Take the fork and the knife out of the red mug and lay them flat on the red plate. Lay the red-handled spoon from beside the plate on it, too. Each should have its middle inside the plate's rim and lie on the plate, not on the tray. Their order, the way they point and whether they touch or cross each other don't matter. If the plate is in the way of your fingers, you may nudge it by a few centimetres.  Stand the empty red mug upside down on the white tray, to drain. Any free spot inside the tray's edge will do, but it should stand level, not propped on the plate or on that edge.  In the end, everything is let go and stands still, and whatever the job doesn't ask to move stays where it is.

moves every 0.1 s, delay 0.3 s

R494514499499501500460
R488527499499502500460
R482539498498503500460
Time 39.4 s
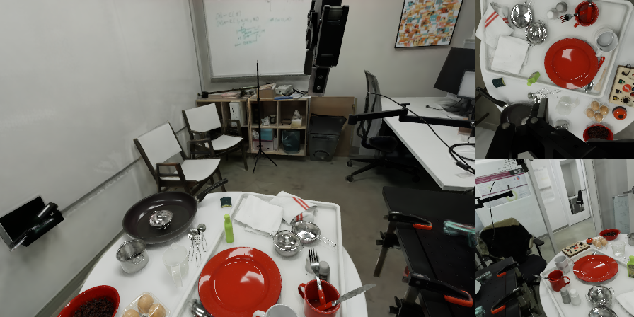C526 R523520344493598519483518403089e647448322

R478546497498504500460
R476547497498504500460
R476546498498504500460
R476545499499505500460
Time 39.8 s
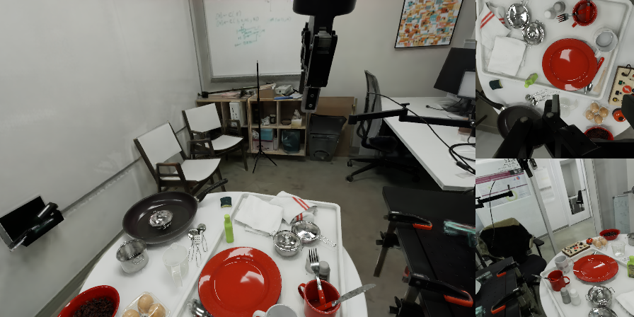C526 R521527344494598518483517403063e644447323

R475544500499505501465
R475544500499505501474
R475544501499504501483
R475544501500504500492
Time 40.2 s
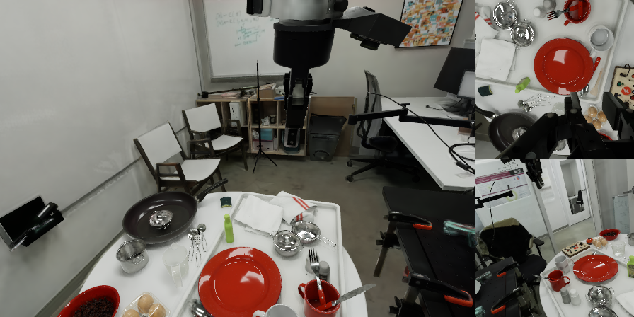C526 R514543342496599515479513403021e632446326

R474544501500504500500
R473543501500504500500
R471542500499504501500
R469542501499505501496
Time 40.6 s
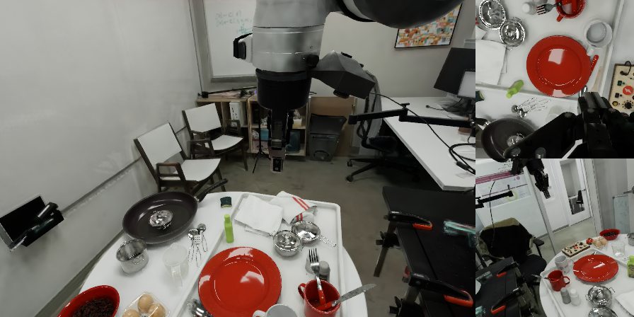C526 R509555342496599513476512404004e623446328

R469542501499505500514
R468543500499505500500
R468543500498504500500
R468544500498504501492
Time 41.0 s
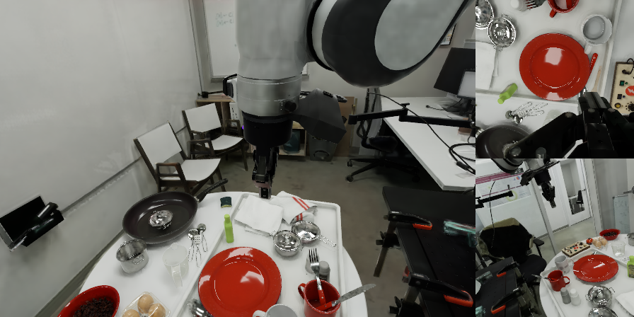C526 R503568341497599512473511404003e611448332

R468544500499504501486
R469544501499504501489
R469545501499504500500
R469546501499505500500
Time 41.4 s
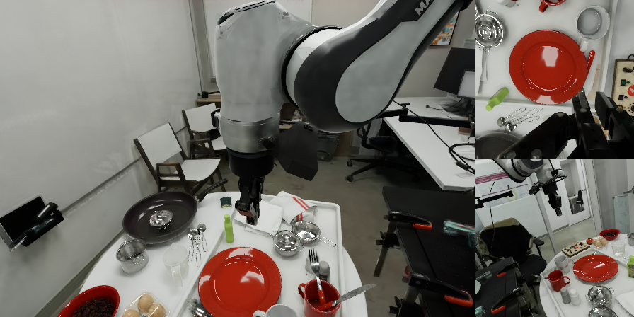C526 R496581340498600510470509405011e598453336

R469546501499505501500
R469546500499504501500
R470547500499504501496
R471547500499504501514
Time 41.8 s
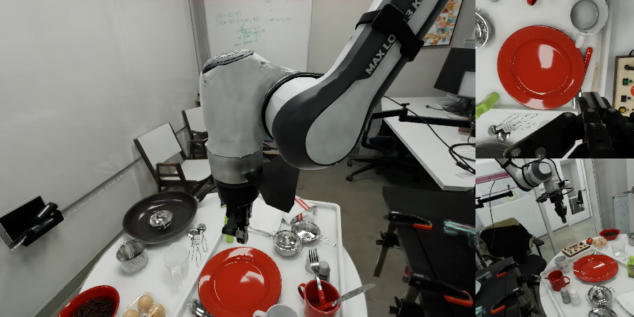C526 R490594339499600507466507406004e587460339

R472547501500504501500
R472548501500504501500
R472548501500504501492
R473548501500504501486
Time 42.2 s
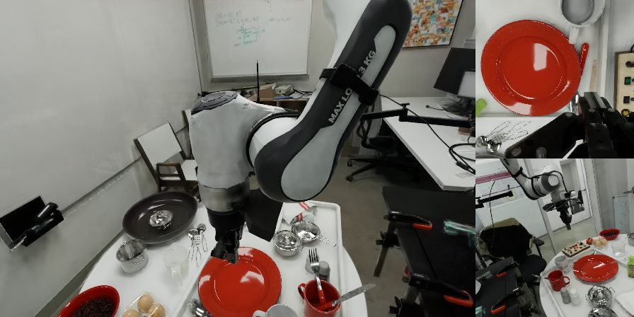C526 R484608339500600505463504407007e576469342

R474549501500504501489
R474549502500504501500
R476550502500504501500
R476551502500504501500
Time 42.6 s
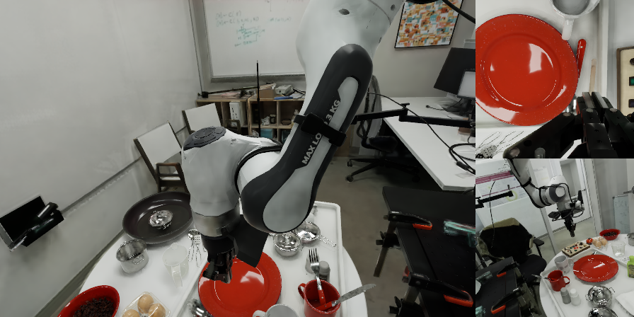C526 R480621338500600503460503408005e567479343

R478548502500504501500
R481537502500503501496
R483531501500503501514
R484526502501503501500
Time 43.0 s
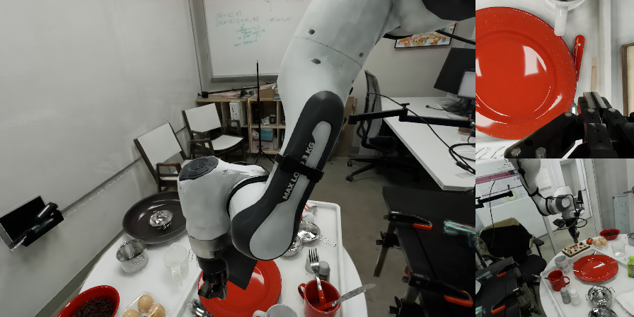C526 R476636338501600501457501410004e560490344

R485523502501503501500
R487520501501503501492
R488518501501503501486
R489515501501503502489
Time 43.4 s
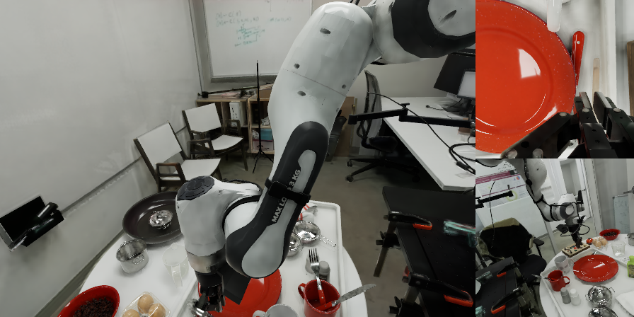C526 R473645338502600500456501410015e556499344

R490513502
R491512502
R492511502
R492511502500502501500
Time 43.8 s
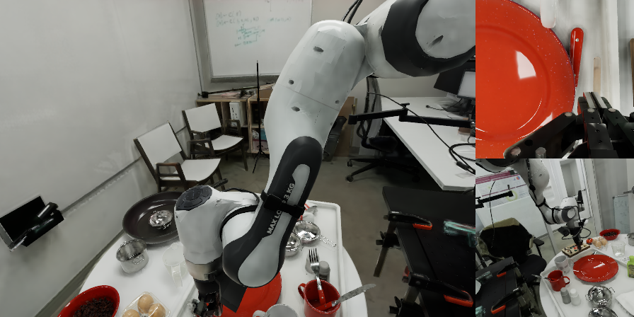C526 R472650337501600500454500411004e554504344

R492508501
R493505501
R493503501
R494501501
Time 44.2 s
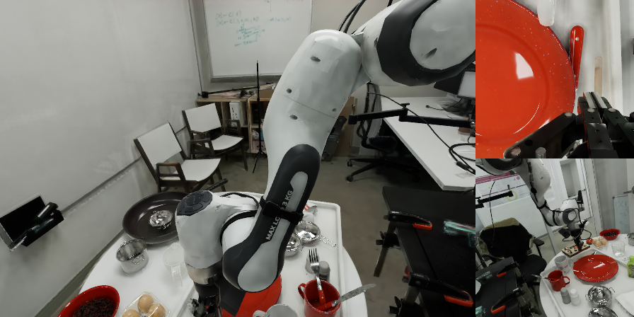C526 R471653337501600500454500411004e554506344

R495501501
R495501501
R496501501
R497501501
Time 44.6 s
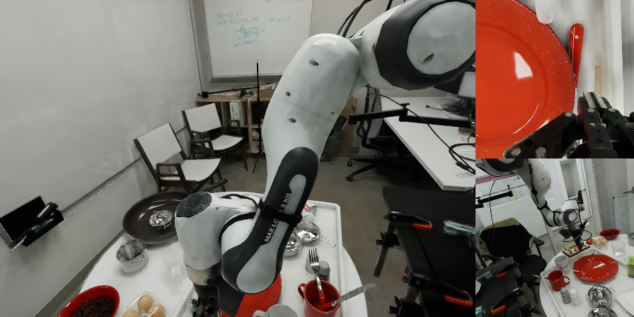C526 R470654338501600499454500411004e553508344

hold
hold
hold
hold
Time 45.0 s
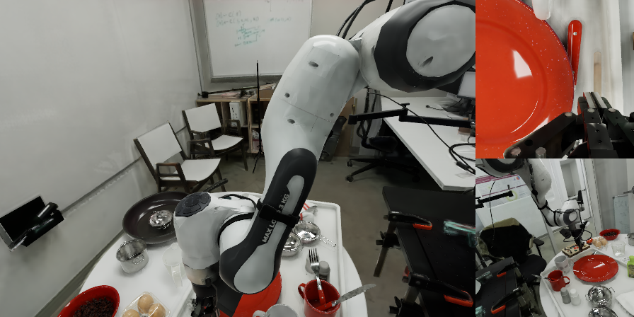C526 R469654338500600499453500412004e553508344

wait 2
R499514498500501500496
R498529495500502500514
R497539495
R496544495
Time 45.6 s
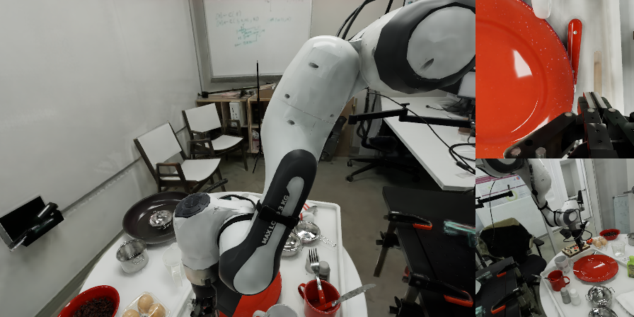C526 R469654338500600500453500412004e553509343

R495533497500501501492
R494520499500501501486
R497508505500501501507
R499501509500501500517
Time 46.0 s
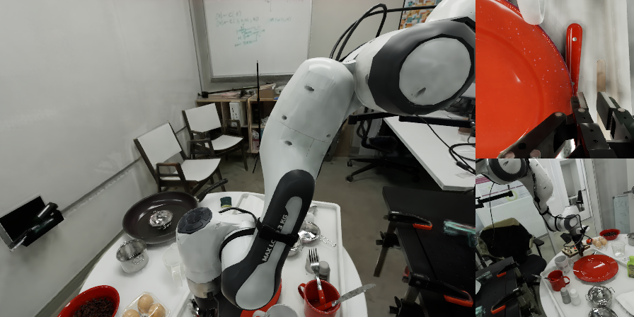C526 R470664336501600500451500413017e551516342

R502498512500500500538
R505498513500500500531
R506499510500500500522
R505498508499500500513
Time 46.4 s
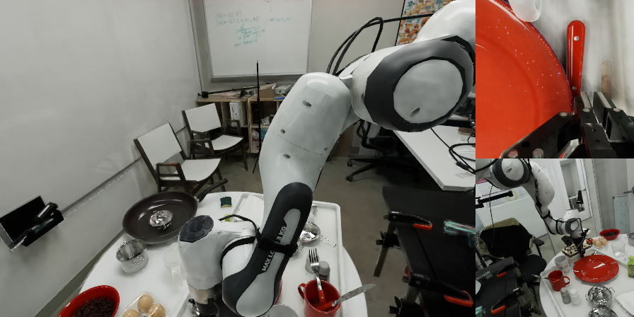C526 R469667337500600500451500413015e551520342

R506502504499499500488
R506505502499499500483
R506509502499499500486
R505511501
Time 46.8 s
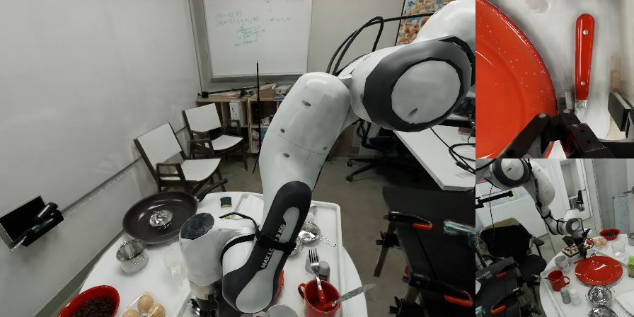C526 R469668340500600501450501414041e551520342

R503509501
R501505501
R500502501
R500502501
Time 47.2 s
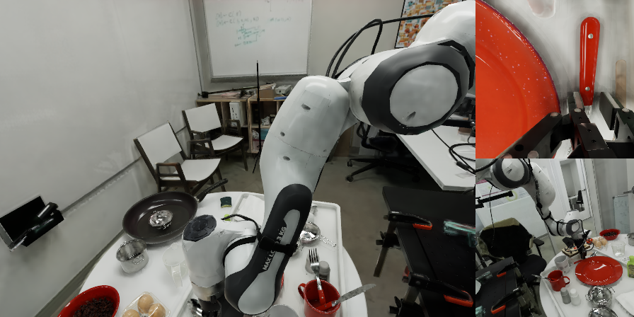C526 R471670340501600501450501414025e551521342

R500502501499499500475
R500502501499499500475
R500502501499499500478
R501502501499499500487
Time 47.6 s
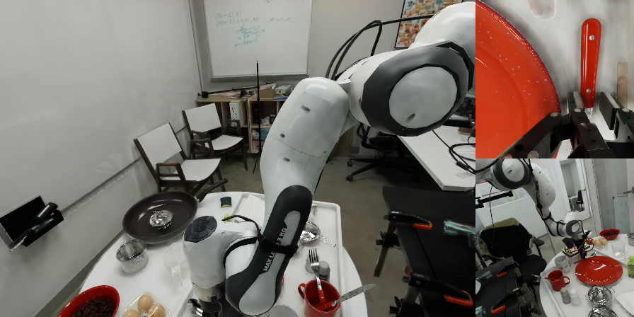C526 R471670340501600501450501414023e551522342

R501502500499499500487
R501502500499499500487
R501502499
R501502499
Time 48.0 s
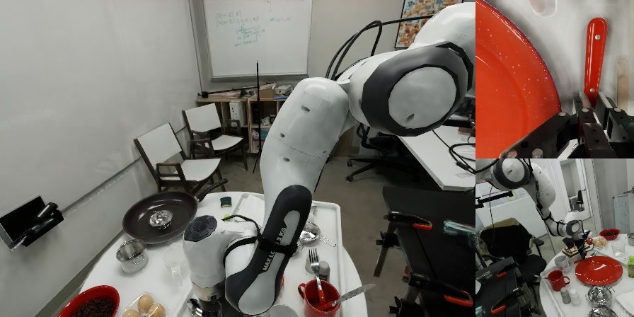C526 R470670340500600501450501414013e551522343

R501502499
R501502499
R500488500
R498473501
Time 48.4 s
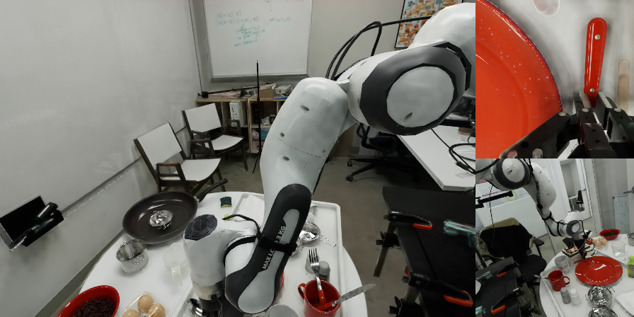C526 R470670340500600500450500413013e551521343

R496455502
R495438503
R499443502
R506456501501500497490
R512471499501500496490
R514481498500500496490
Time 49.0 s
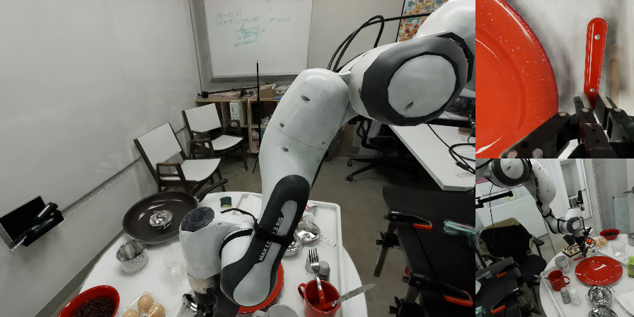C526 R467664341497600499450498413013e551518344

R513485498500500496490
R511484499500500497490
R508484499
R505485499
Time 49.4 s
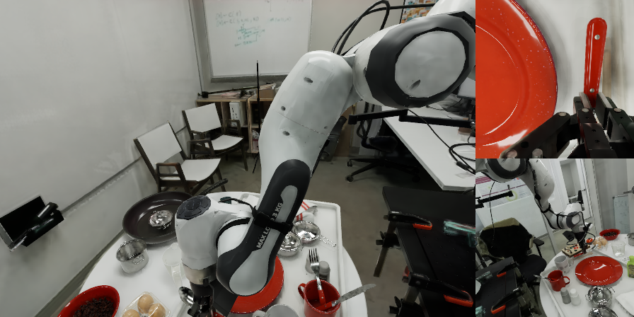C526 R466658341498600500451499413013e552513344

R503490500
R501496500
hold
R499504500
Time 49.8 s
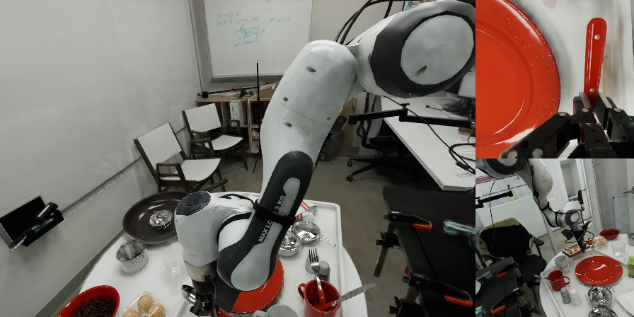C526 R469655341500600500451500413013e553510344

R498504500
R497503500
R496503500
R496503500
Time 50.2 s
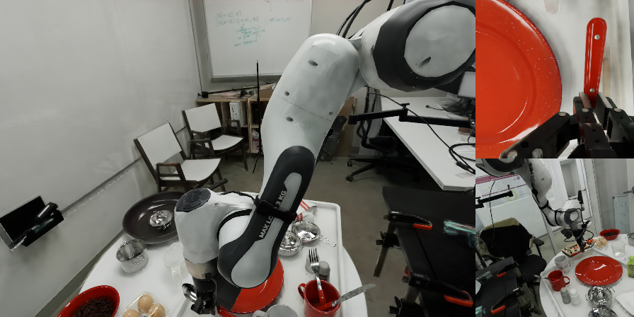C526 R470654341501600500451500413013e553508344

R496503500
R496503500
R496503500
R500505515500502501490
R503508529500504501490
R506509538500506501490
R512510543501506501490
R518510542501507501490
R521509535501506501490
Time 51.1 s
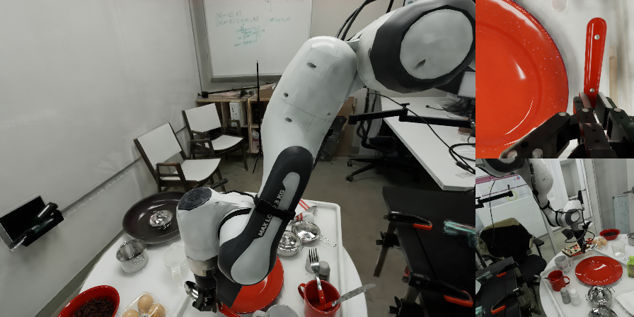C526 R470655345501600499448500414013e553509346

R524511526500505501490
R524512519500504501490
R522512514501504501490
R519511511501503501490
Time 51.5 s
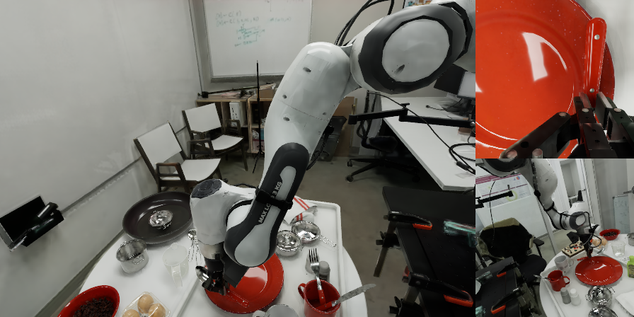C526 R475658358502600500442501418013e555510352

R513506507
R509506504
R507506503
R506507503501502502490
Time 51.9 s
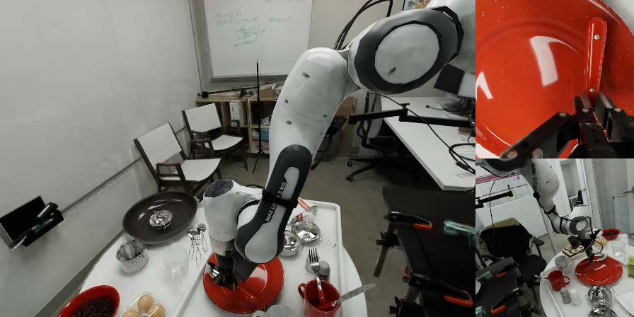C526 R481662362502600499439500420013e555511354

R506508504
R506509504
R506509504
R505507503
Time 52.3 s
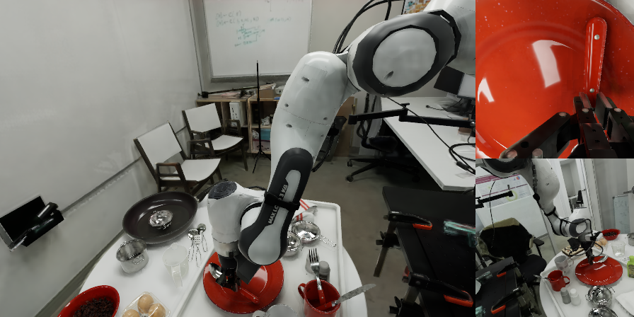C526 R482664363501600499439500421013e555512355

R504506503
R504505502
R504505502501501500514
R504505502501501500512
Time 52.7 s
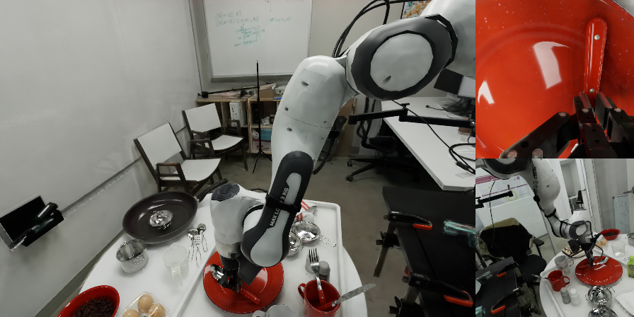C526 R483666363501600499438500421013e555513355

R504505502501501500512
R502503502
hold
R499497500
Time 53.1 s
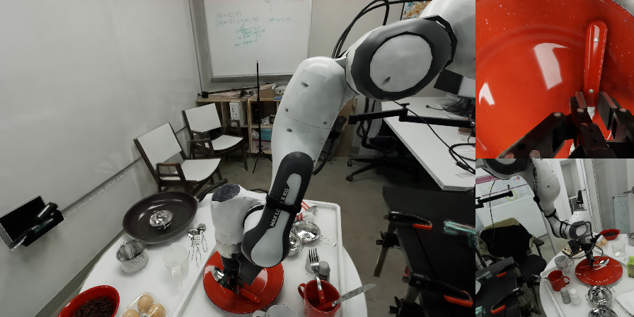C526 R483667364501600499438500421023e555513355

R499497499
R499497499
R500497500
R500497500
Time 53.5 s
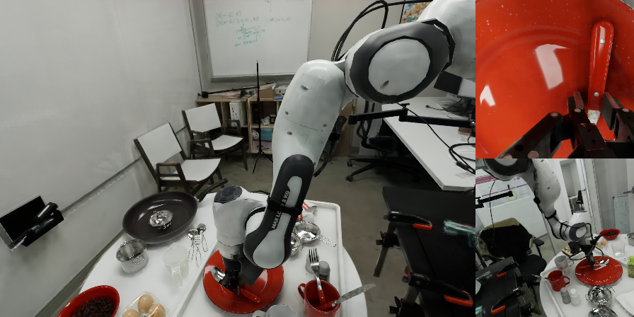C526 R484668364501600499438500422025e555514355

R500497501
R500497501
R500497501
R501498500
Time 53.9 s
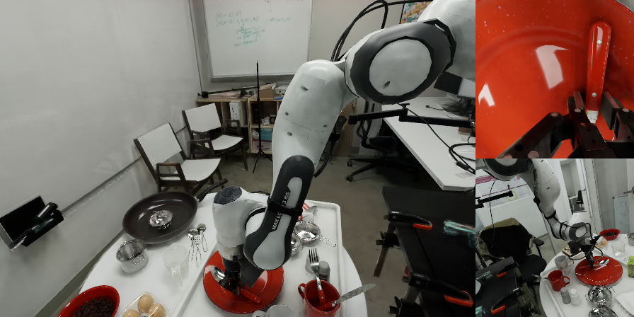C526 R484668364501600500437500422025e555514355

R502499500
R502500499
R503500499
R503500499
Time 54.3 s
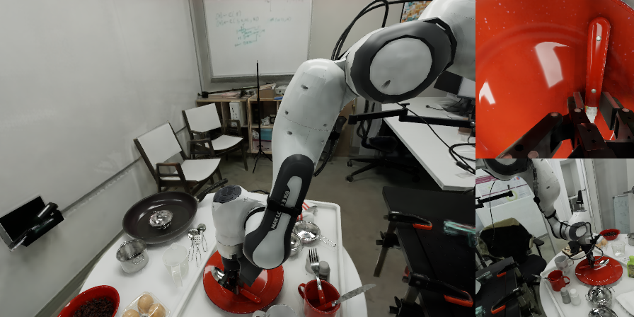C526 R483667364500600500437500422025e555514355

R502500499
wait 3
R509483497499498498500
R517467493498496496500
R533457487496492491516
R545453482494488488516
R551458480493486487513
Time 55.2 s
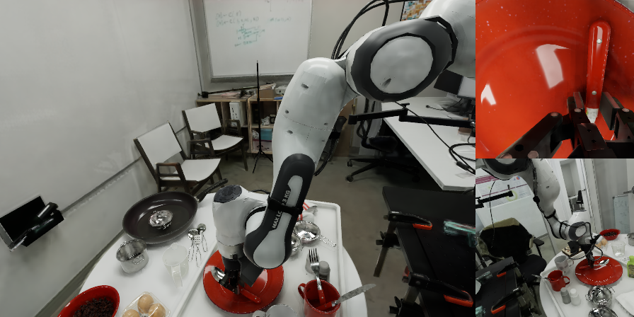C526 R484666364501600500438501422025e555512355

R552465481493486488500
R549472483493486489500
R547475483493486489500
R544476484493486490500
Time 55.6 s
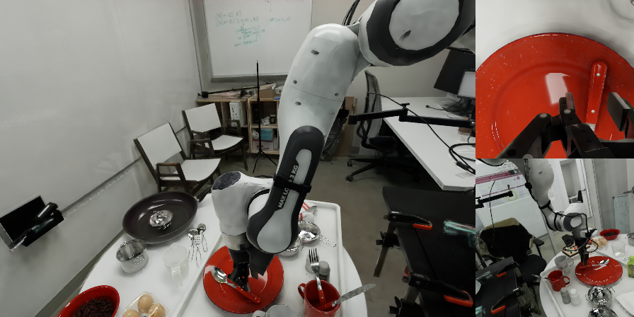C526 R495655359513599497444504417041e559500355

R541476485493486490500
R541475485493486490500
R540474485494486490500
R539475486494486491500
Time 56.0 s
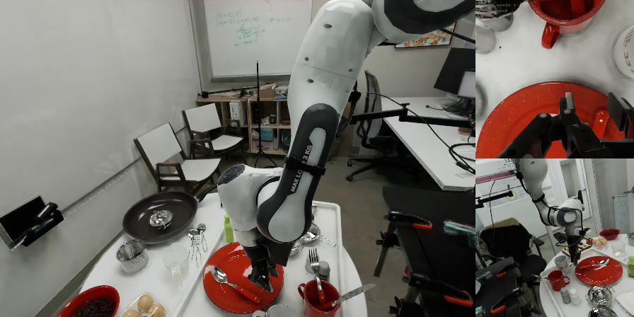C526 R510648354526596493455506411041e563491355

R539475486494486491500
R538475487493486491500
R535476488494487491500
R524481493495490494500
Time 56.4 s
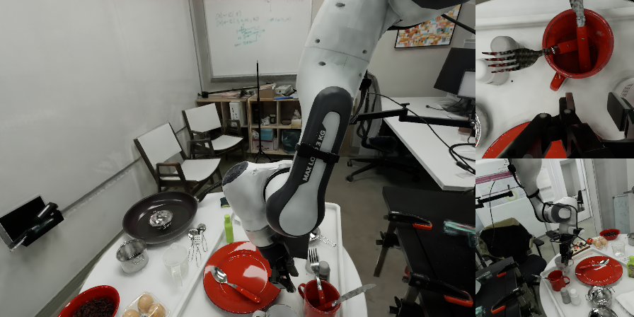C526 R523642349538592492466506406041e566485355

R519484494495491496500
R516486495495492497500
R514487496496492497500
R511488496496493497500
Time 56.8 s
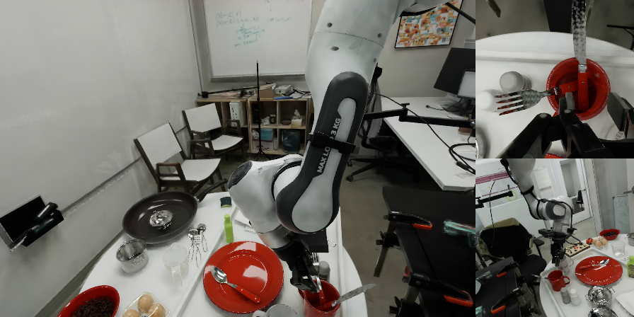C526 R534636344548587492475505403041e569480353

R508490497496494498500
R505491498497494499500
R503492499497495499500
R502493499497495499500
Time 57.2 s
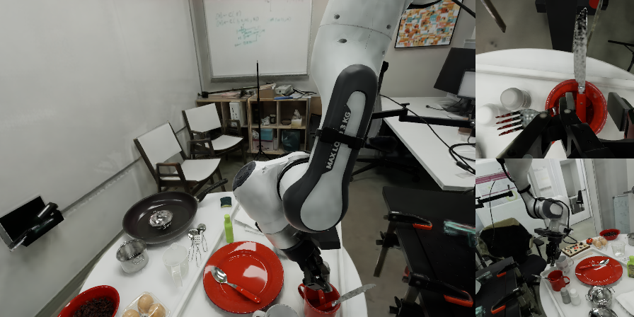C526 R540633343553585492480503402041e571478353

R501493499497495499500
R501493499497495500500
R498495500497496501500
R496496501497496501500
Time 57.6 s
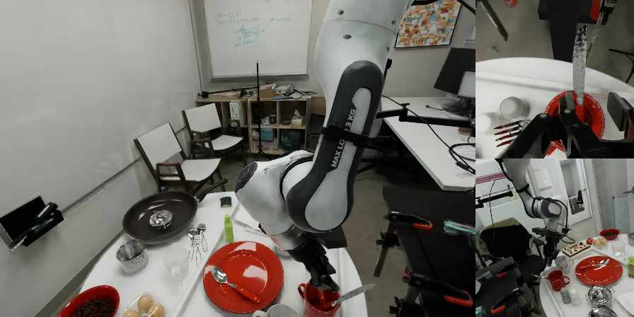C526 R543632341556583493483503401041e571476352

R494496502497497501500
R493497502498497501500
R492497502498498502500
R492498502498498502500
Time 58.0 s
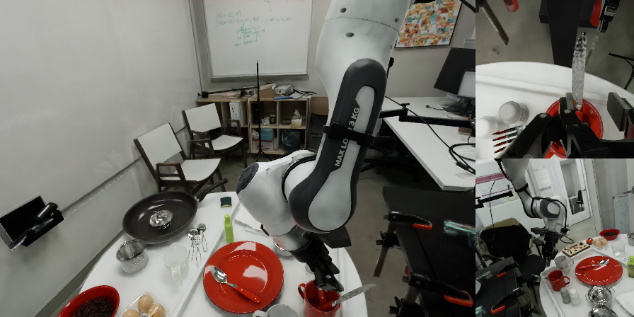C526 R545631341557582493485502401041e572476352

R492498502498498502500
R494499503
R495500502
R497501501
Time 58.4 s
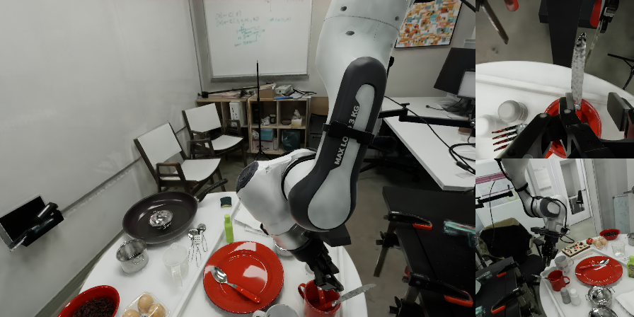C526 R544630341556582493486501401041e572476352

R498502500
R499502499
R500502499
R500502499
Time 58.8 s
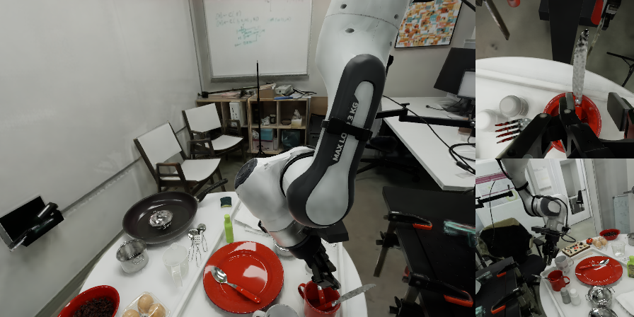C526 R543630342555583492487500401041e573475353

R500502500
R500502500
R500502500
R500502500
R500502500
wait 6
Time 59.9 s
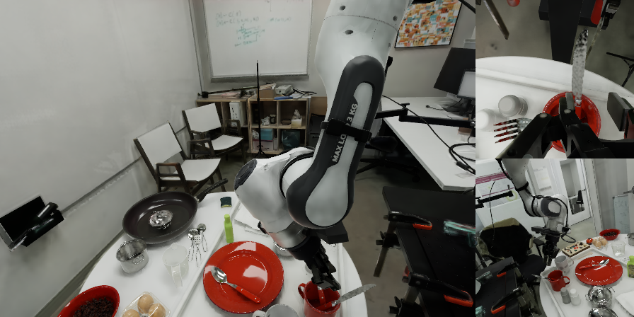C526 R543630341555583492487500401041e572476353

R509512500
R518524500500501500500
R520527499
R523534498501503501500
R524536497501503502500
R522534496501503502500
R520531495501502502500
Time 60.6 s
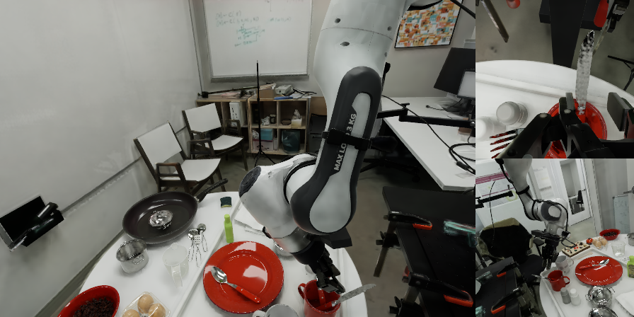C526 R547635342557582492487499401041e571479355

R512521496501502502500
R506512497501502503500
R501505498501502503500
R500501498502501503500
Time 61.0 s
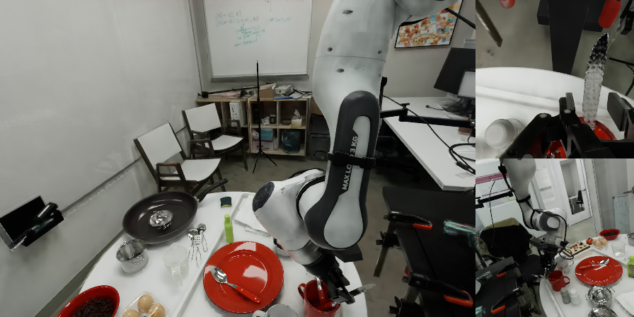C526 R554644341558581491486499401041e567484356

R500500498502501503460
R500500498502501503460
R501499499501501502462
R502498500501501501472
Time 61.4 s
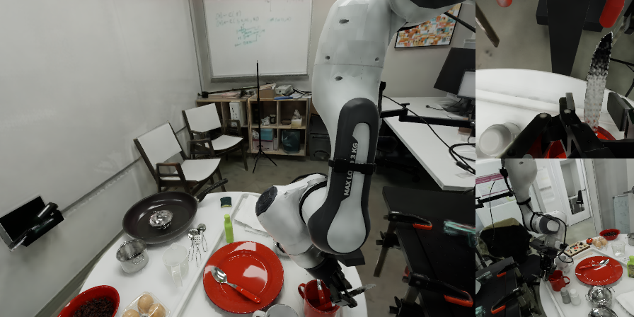C526 R555647341557581491485499401039e566485357

R501497501501500501481
R501497501500500500483
R501497501500500500483
R500497501500500500483
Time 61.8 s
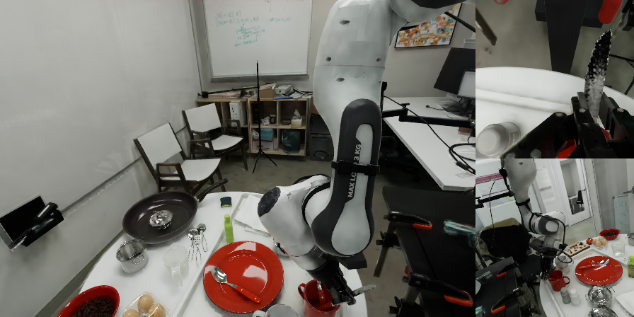C526 R555647340556583491484500401017e566485356

R500498500
hold
hold
hold
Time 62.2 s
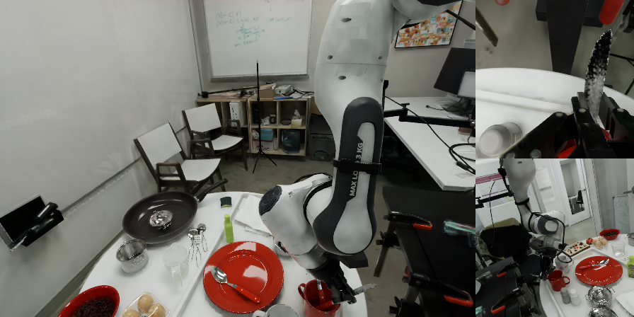C526 R555647341555583491484500401017e567484356

R504487499499500497490
R508473498499500495490
R510454498499500493490
R510440496498500492490
R509428496497501492490
R509421496496501491490
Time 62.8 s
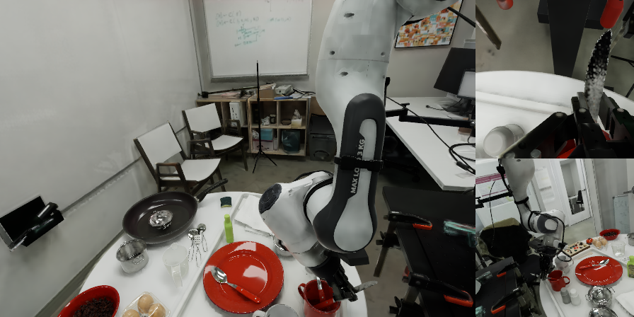C526 R556644341557582492485501401017e568482355

R507440497496500494490
R506462497496500496490
R506482496496500498490
R506493495495501498490
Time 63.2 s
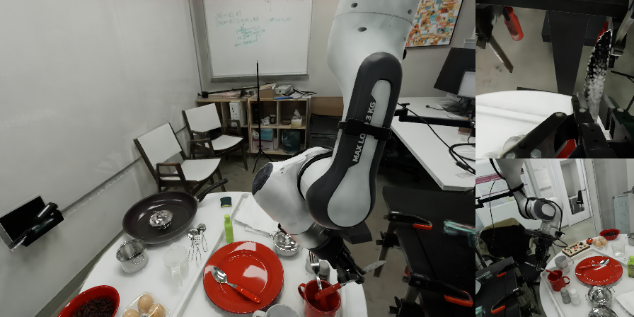C526 R557626341563577493484503401017e575472352

R504497495495501498490
R502497495495501498490
R500497496496500498490
R499498497
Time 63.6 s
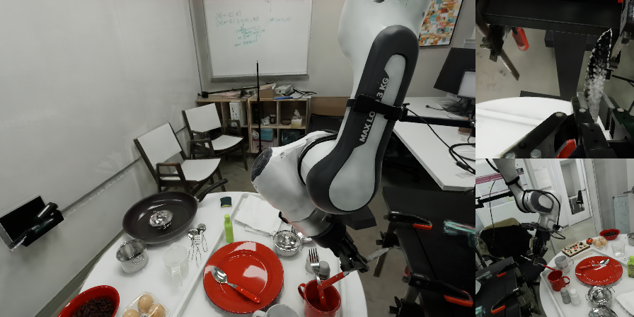C526 R559619341564577493485504401017e580467350

R497499498
R496500499
R497501500
R498502500
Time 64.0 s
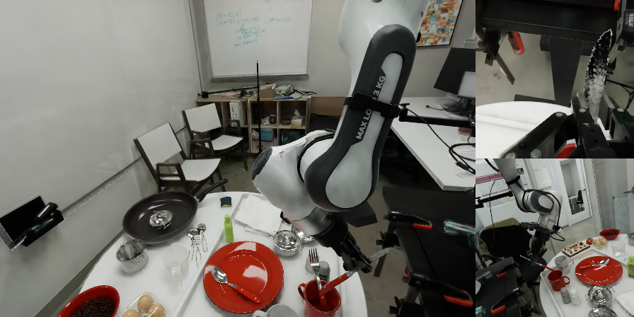C526 R560619340565575490485501401017e580467351

R499502500
R500503500
R500502500
hold
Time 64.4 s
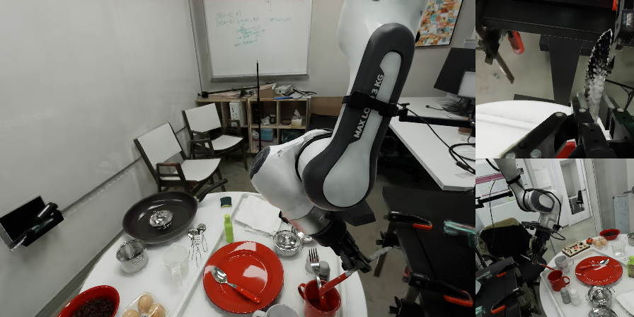C526 R559618340565575490485500401017e580467351

hold
hold
hold
hold
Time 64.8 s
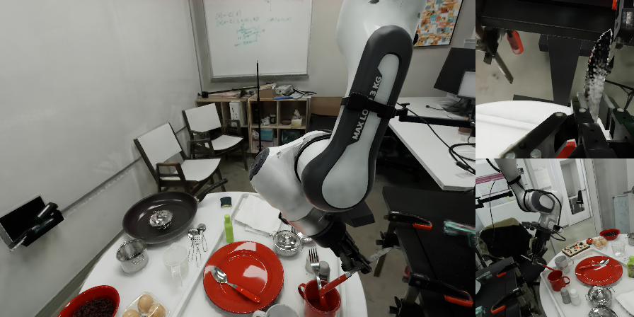C526 R559619340565575490485500401017e580468351

R487504508502503505490
R475507516504506509490
R466511522506508513490
R461514525507509515490
R460517526508510515490
R461517525508509515490
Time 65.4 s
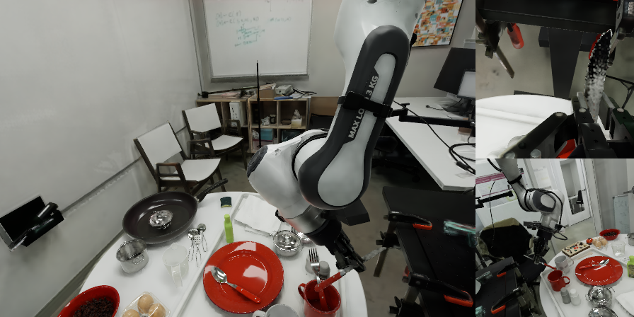C526 R555619342562578489483500402017e580468352

R461520525508509515490
R460523526508509516490
R462523526508509515490
R462525526509509515490
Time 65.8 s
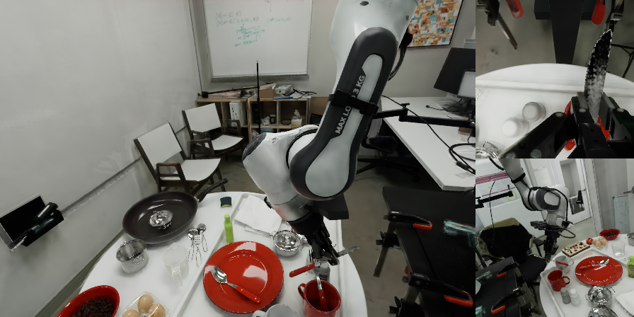C526 R544623349550586489474503404017e580468353

R462526527509509515490
R463526525509508515490
R463528525508508515490
R462529525508508515490
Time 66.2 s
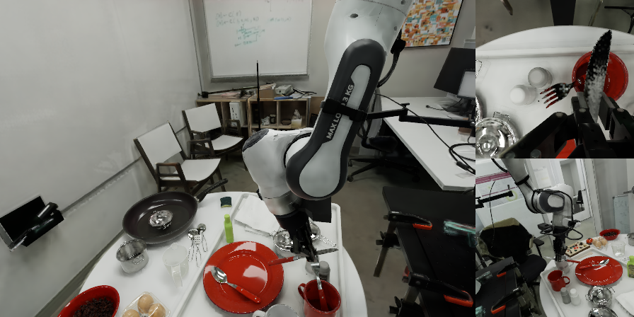C526 R533628357536593490464504407017e578471355

R463529523508508515490
R463531523509508515490
R463532522509509515490
R465532521508508515490
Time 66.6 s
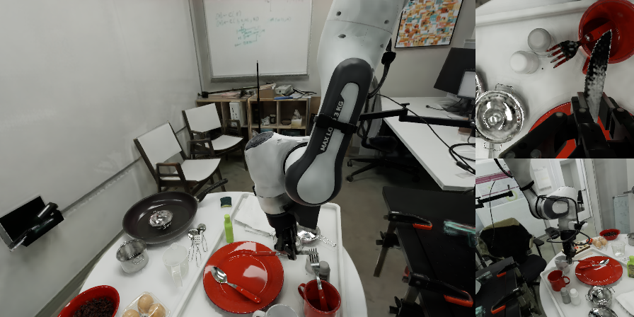C526 R522635364521597494456504410017e574476358

R465534520508508515490
R466536521508508516490
R468536519508508516490
R472536516507507514490
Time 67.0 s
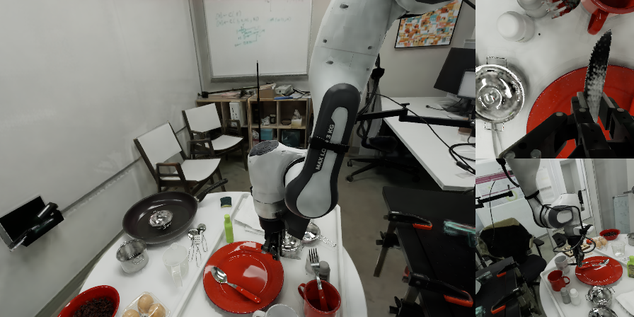C526 R513643371507600499447503415017e569483358

R476534512506506512490
R479530509505505511490
R481524507504504510490
R485516505503503507490
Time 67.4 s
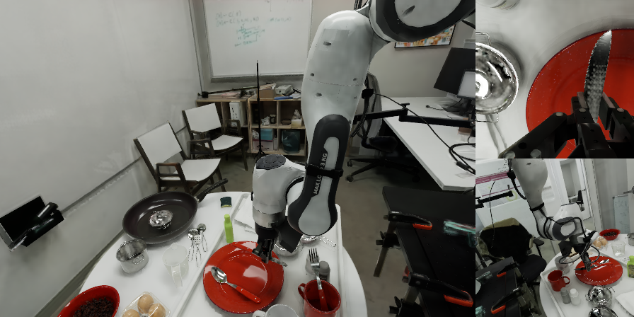C526 R506653377495600506440501420017e563493357

R488513503503503506490
R490511502502502505490
R492510501502502505490
R493510500502502505490
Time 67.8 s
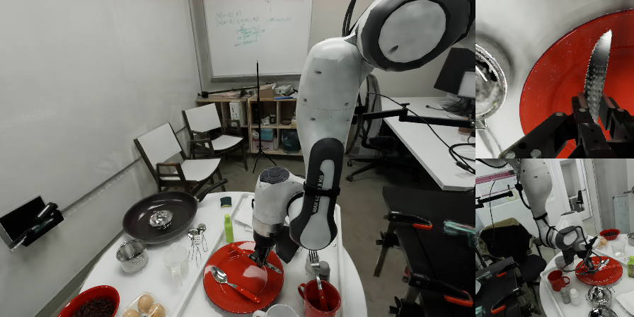C526 R502661379489599509438500422017e558501356

R494510500502502505490
R494510500501502504490
R494510500501501504490
R494506500501501504490
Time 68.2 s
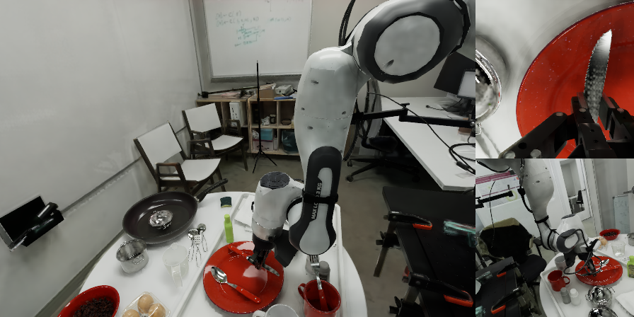C526 R501664380487599510437500422017e557505355

R495504500501501504490
R496501499501501504514
R496500499501501503511
R496500499501501503511
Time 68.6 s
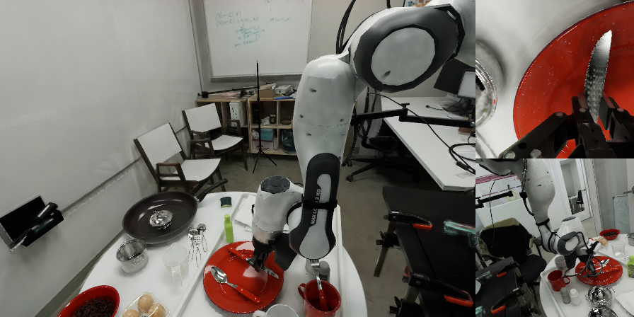C526 R500666380486598511437500422017e556507355

R496500499501501503500
R498500498
hold
hold
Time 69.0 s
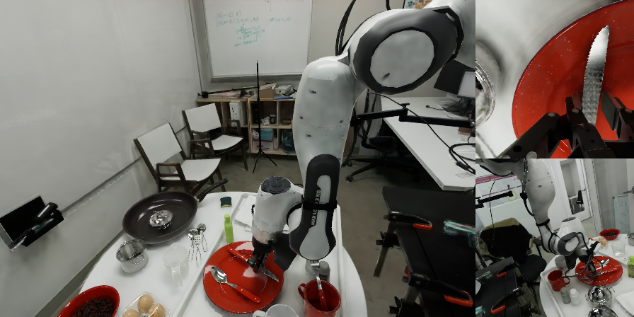C526 R500666380485598511437499423029e556508355

hold
hold
R501499501
R501499500
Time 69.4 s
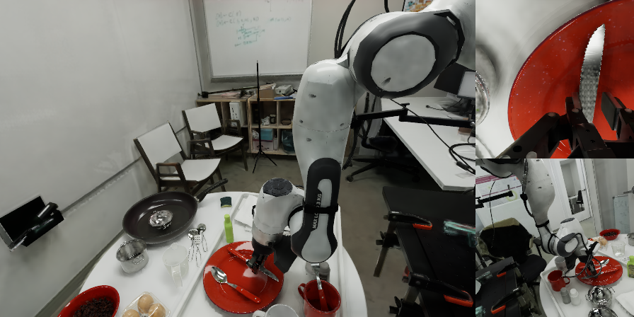C526 R499667380483598512436498423029e556508354

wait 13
R504478500500503500500
R507458501499506500500
R514441501499512499518
R521431500499516498518
R532430497499520497515
R540432494499522496506
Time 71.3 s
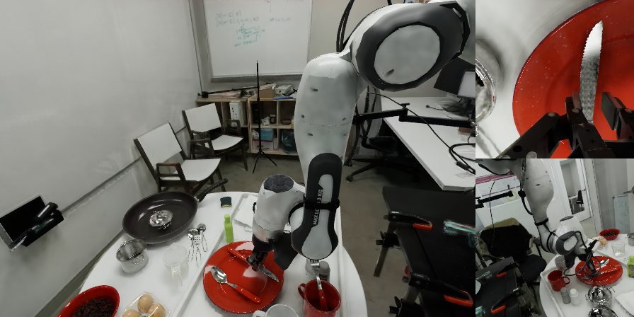C526 R499662381482598512434498425030e557504353

R548438487499524496500
R552442483499525496500
R552452478499523496500
R550460476499521496500
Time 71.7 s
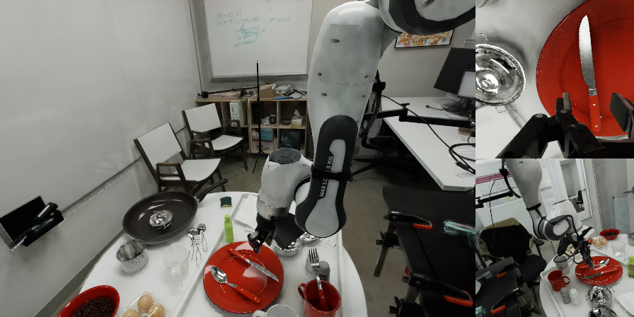C526 R505643381485598515421496439047e563487349

R543469477499518497500
R541477475499517497500
R538482474499517498500
R535486475499516498500
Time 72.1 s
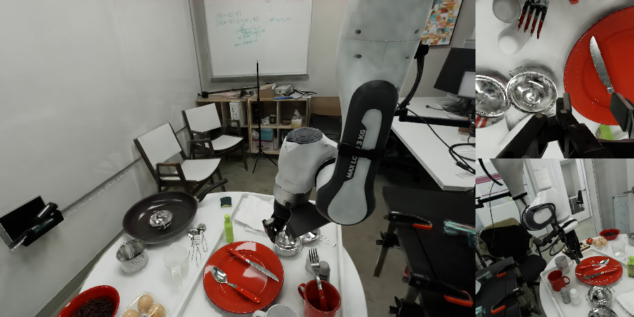C526 R519630376490598517409498459047e571473339

R524489481499512498500
R518492484500510499500
R514495486500509499500
R512496487500509499500
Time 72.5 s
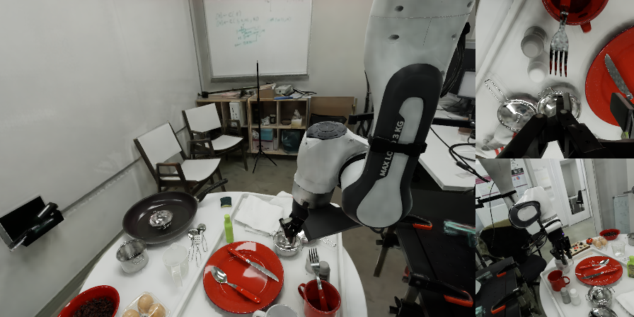C526 R530626369495598517404499474047e577467332

R509497488500507499500
R506497490500506500500
R504496492500505500500
R503496493500505500500
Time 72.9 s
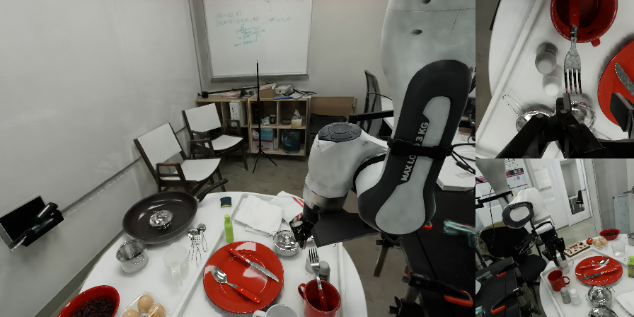C526 R536626364497598517402500482047e579465328

R502496494500505500500
R502496494500505501500
R500496495500504501500
R498496497
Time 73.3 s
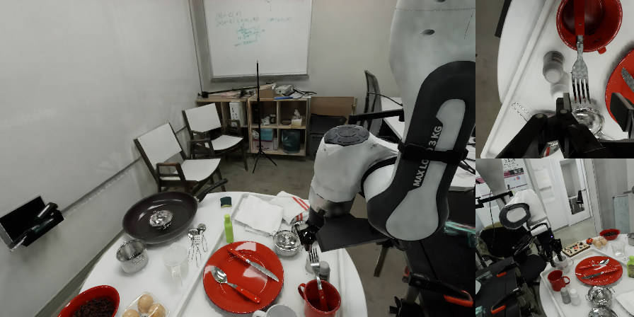C526 R539626361499598518401501487047e579465326

R495496498
R494496500
R494496500
R493496500
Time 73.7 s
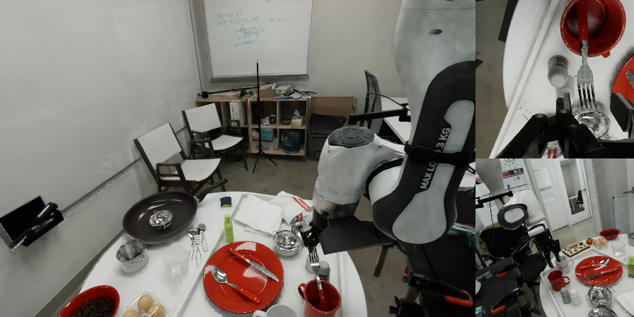C526 R541627360500598517401501490047e580464324

R493495500
R494496500
R495497500
R497499501
hold
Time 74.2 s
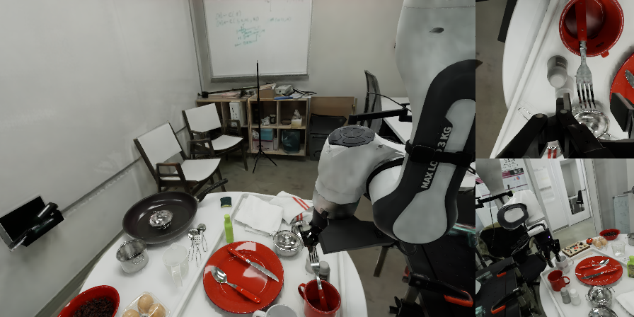C526 R540626359499598517400501491047e580464324

hold
hold
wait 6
R501516502
R501531504
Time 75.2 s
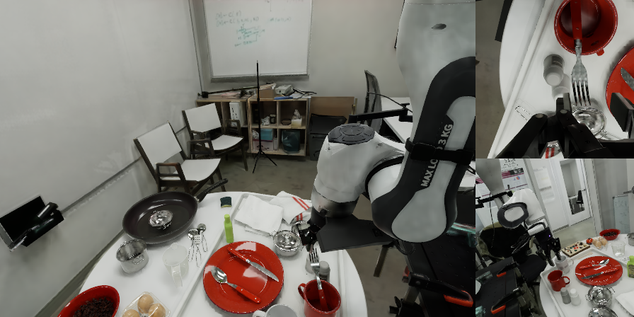C526 R539625360498598518400500491047e580464324

R500535505
R499542508500499500500
R497546508
R496545507
R496543506501497501500
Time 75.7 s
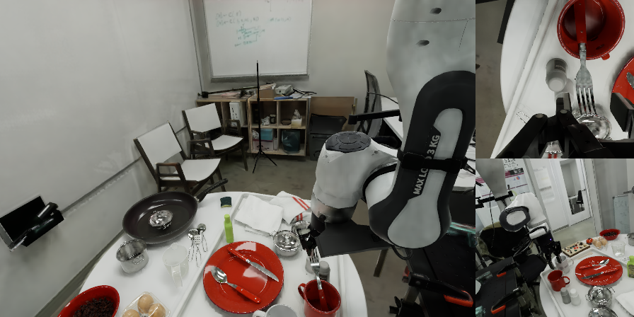C526 R540630360500599517400501492047e576467326

R496531504501497502500
R496520502500497502500
R496511500500497502500
R496506499500497502500
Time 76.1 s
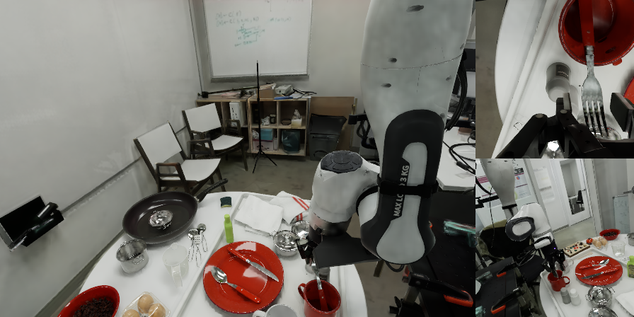C526 R540641362501599517400502493046e568476330

R496503498500497502460
R497503498500497502460
R499503499499498501460
R500503500499498501466
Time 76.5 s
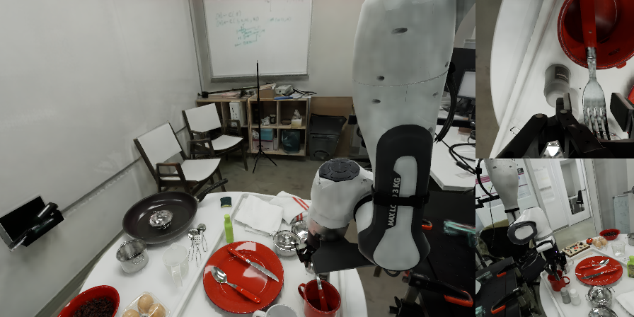C526 R540644363500598518400502492045e565480330

R501502501500499500475
R501501501500499500477
R502501500500500500477
R502501500500500500477
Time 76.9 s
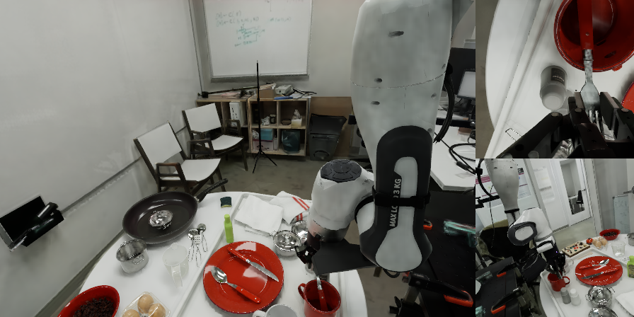C526 R539645362499599517400500490024e564481331

R502501500
R502501500
R502501500
R502501500
R501489504
R501478508
R500464515496500499490
R499450520493500499490
R499438524489501498490
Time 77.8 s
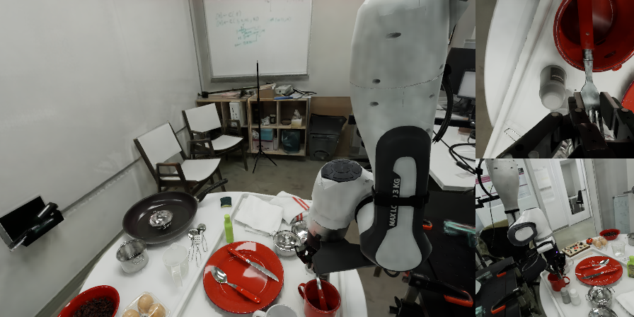C526 R539645363498598517401500490024e565480332

R499430527485501498490
R500442517488500499490
R501457508492500500490
R503473497496499499490
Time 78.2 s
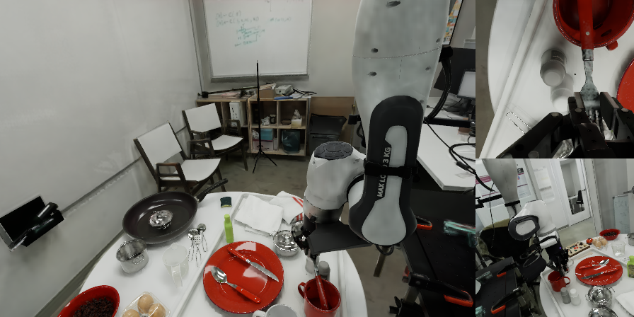C526 R538637369499599512401501490024e571473339

R504486488497499498490
R503491487
R502491491
R501490495
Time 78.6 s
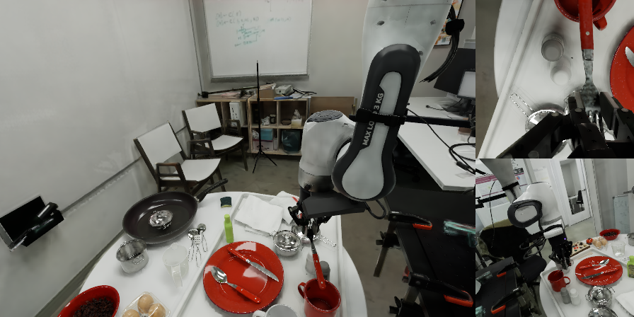C526 R538626375499600505400499491024e583464348

R501491498
R501493499
R501497500
hold
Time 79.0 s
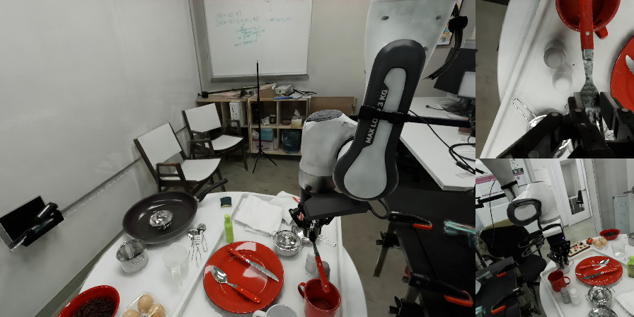C526 R538625373500600503401501489024e584463347

R500502501
R500502502
R499502501
R499502501
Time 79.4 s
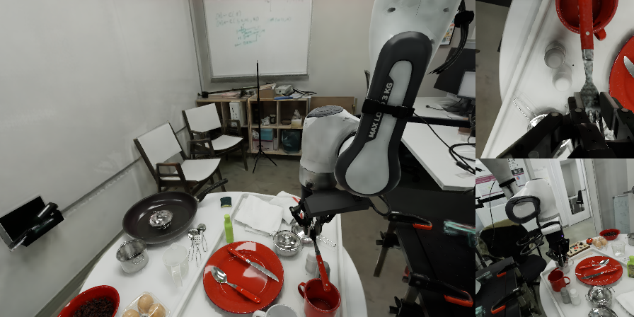C526 R538624372500600503401501489024e586461346

R499502501
R499502500
R499502501
R499502500
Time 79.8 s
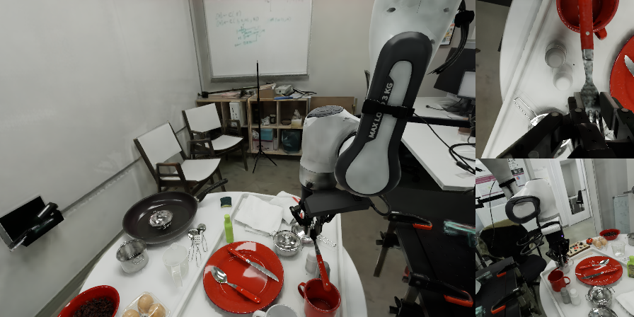C526 R538624372500600503401501490024e586461346

R484501503499495500490
R470500505498490499490
R456499508497486498490
R463501508497488499490
R461504510496486499490
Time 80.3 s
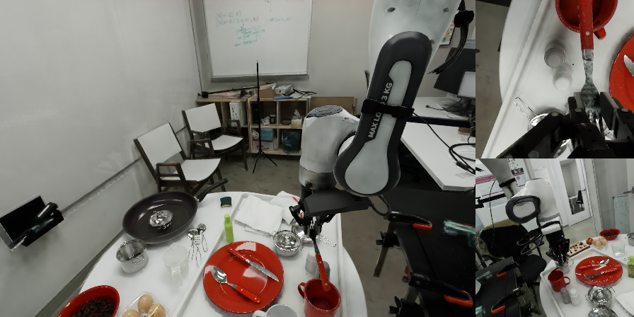C526 R537623372500600503401501489024e586462346

R460508510496484498490
R454510511495482497490
R462510509496486498490
R460513509496486498490
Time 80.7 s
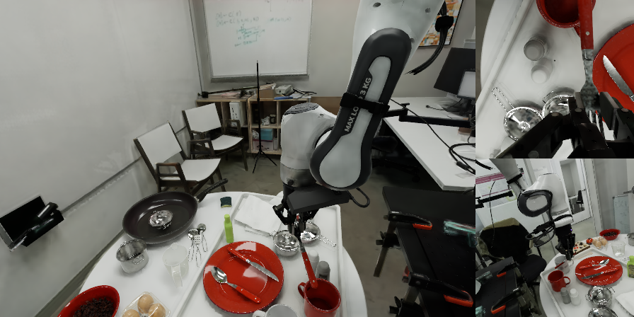C526 R526622373502600500402502478024e583463347

R459517509496485498490
R453519509495483498490
R462517508496486499490
R461521509496486499490
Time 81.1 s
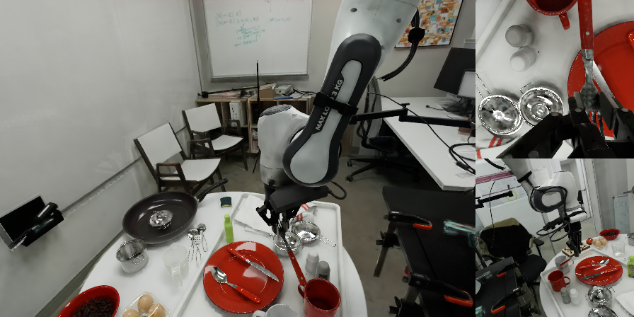C526 R516623375504600498406503466024e579468350

R461524509495484499490
R456527509495482498490
R464523508495486499490
R464527508495486499490
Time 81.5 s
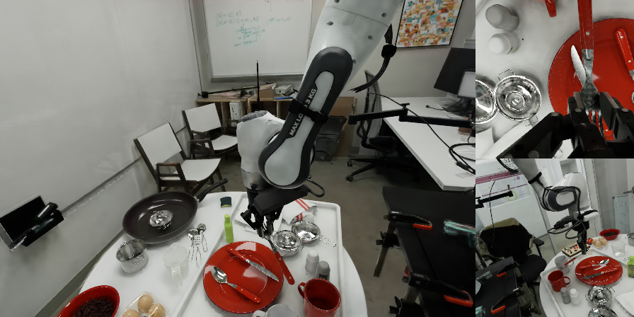C526 R505627377507600495411504454024e573475353

R463532508495485499490
R460536508494483499490
R467530507495487499490
R469535507495487499490
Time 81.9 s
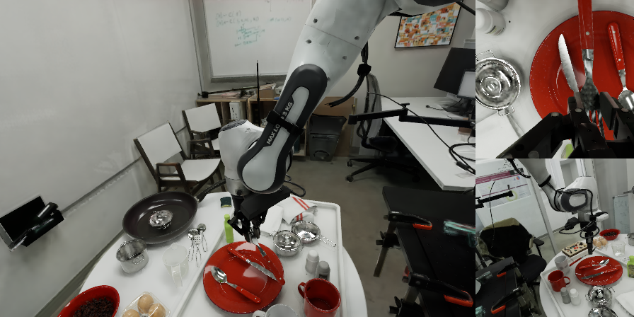C526 R496632378510599493418504442024e568484356

R470539508495486499490
R470541508495485500490
R472547509495487500490
R475549509496489500490
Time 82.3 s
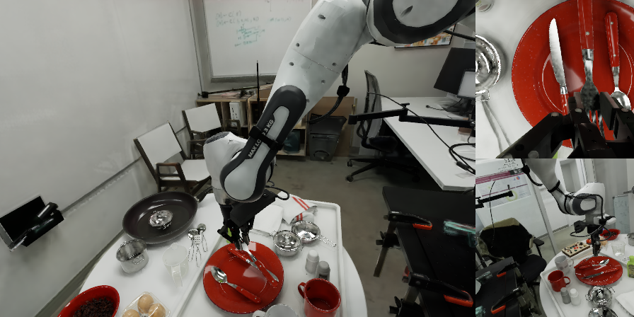C526 R488640379513599491426504433024e562495359

R479543508496492501490
R482538508497494501490
R486533507497496501490
R488530506498497502490
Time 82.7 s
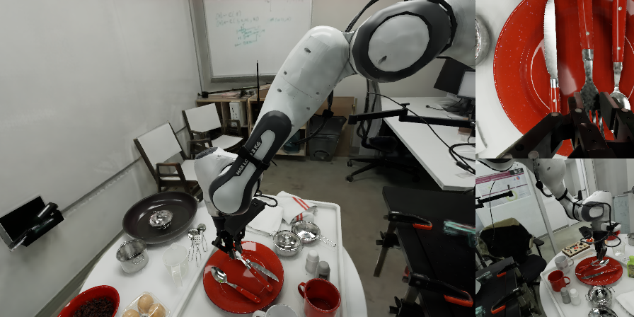C526 R483651380516598490434503425024e558508361

R490525505498498502490
R492523504498498502490
R493520503498498502490
R494519503498498502490
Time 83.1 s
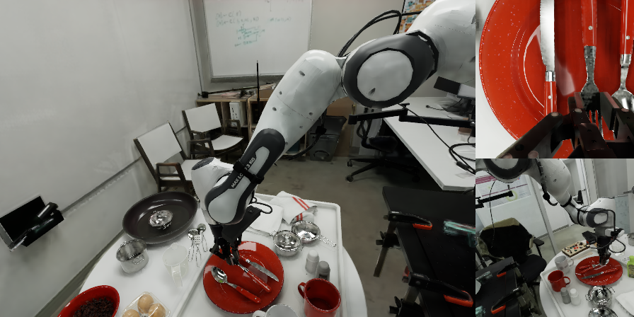C526 R480659382517598489436503423024e556518361

R494518503498498502490
R495518502
R495517502
R495515502
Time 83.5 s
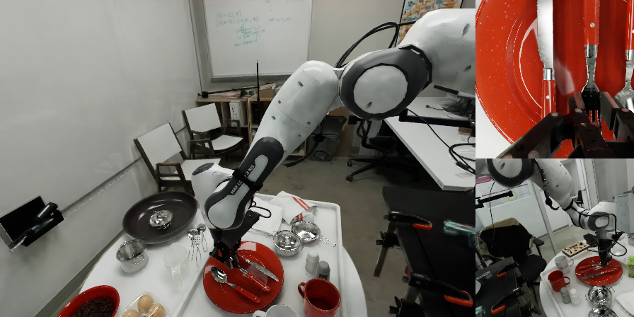C526 R479663382516598489436502423024e556523361

R496512502
R496509502
R496507501498498501514
R497506501498498501510
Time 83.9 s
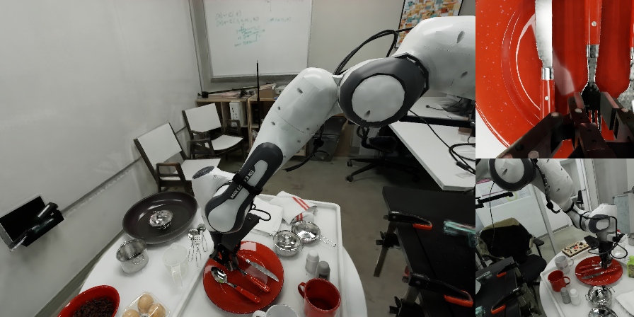C526 R479666382516598489436502423024e556526362

R497506501498498501510
R498505502
R499503502
R499501502
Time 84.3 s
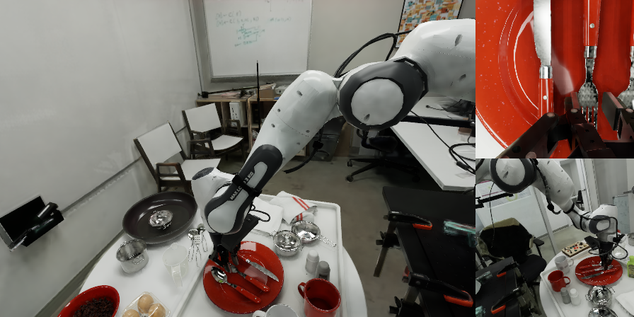C526 R478667382516598489437502423032e556527362

hold
hold
R500499498
hold
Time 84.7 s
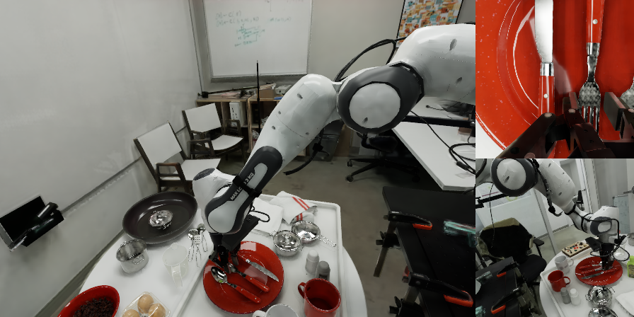C526 R478668383515598488438500422034e556529363

hold
hold
hold
hold
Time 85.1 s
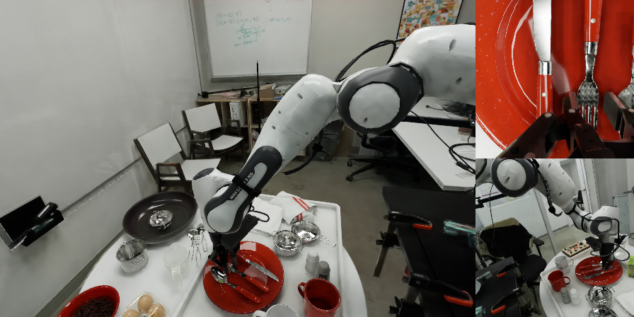C526 R478668383515598487438500422034e557529363

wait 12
R506485498498502498500
R513472495496502496500
R525468490491504491500
R535468485487506488500
R542474480483508486500
R546481476481508485500
R533488480484507490500
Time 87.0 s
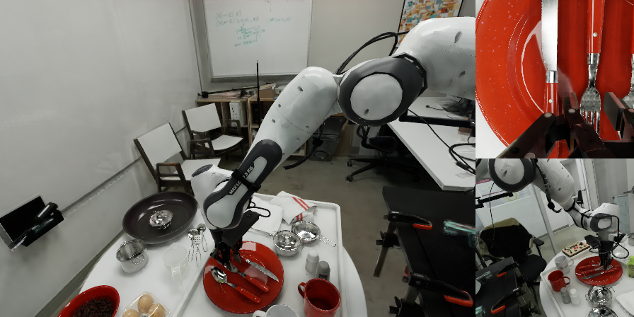C526 R482663382521597485437502422034e557525363

R532490479484506490500
R533490477483506489500
R525491479485505492500
R526491479484506491500
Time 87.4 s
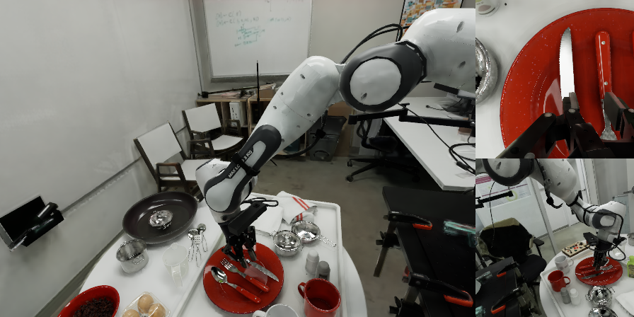C526 R495659378534589471432502426034e559522367

R529491478482507490500
R522494481485506493500
R521496482485506493500
R520496482485506493500
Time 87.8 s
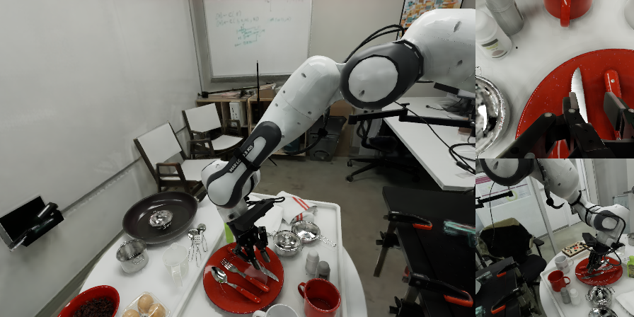C526 R505656374544580459429503429034e560522370

R520496481485506493500
R510498486488505496500
R507499488489505497500
R504498488489505498500
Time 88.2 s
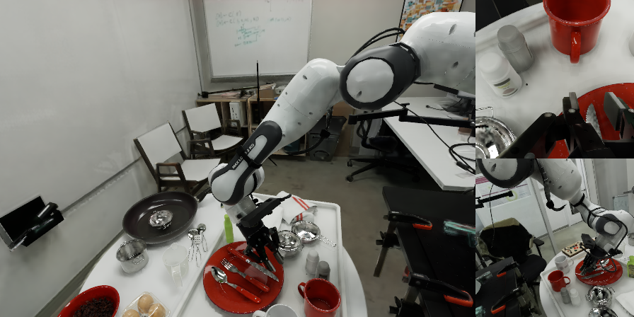C526 R515654370550570449426504432034e562523372

R503498489490505498500
R501499490491505498500
R499500491491504499500
R498500491492504499500
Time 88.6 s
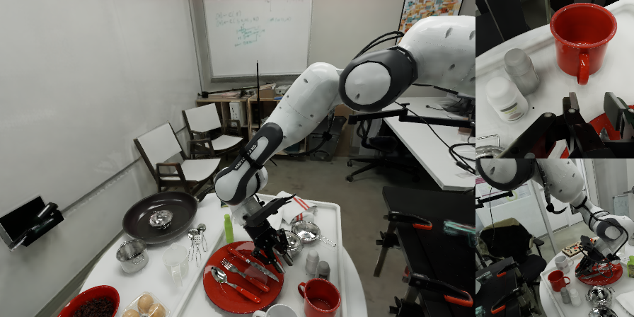C526 R521653367553562443425504434034e563525374

R497500492492504500500
R498500492492505500500
R496500493493505500500
R493500494494504501500
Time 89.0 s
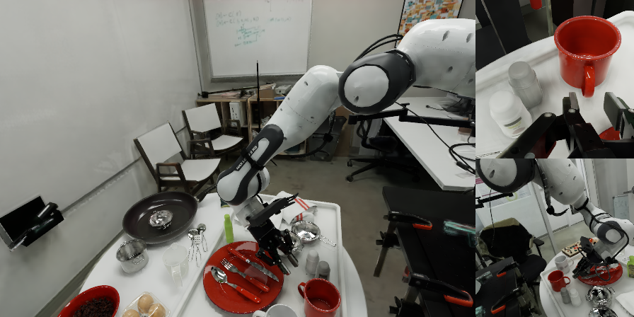C526 R525652366555557439424504435034e563526375

R491501495495504502500
R489501495495503502500
R489501495495503503500
R489501495495503503500
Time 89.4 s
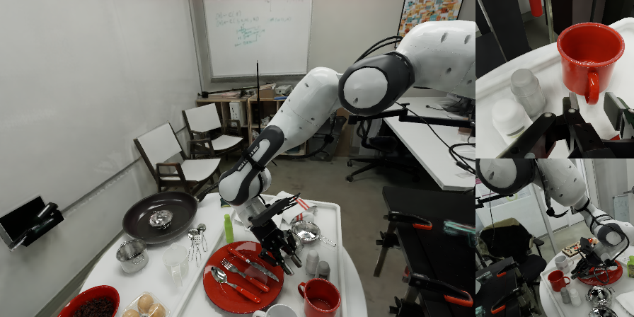C526 R527652365556554437423505436034e564527376

R491502497496503502500
R494502499497502502500
R497502500
hold
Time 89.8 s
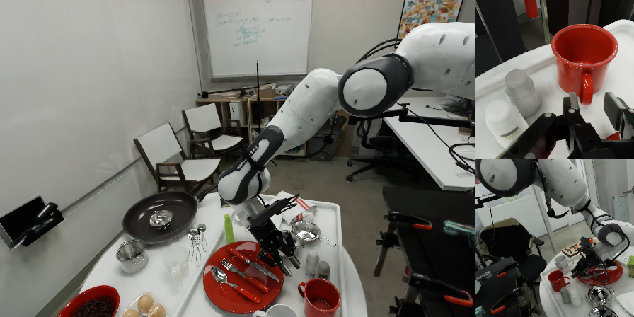C526 R525652364554553435422502437034e564528376

hold
hold
hold
hold
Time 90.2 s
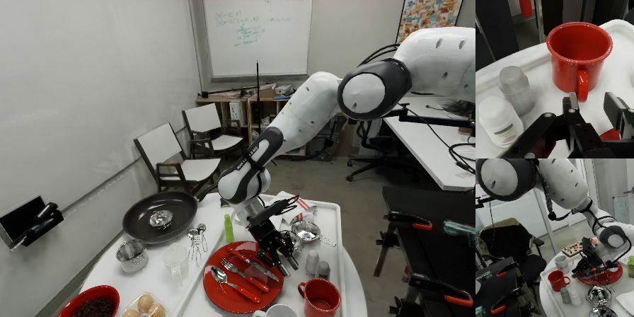C526 R524652364552552433421500439034e565530377

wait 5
R508510493501498499500
R514521486501497499500
R514523486501496500500
R516528484502497500500
R518530484502497501500
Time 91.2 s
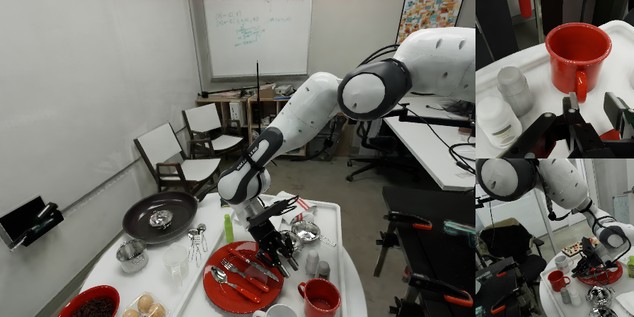C526 R524653363553552433421500438034e564530377

R514523490502498501500
R510516496502498502500
R505510501503499502500
R502507504503499502500
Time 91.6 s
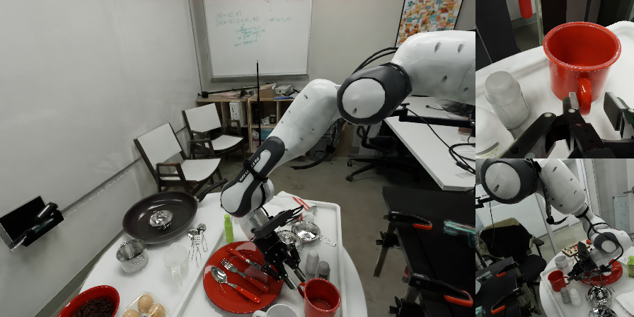C526 R529659356555550433423500436034e564532375

R502506504503499502466
R502506504503499502466
R502504503502499501470
R503501502501499500479
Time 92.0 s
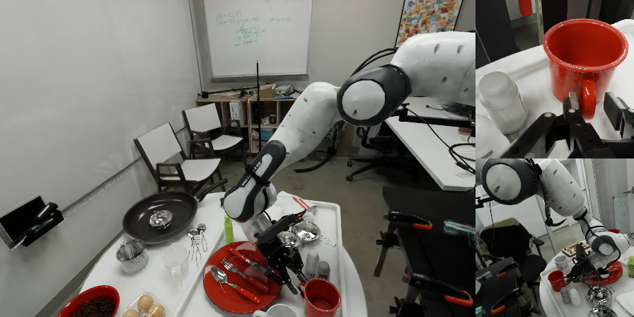C526 R530660356555551434423500436032e563533375

R502500502501499500487
R501500501501499500487
R501500501501499500487
hold
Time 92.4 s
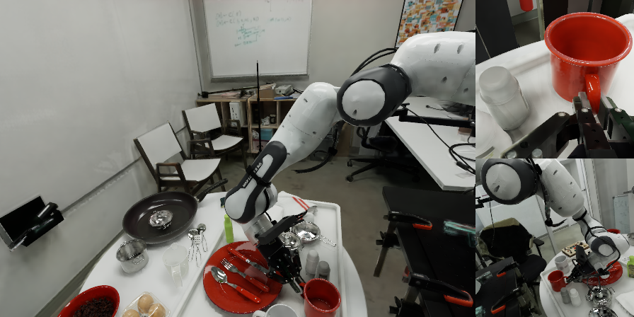C526 R530662356555552434423500436014e563532375

hold
hold
hold
R499487500499501500490
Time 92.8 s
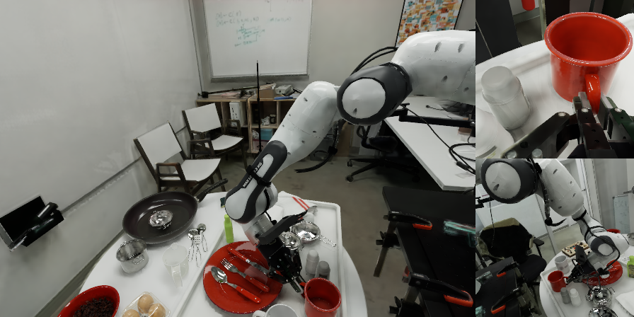C526 R530662356555553435424500435013e563531375

R498474499499502499490
R497459495496504498490
R496447490494506496490
R499437482491510494490
R502431475488512492490
R507429470487514490490
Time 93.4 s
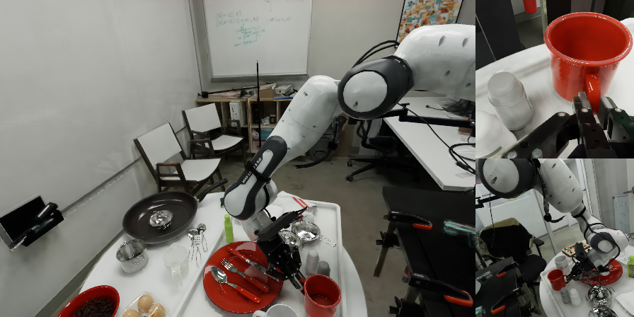C526 R530657357555553436424500435013e563527375

R511429467486514490490
R509446474489511492490
R506463481492508494490
R501476487495506496490
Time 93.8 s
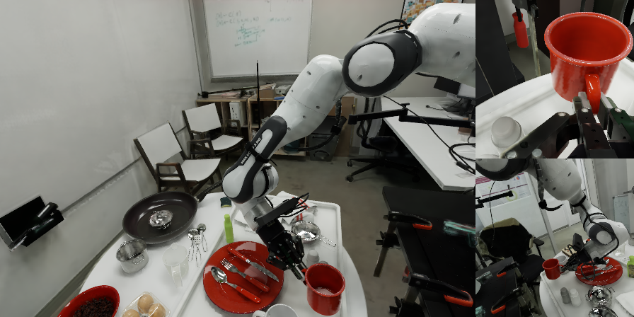C526 R530641352552545428419500441013e565517377

R498483490496505496490
R495486491496504497490
R494487493496504497490
R494488495497503498490
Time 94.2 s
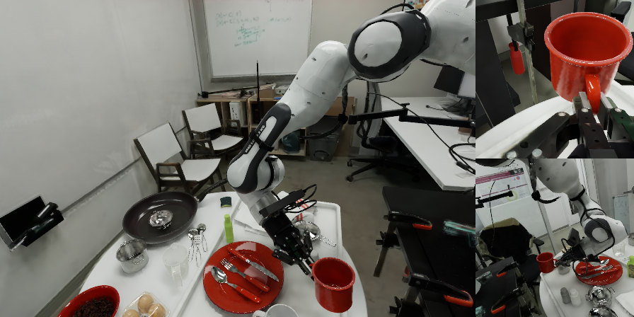C526 R534633349550539423416500445013e568511379

R496492498498502499490
R497495500
R499498501
hold
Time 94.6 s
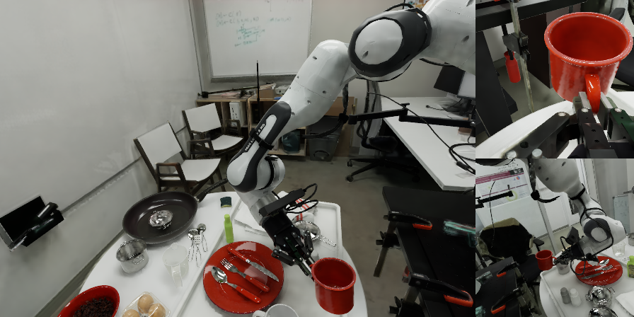C526 R533631346549536421415500447013e568510379

hold
hold
hold
hold
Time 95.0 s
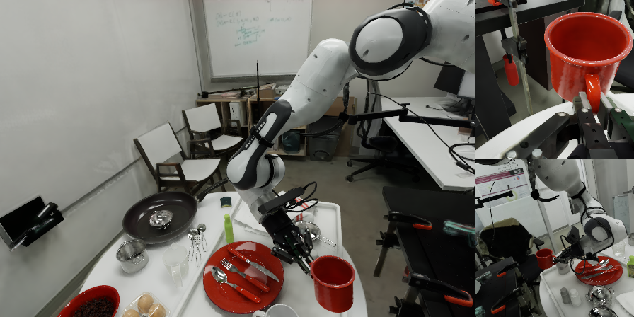C526 R533630347548536420414500448013e569510380

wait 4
R499502500489491519490
R499502500477483538490
R500502501468476553490
R502504503464473561490
R502506504462473564490
R501508504461472565490
R501509502460472566490
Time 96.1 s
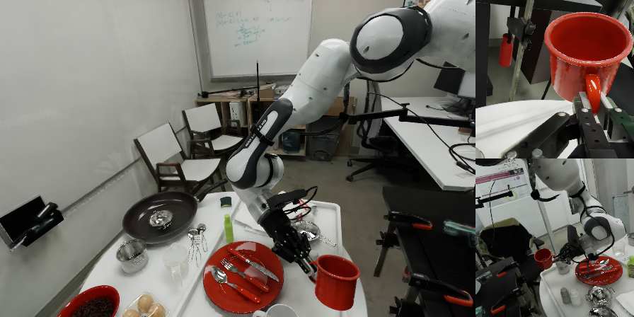C526 R532628346549535421431460439013e571511382

R499509501460472567490
R498509500460472567490
R497509500460472567490
R496509500460473568490
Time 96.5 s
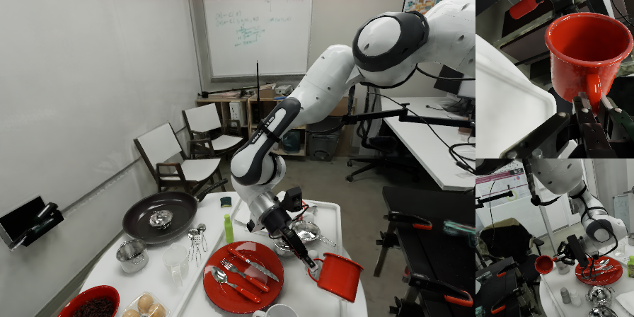C526 R533628347550535421491411455013e577514389

R495508500460473568490
R495508500460473568490
R495507500459472568490
R497519492467478555490
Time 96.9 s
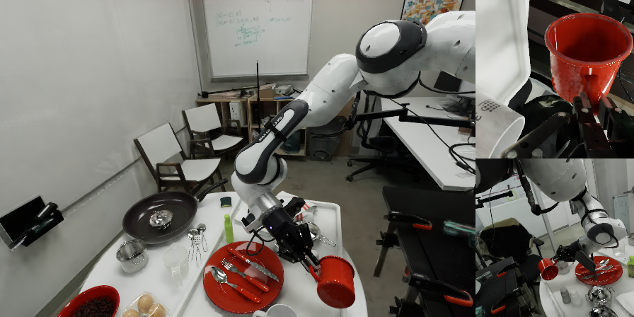C526 R534628347550535421557418500013e583519395

R500531483475483542490
R500530483483490527490
R498535482488493521490
R495537485491495518490e492523494
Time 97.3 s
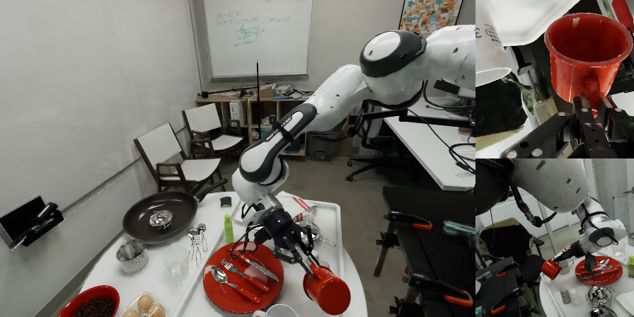C526 R534630346550535421586470541013e588526399

R490537495496496517490e490514492
R487536504502497515490
R483534515508498514490
R480532523513498515490
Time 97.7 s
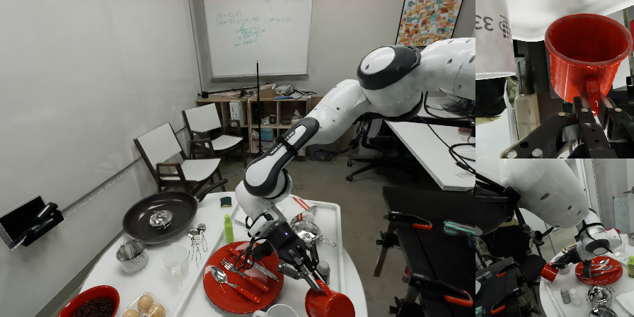C526 R536638341550534420586491550013e589533399

R479533528517497516490e490482495
R478539532520497518490e490479495
R485535526517496515490
R491535522516495513490
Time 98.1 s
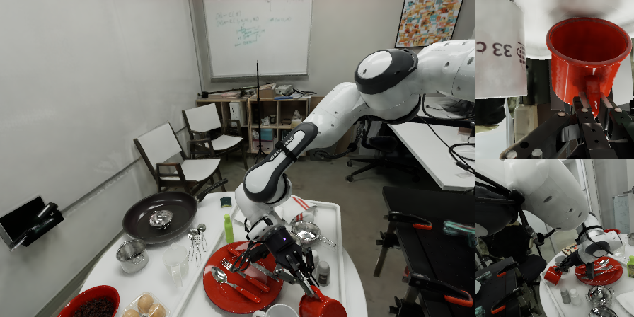C526 R532645344547542422587496550014e587534398

R494534518515495512490
R495534517515496512490
R498529513512496510490
R499525511511496509490
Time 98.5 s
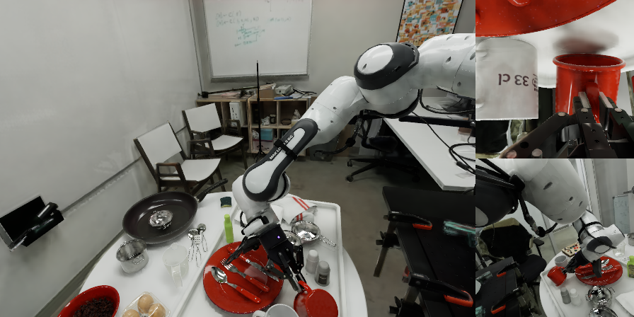C526 R527651350542556429587497549014e585530397

R499523509510496508490
R499521508510497508490
R499520507509497508490
R499518507509497507490
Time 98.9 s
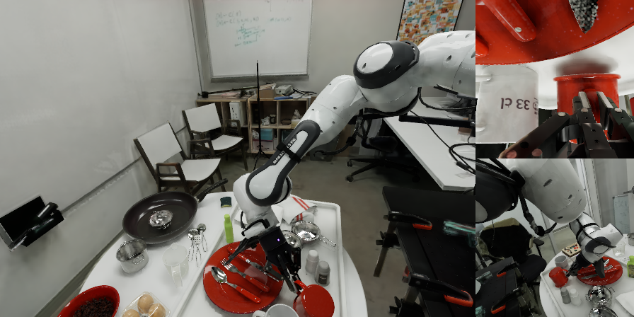C526 R525657353539565434587498549014e584529397

R498517507509497507490
R498515506508497506490
R499512505507498505490
R499510504506498504490
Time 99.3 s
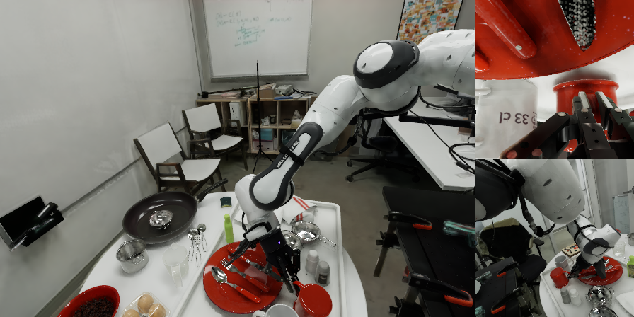C526 R525661355536570438587499550014e584528397

R499508504505498504490
R499507504505498504490
R499507504505498504490
R499506503504498503490
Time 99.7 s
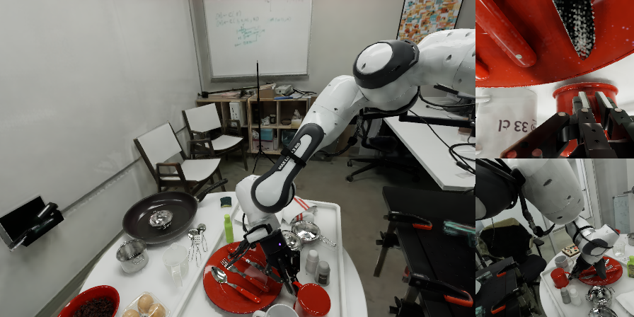C526 R524662355535572440587499550014e584528397

R500504502503498502490
R500502502
hold
hold
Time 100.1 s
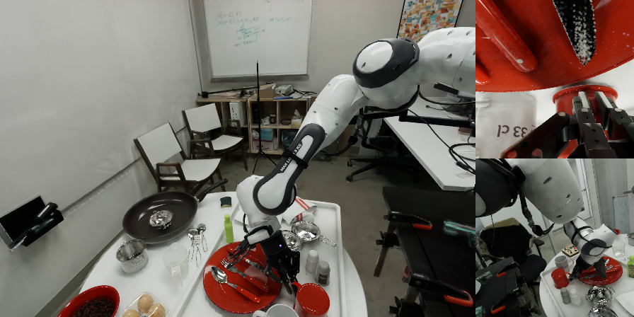C526 R524664356534575443586500551014e583527396

hold
hold
hold
hold
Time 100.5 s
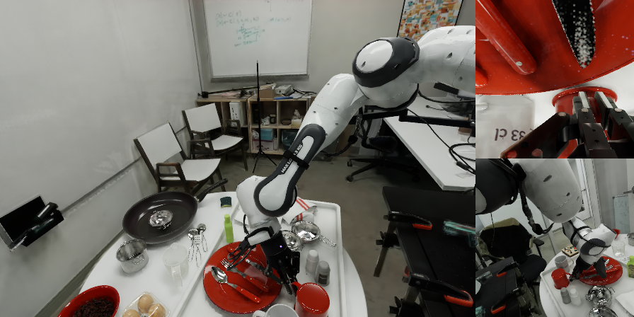C526 R524664356534576444585499552013e583527396

R500499499499500500514
R500499499499500500514
R500499499499500500514
R500499499499500500506
hold
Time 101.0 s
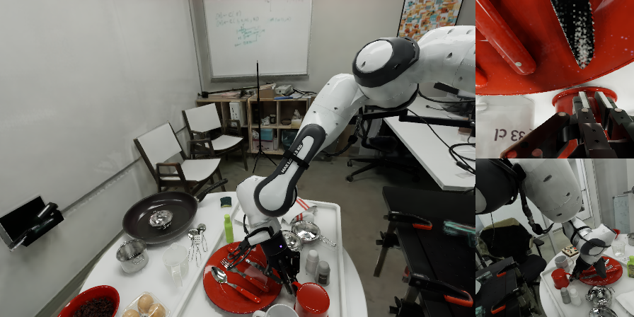C526 R524664356535576444585499552017e583527396

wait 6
R495482506500500501500
R491466512501500502500
R491451516505500503533
R494441518509500504533
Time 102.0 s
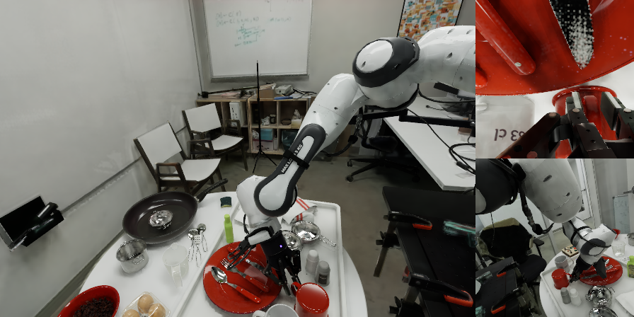C526 R524664356534576444586500552027e583526396

R499436514513500505530
R502435511516500506521
R505455506514500505513
R507474503510501503500
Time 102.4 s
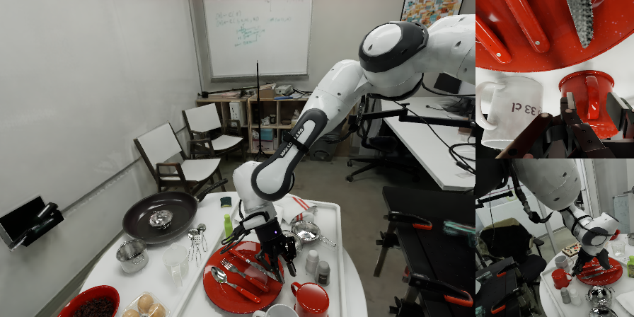C526 R519652361530579446585502552043e586518397

R507490501507502501500
R504500500504502501500
R501503501503503501500
R499503502503503501500
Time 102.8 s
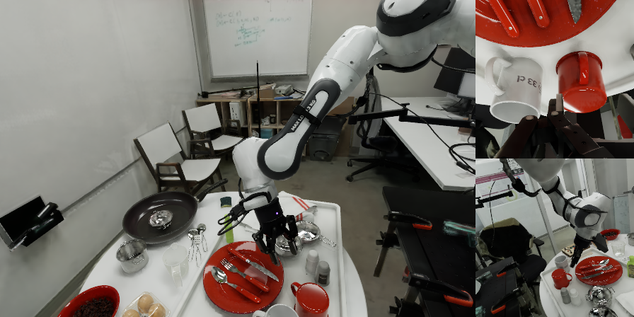C526 R519638363528585455584501554060e590502396

R499502503503502501500
R499501502
hold
hold
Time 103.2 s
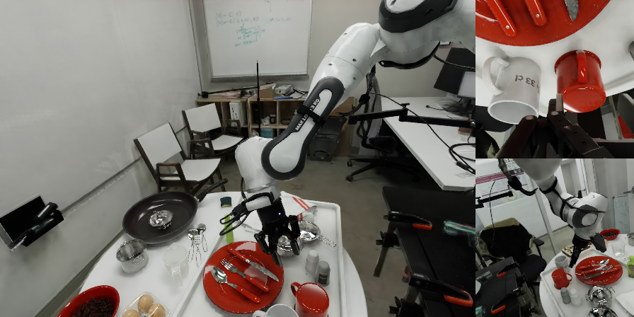C526 R520638362527586456585500552060e590501395

hold
hold
hold
hold
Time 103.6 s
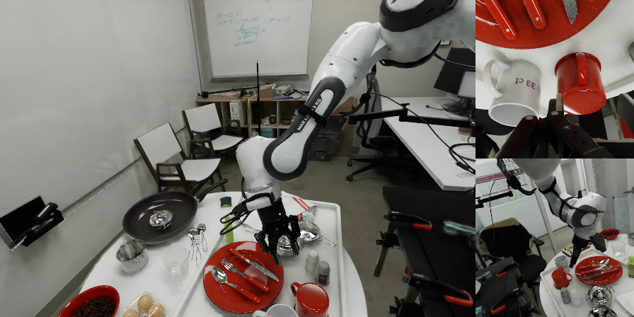C526 R520638363526586457586500552060e590500395

hold
hold
hold
hold
hold
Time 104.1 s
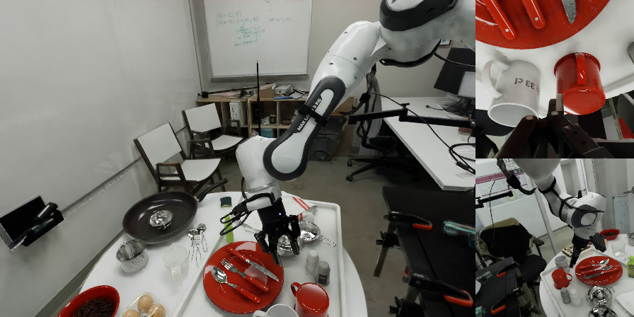C526 R520638363526587457586500552060e590500395

hold
hold
hold
hold
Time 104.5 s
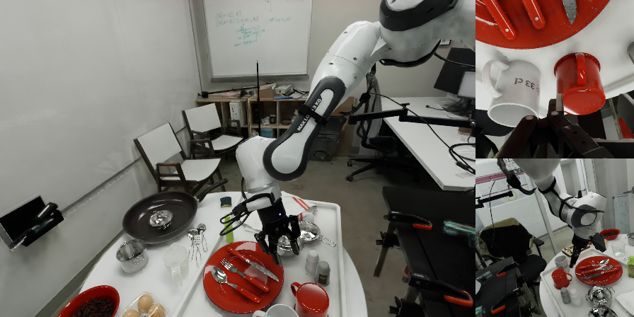C526 R520638363526587457585500552060e590500395

hold
hold
hold
hold
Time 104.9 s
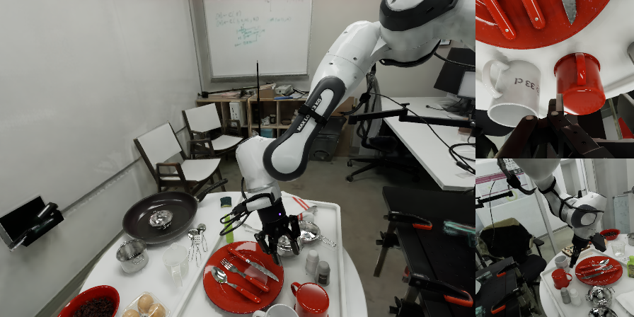C526 R520638363526587457585500552060e590500395

hold
hold
hold
hold
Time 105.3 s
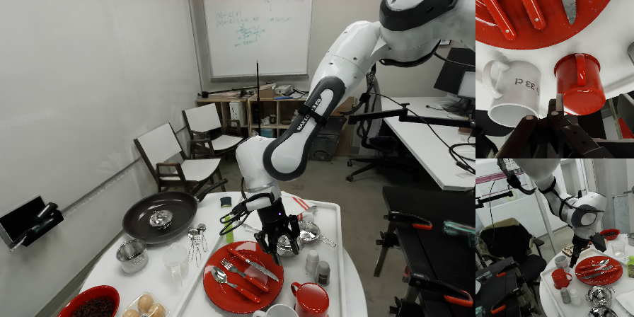C526 R520638363526587458586500552060e590500395

done
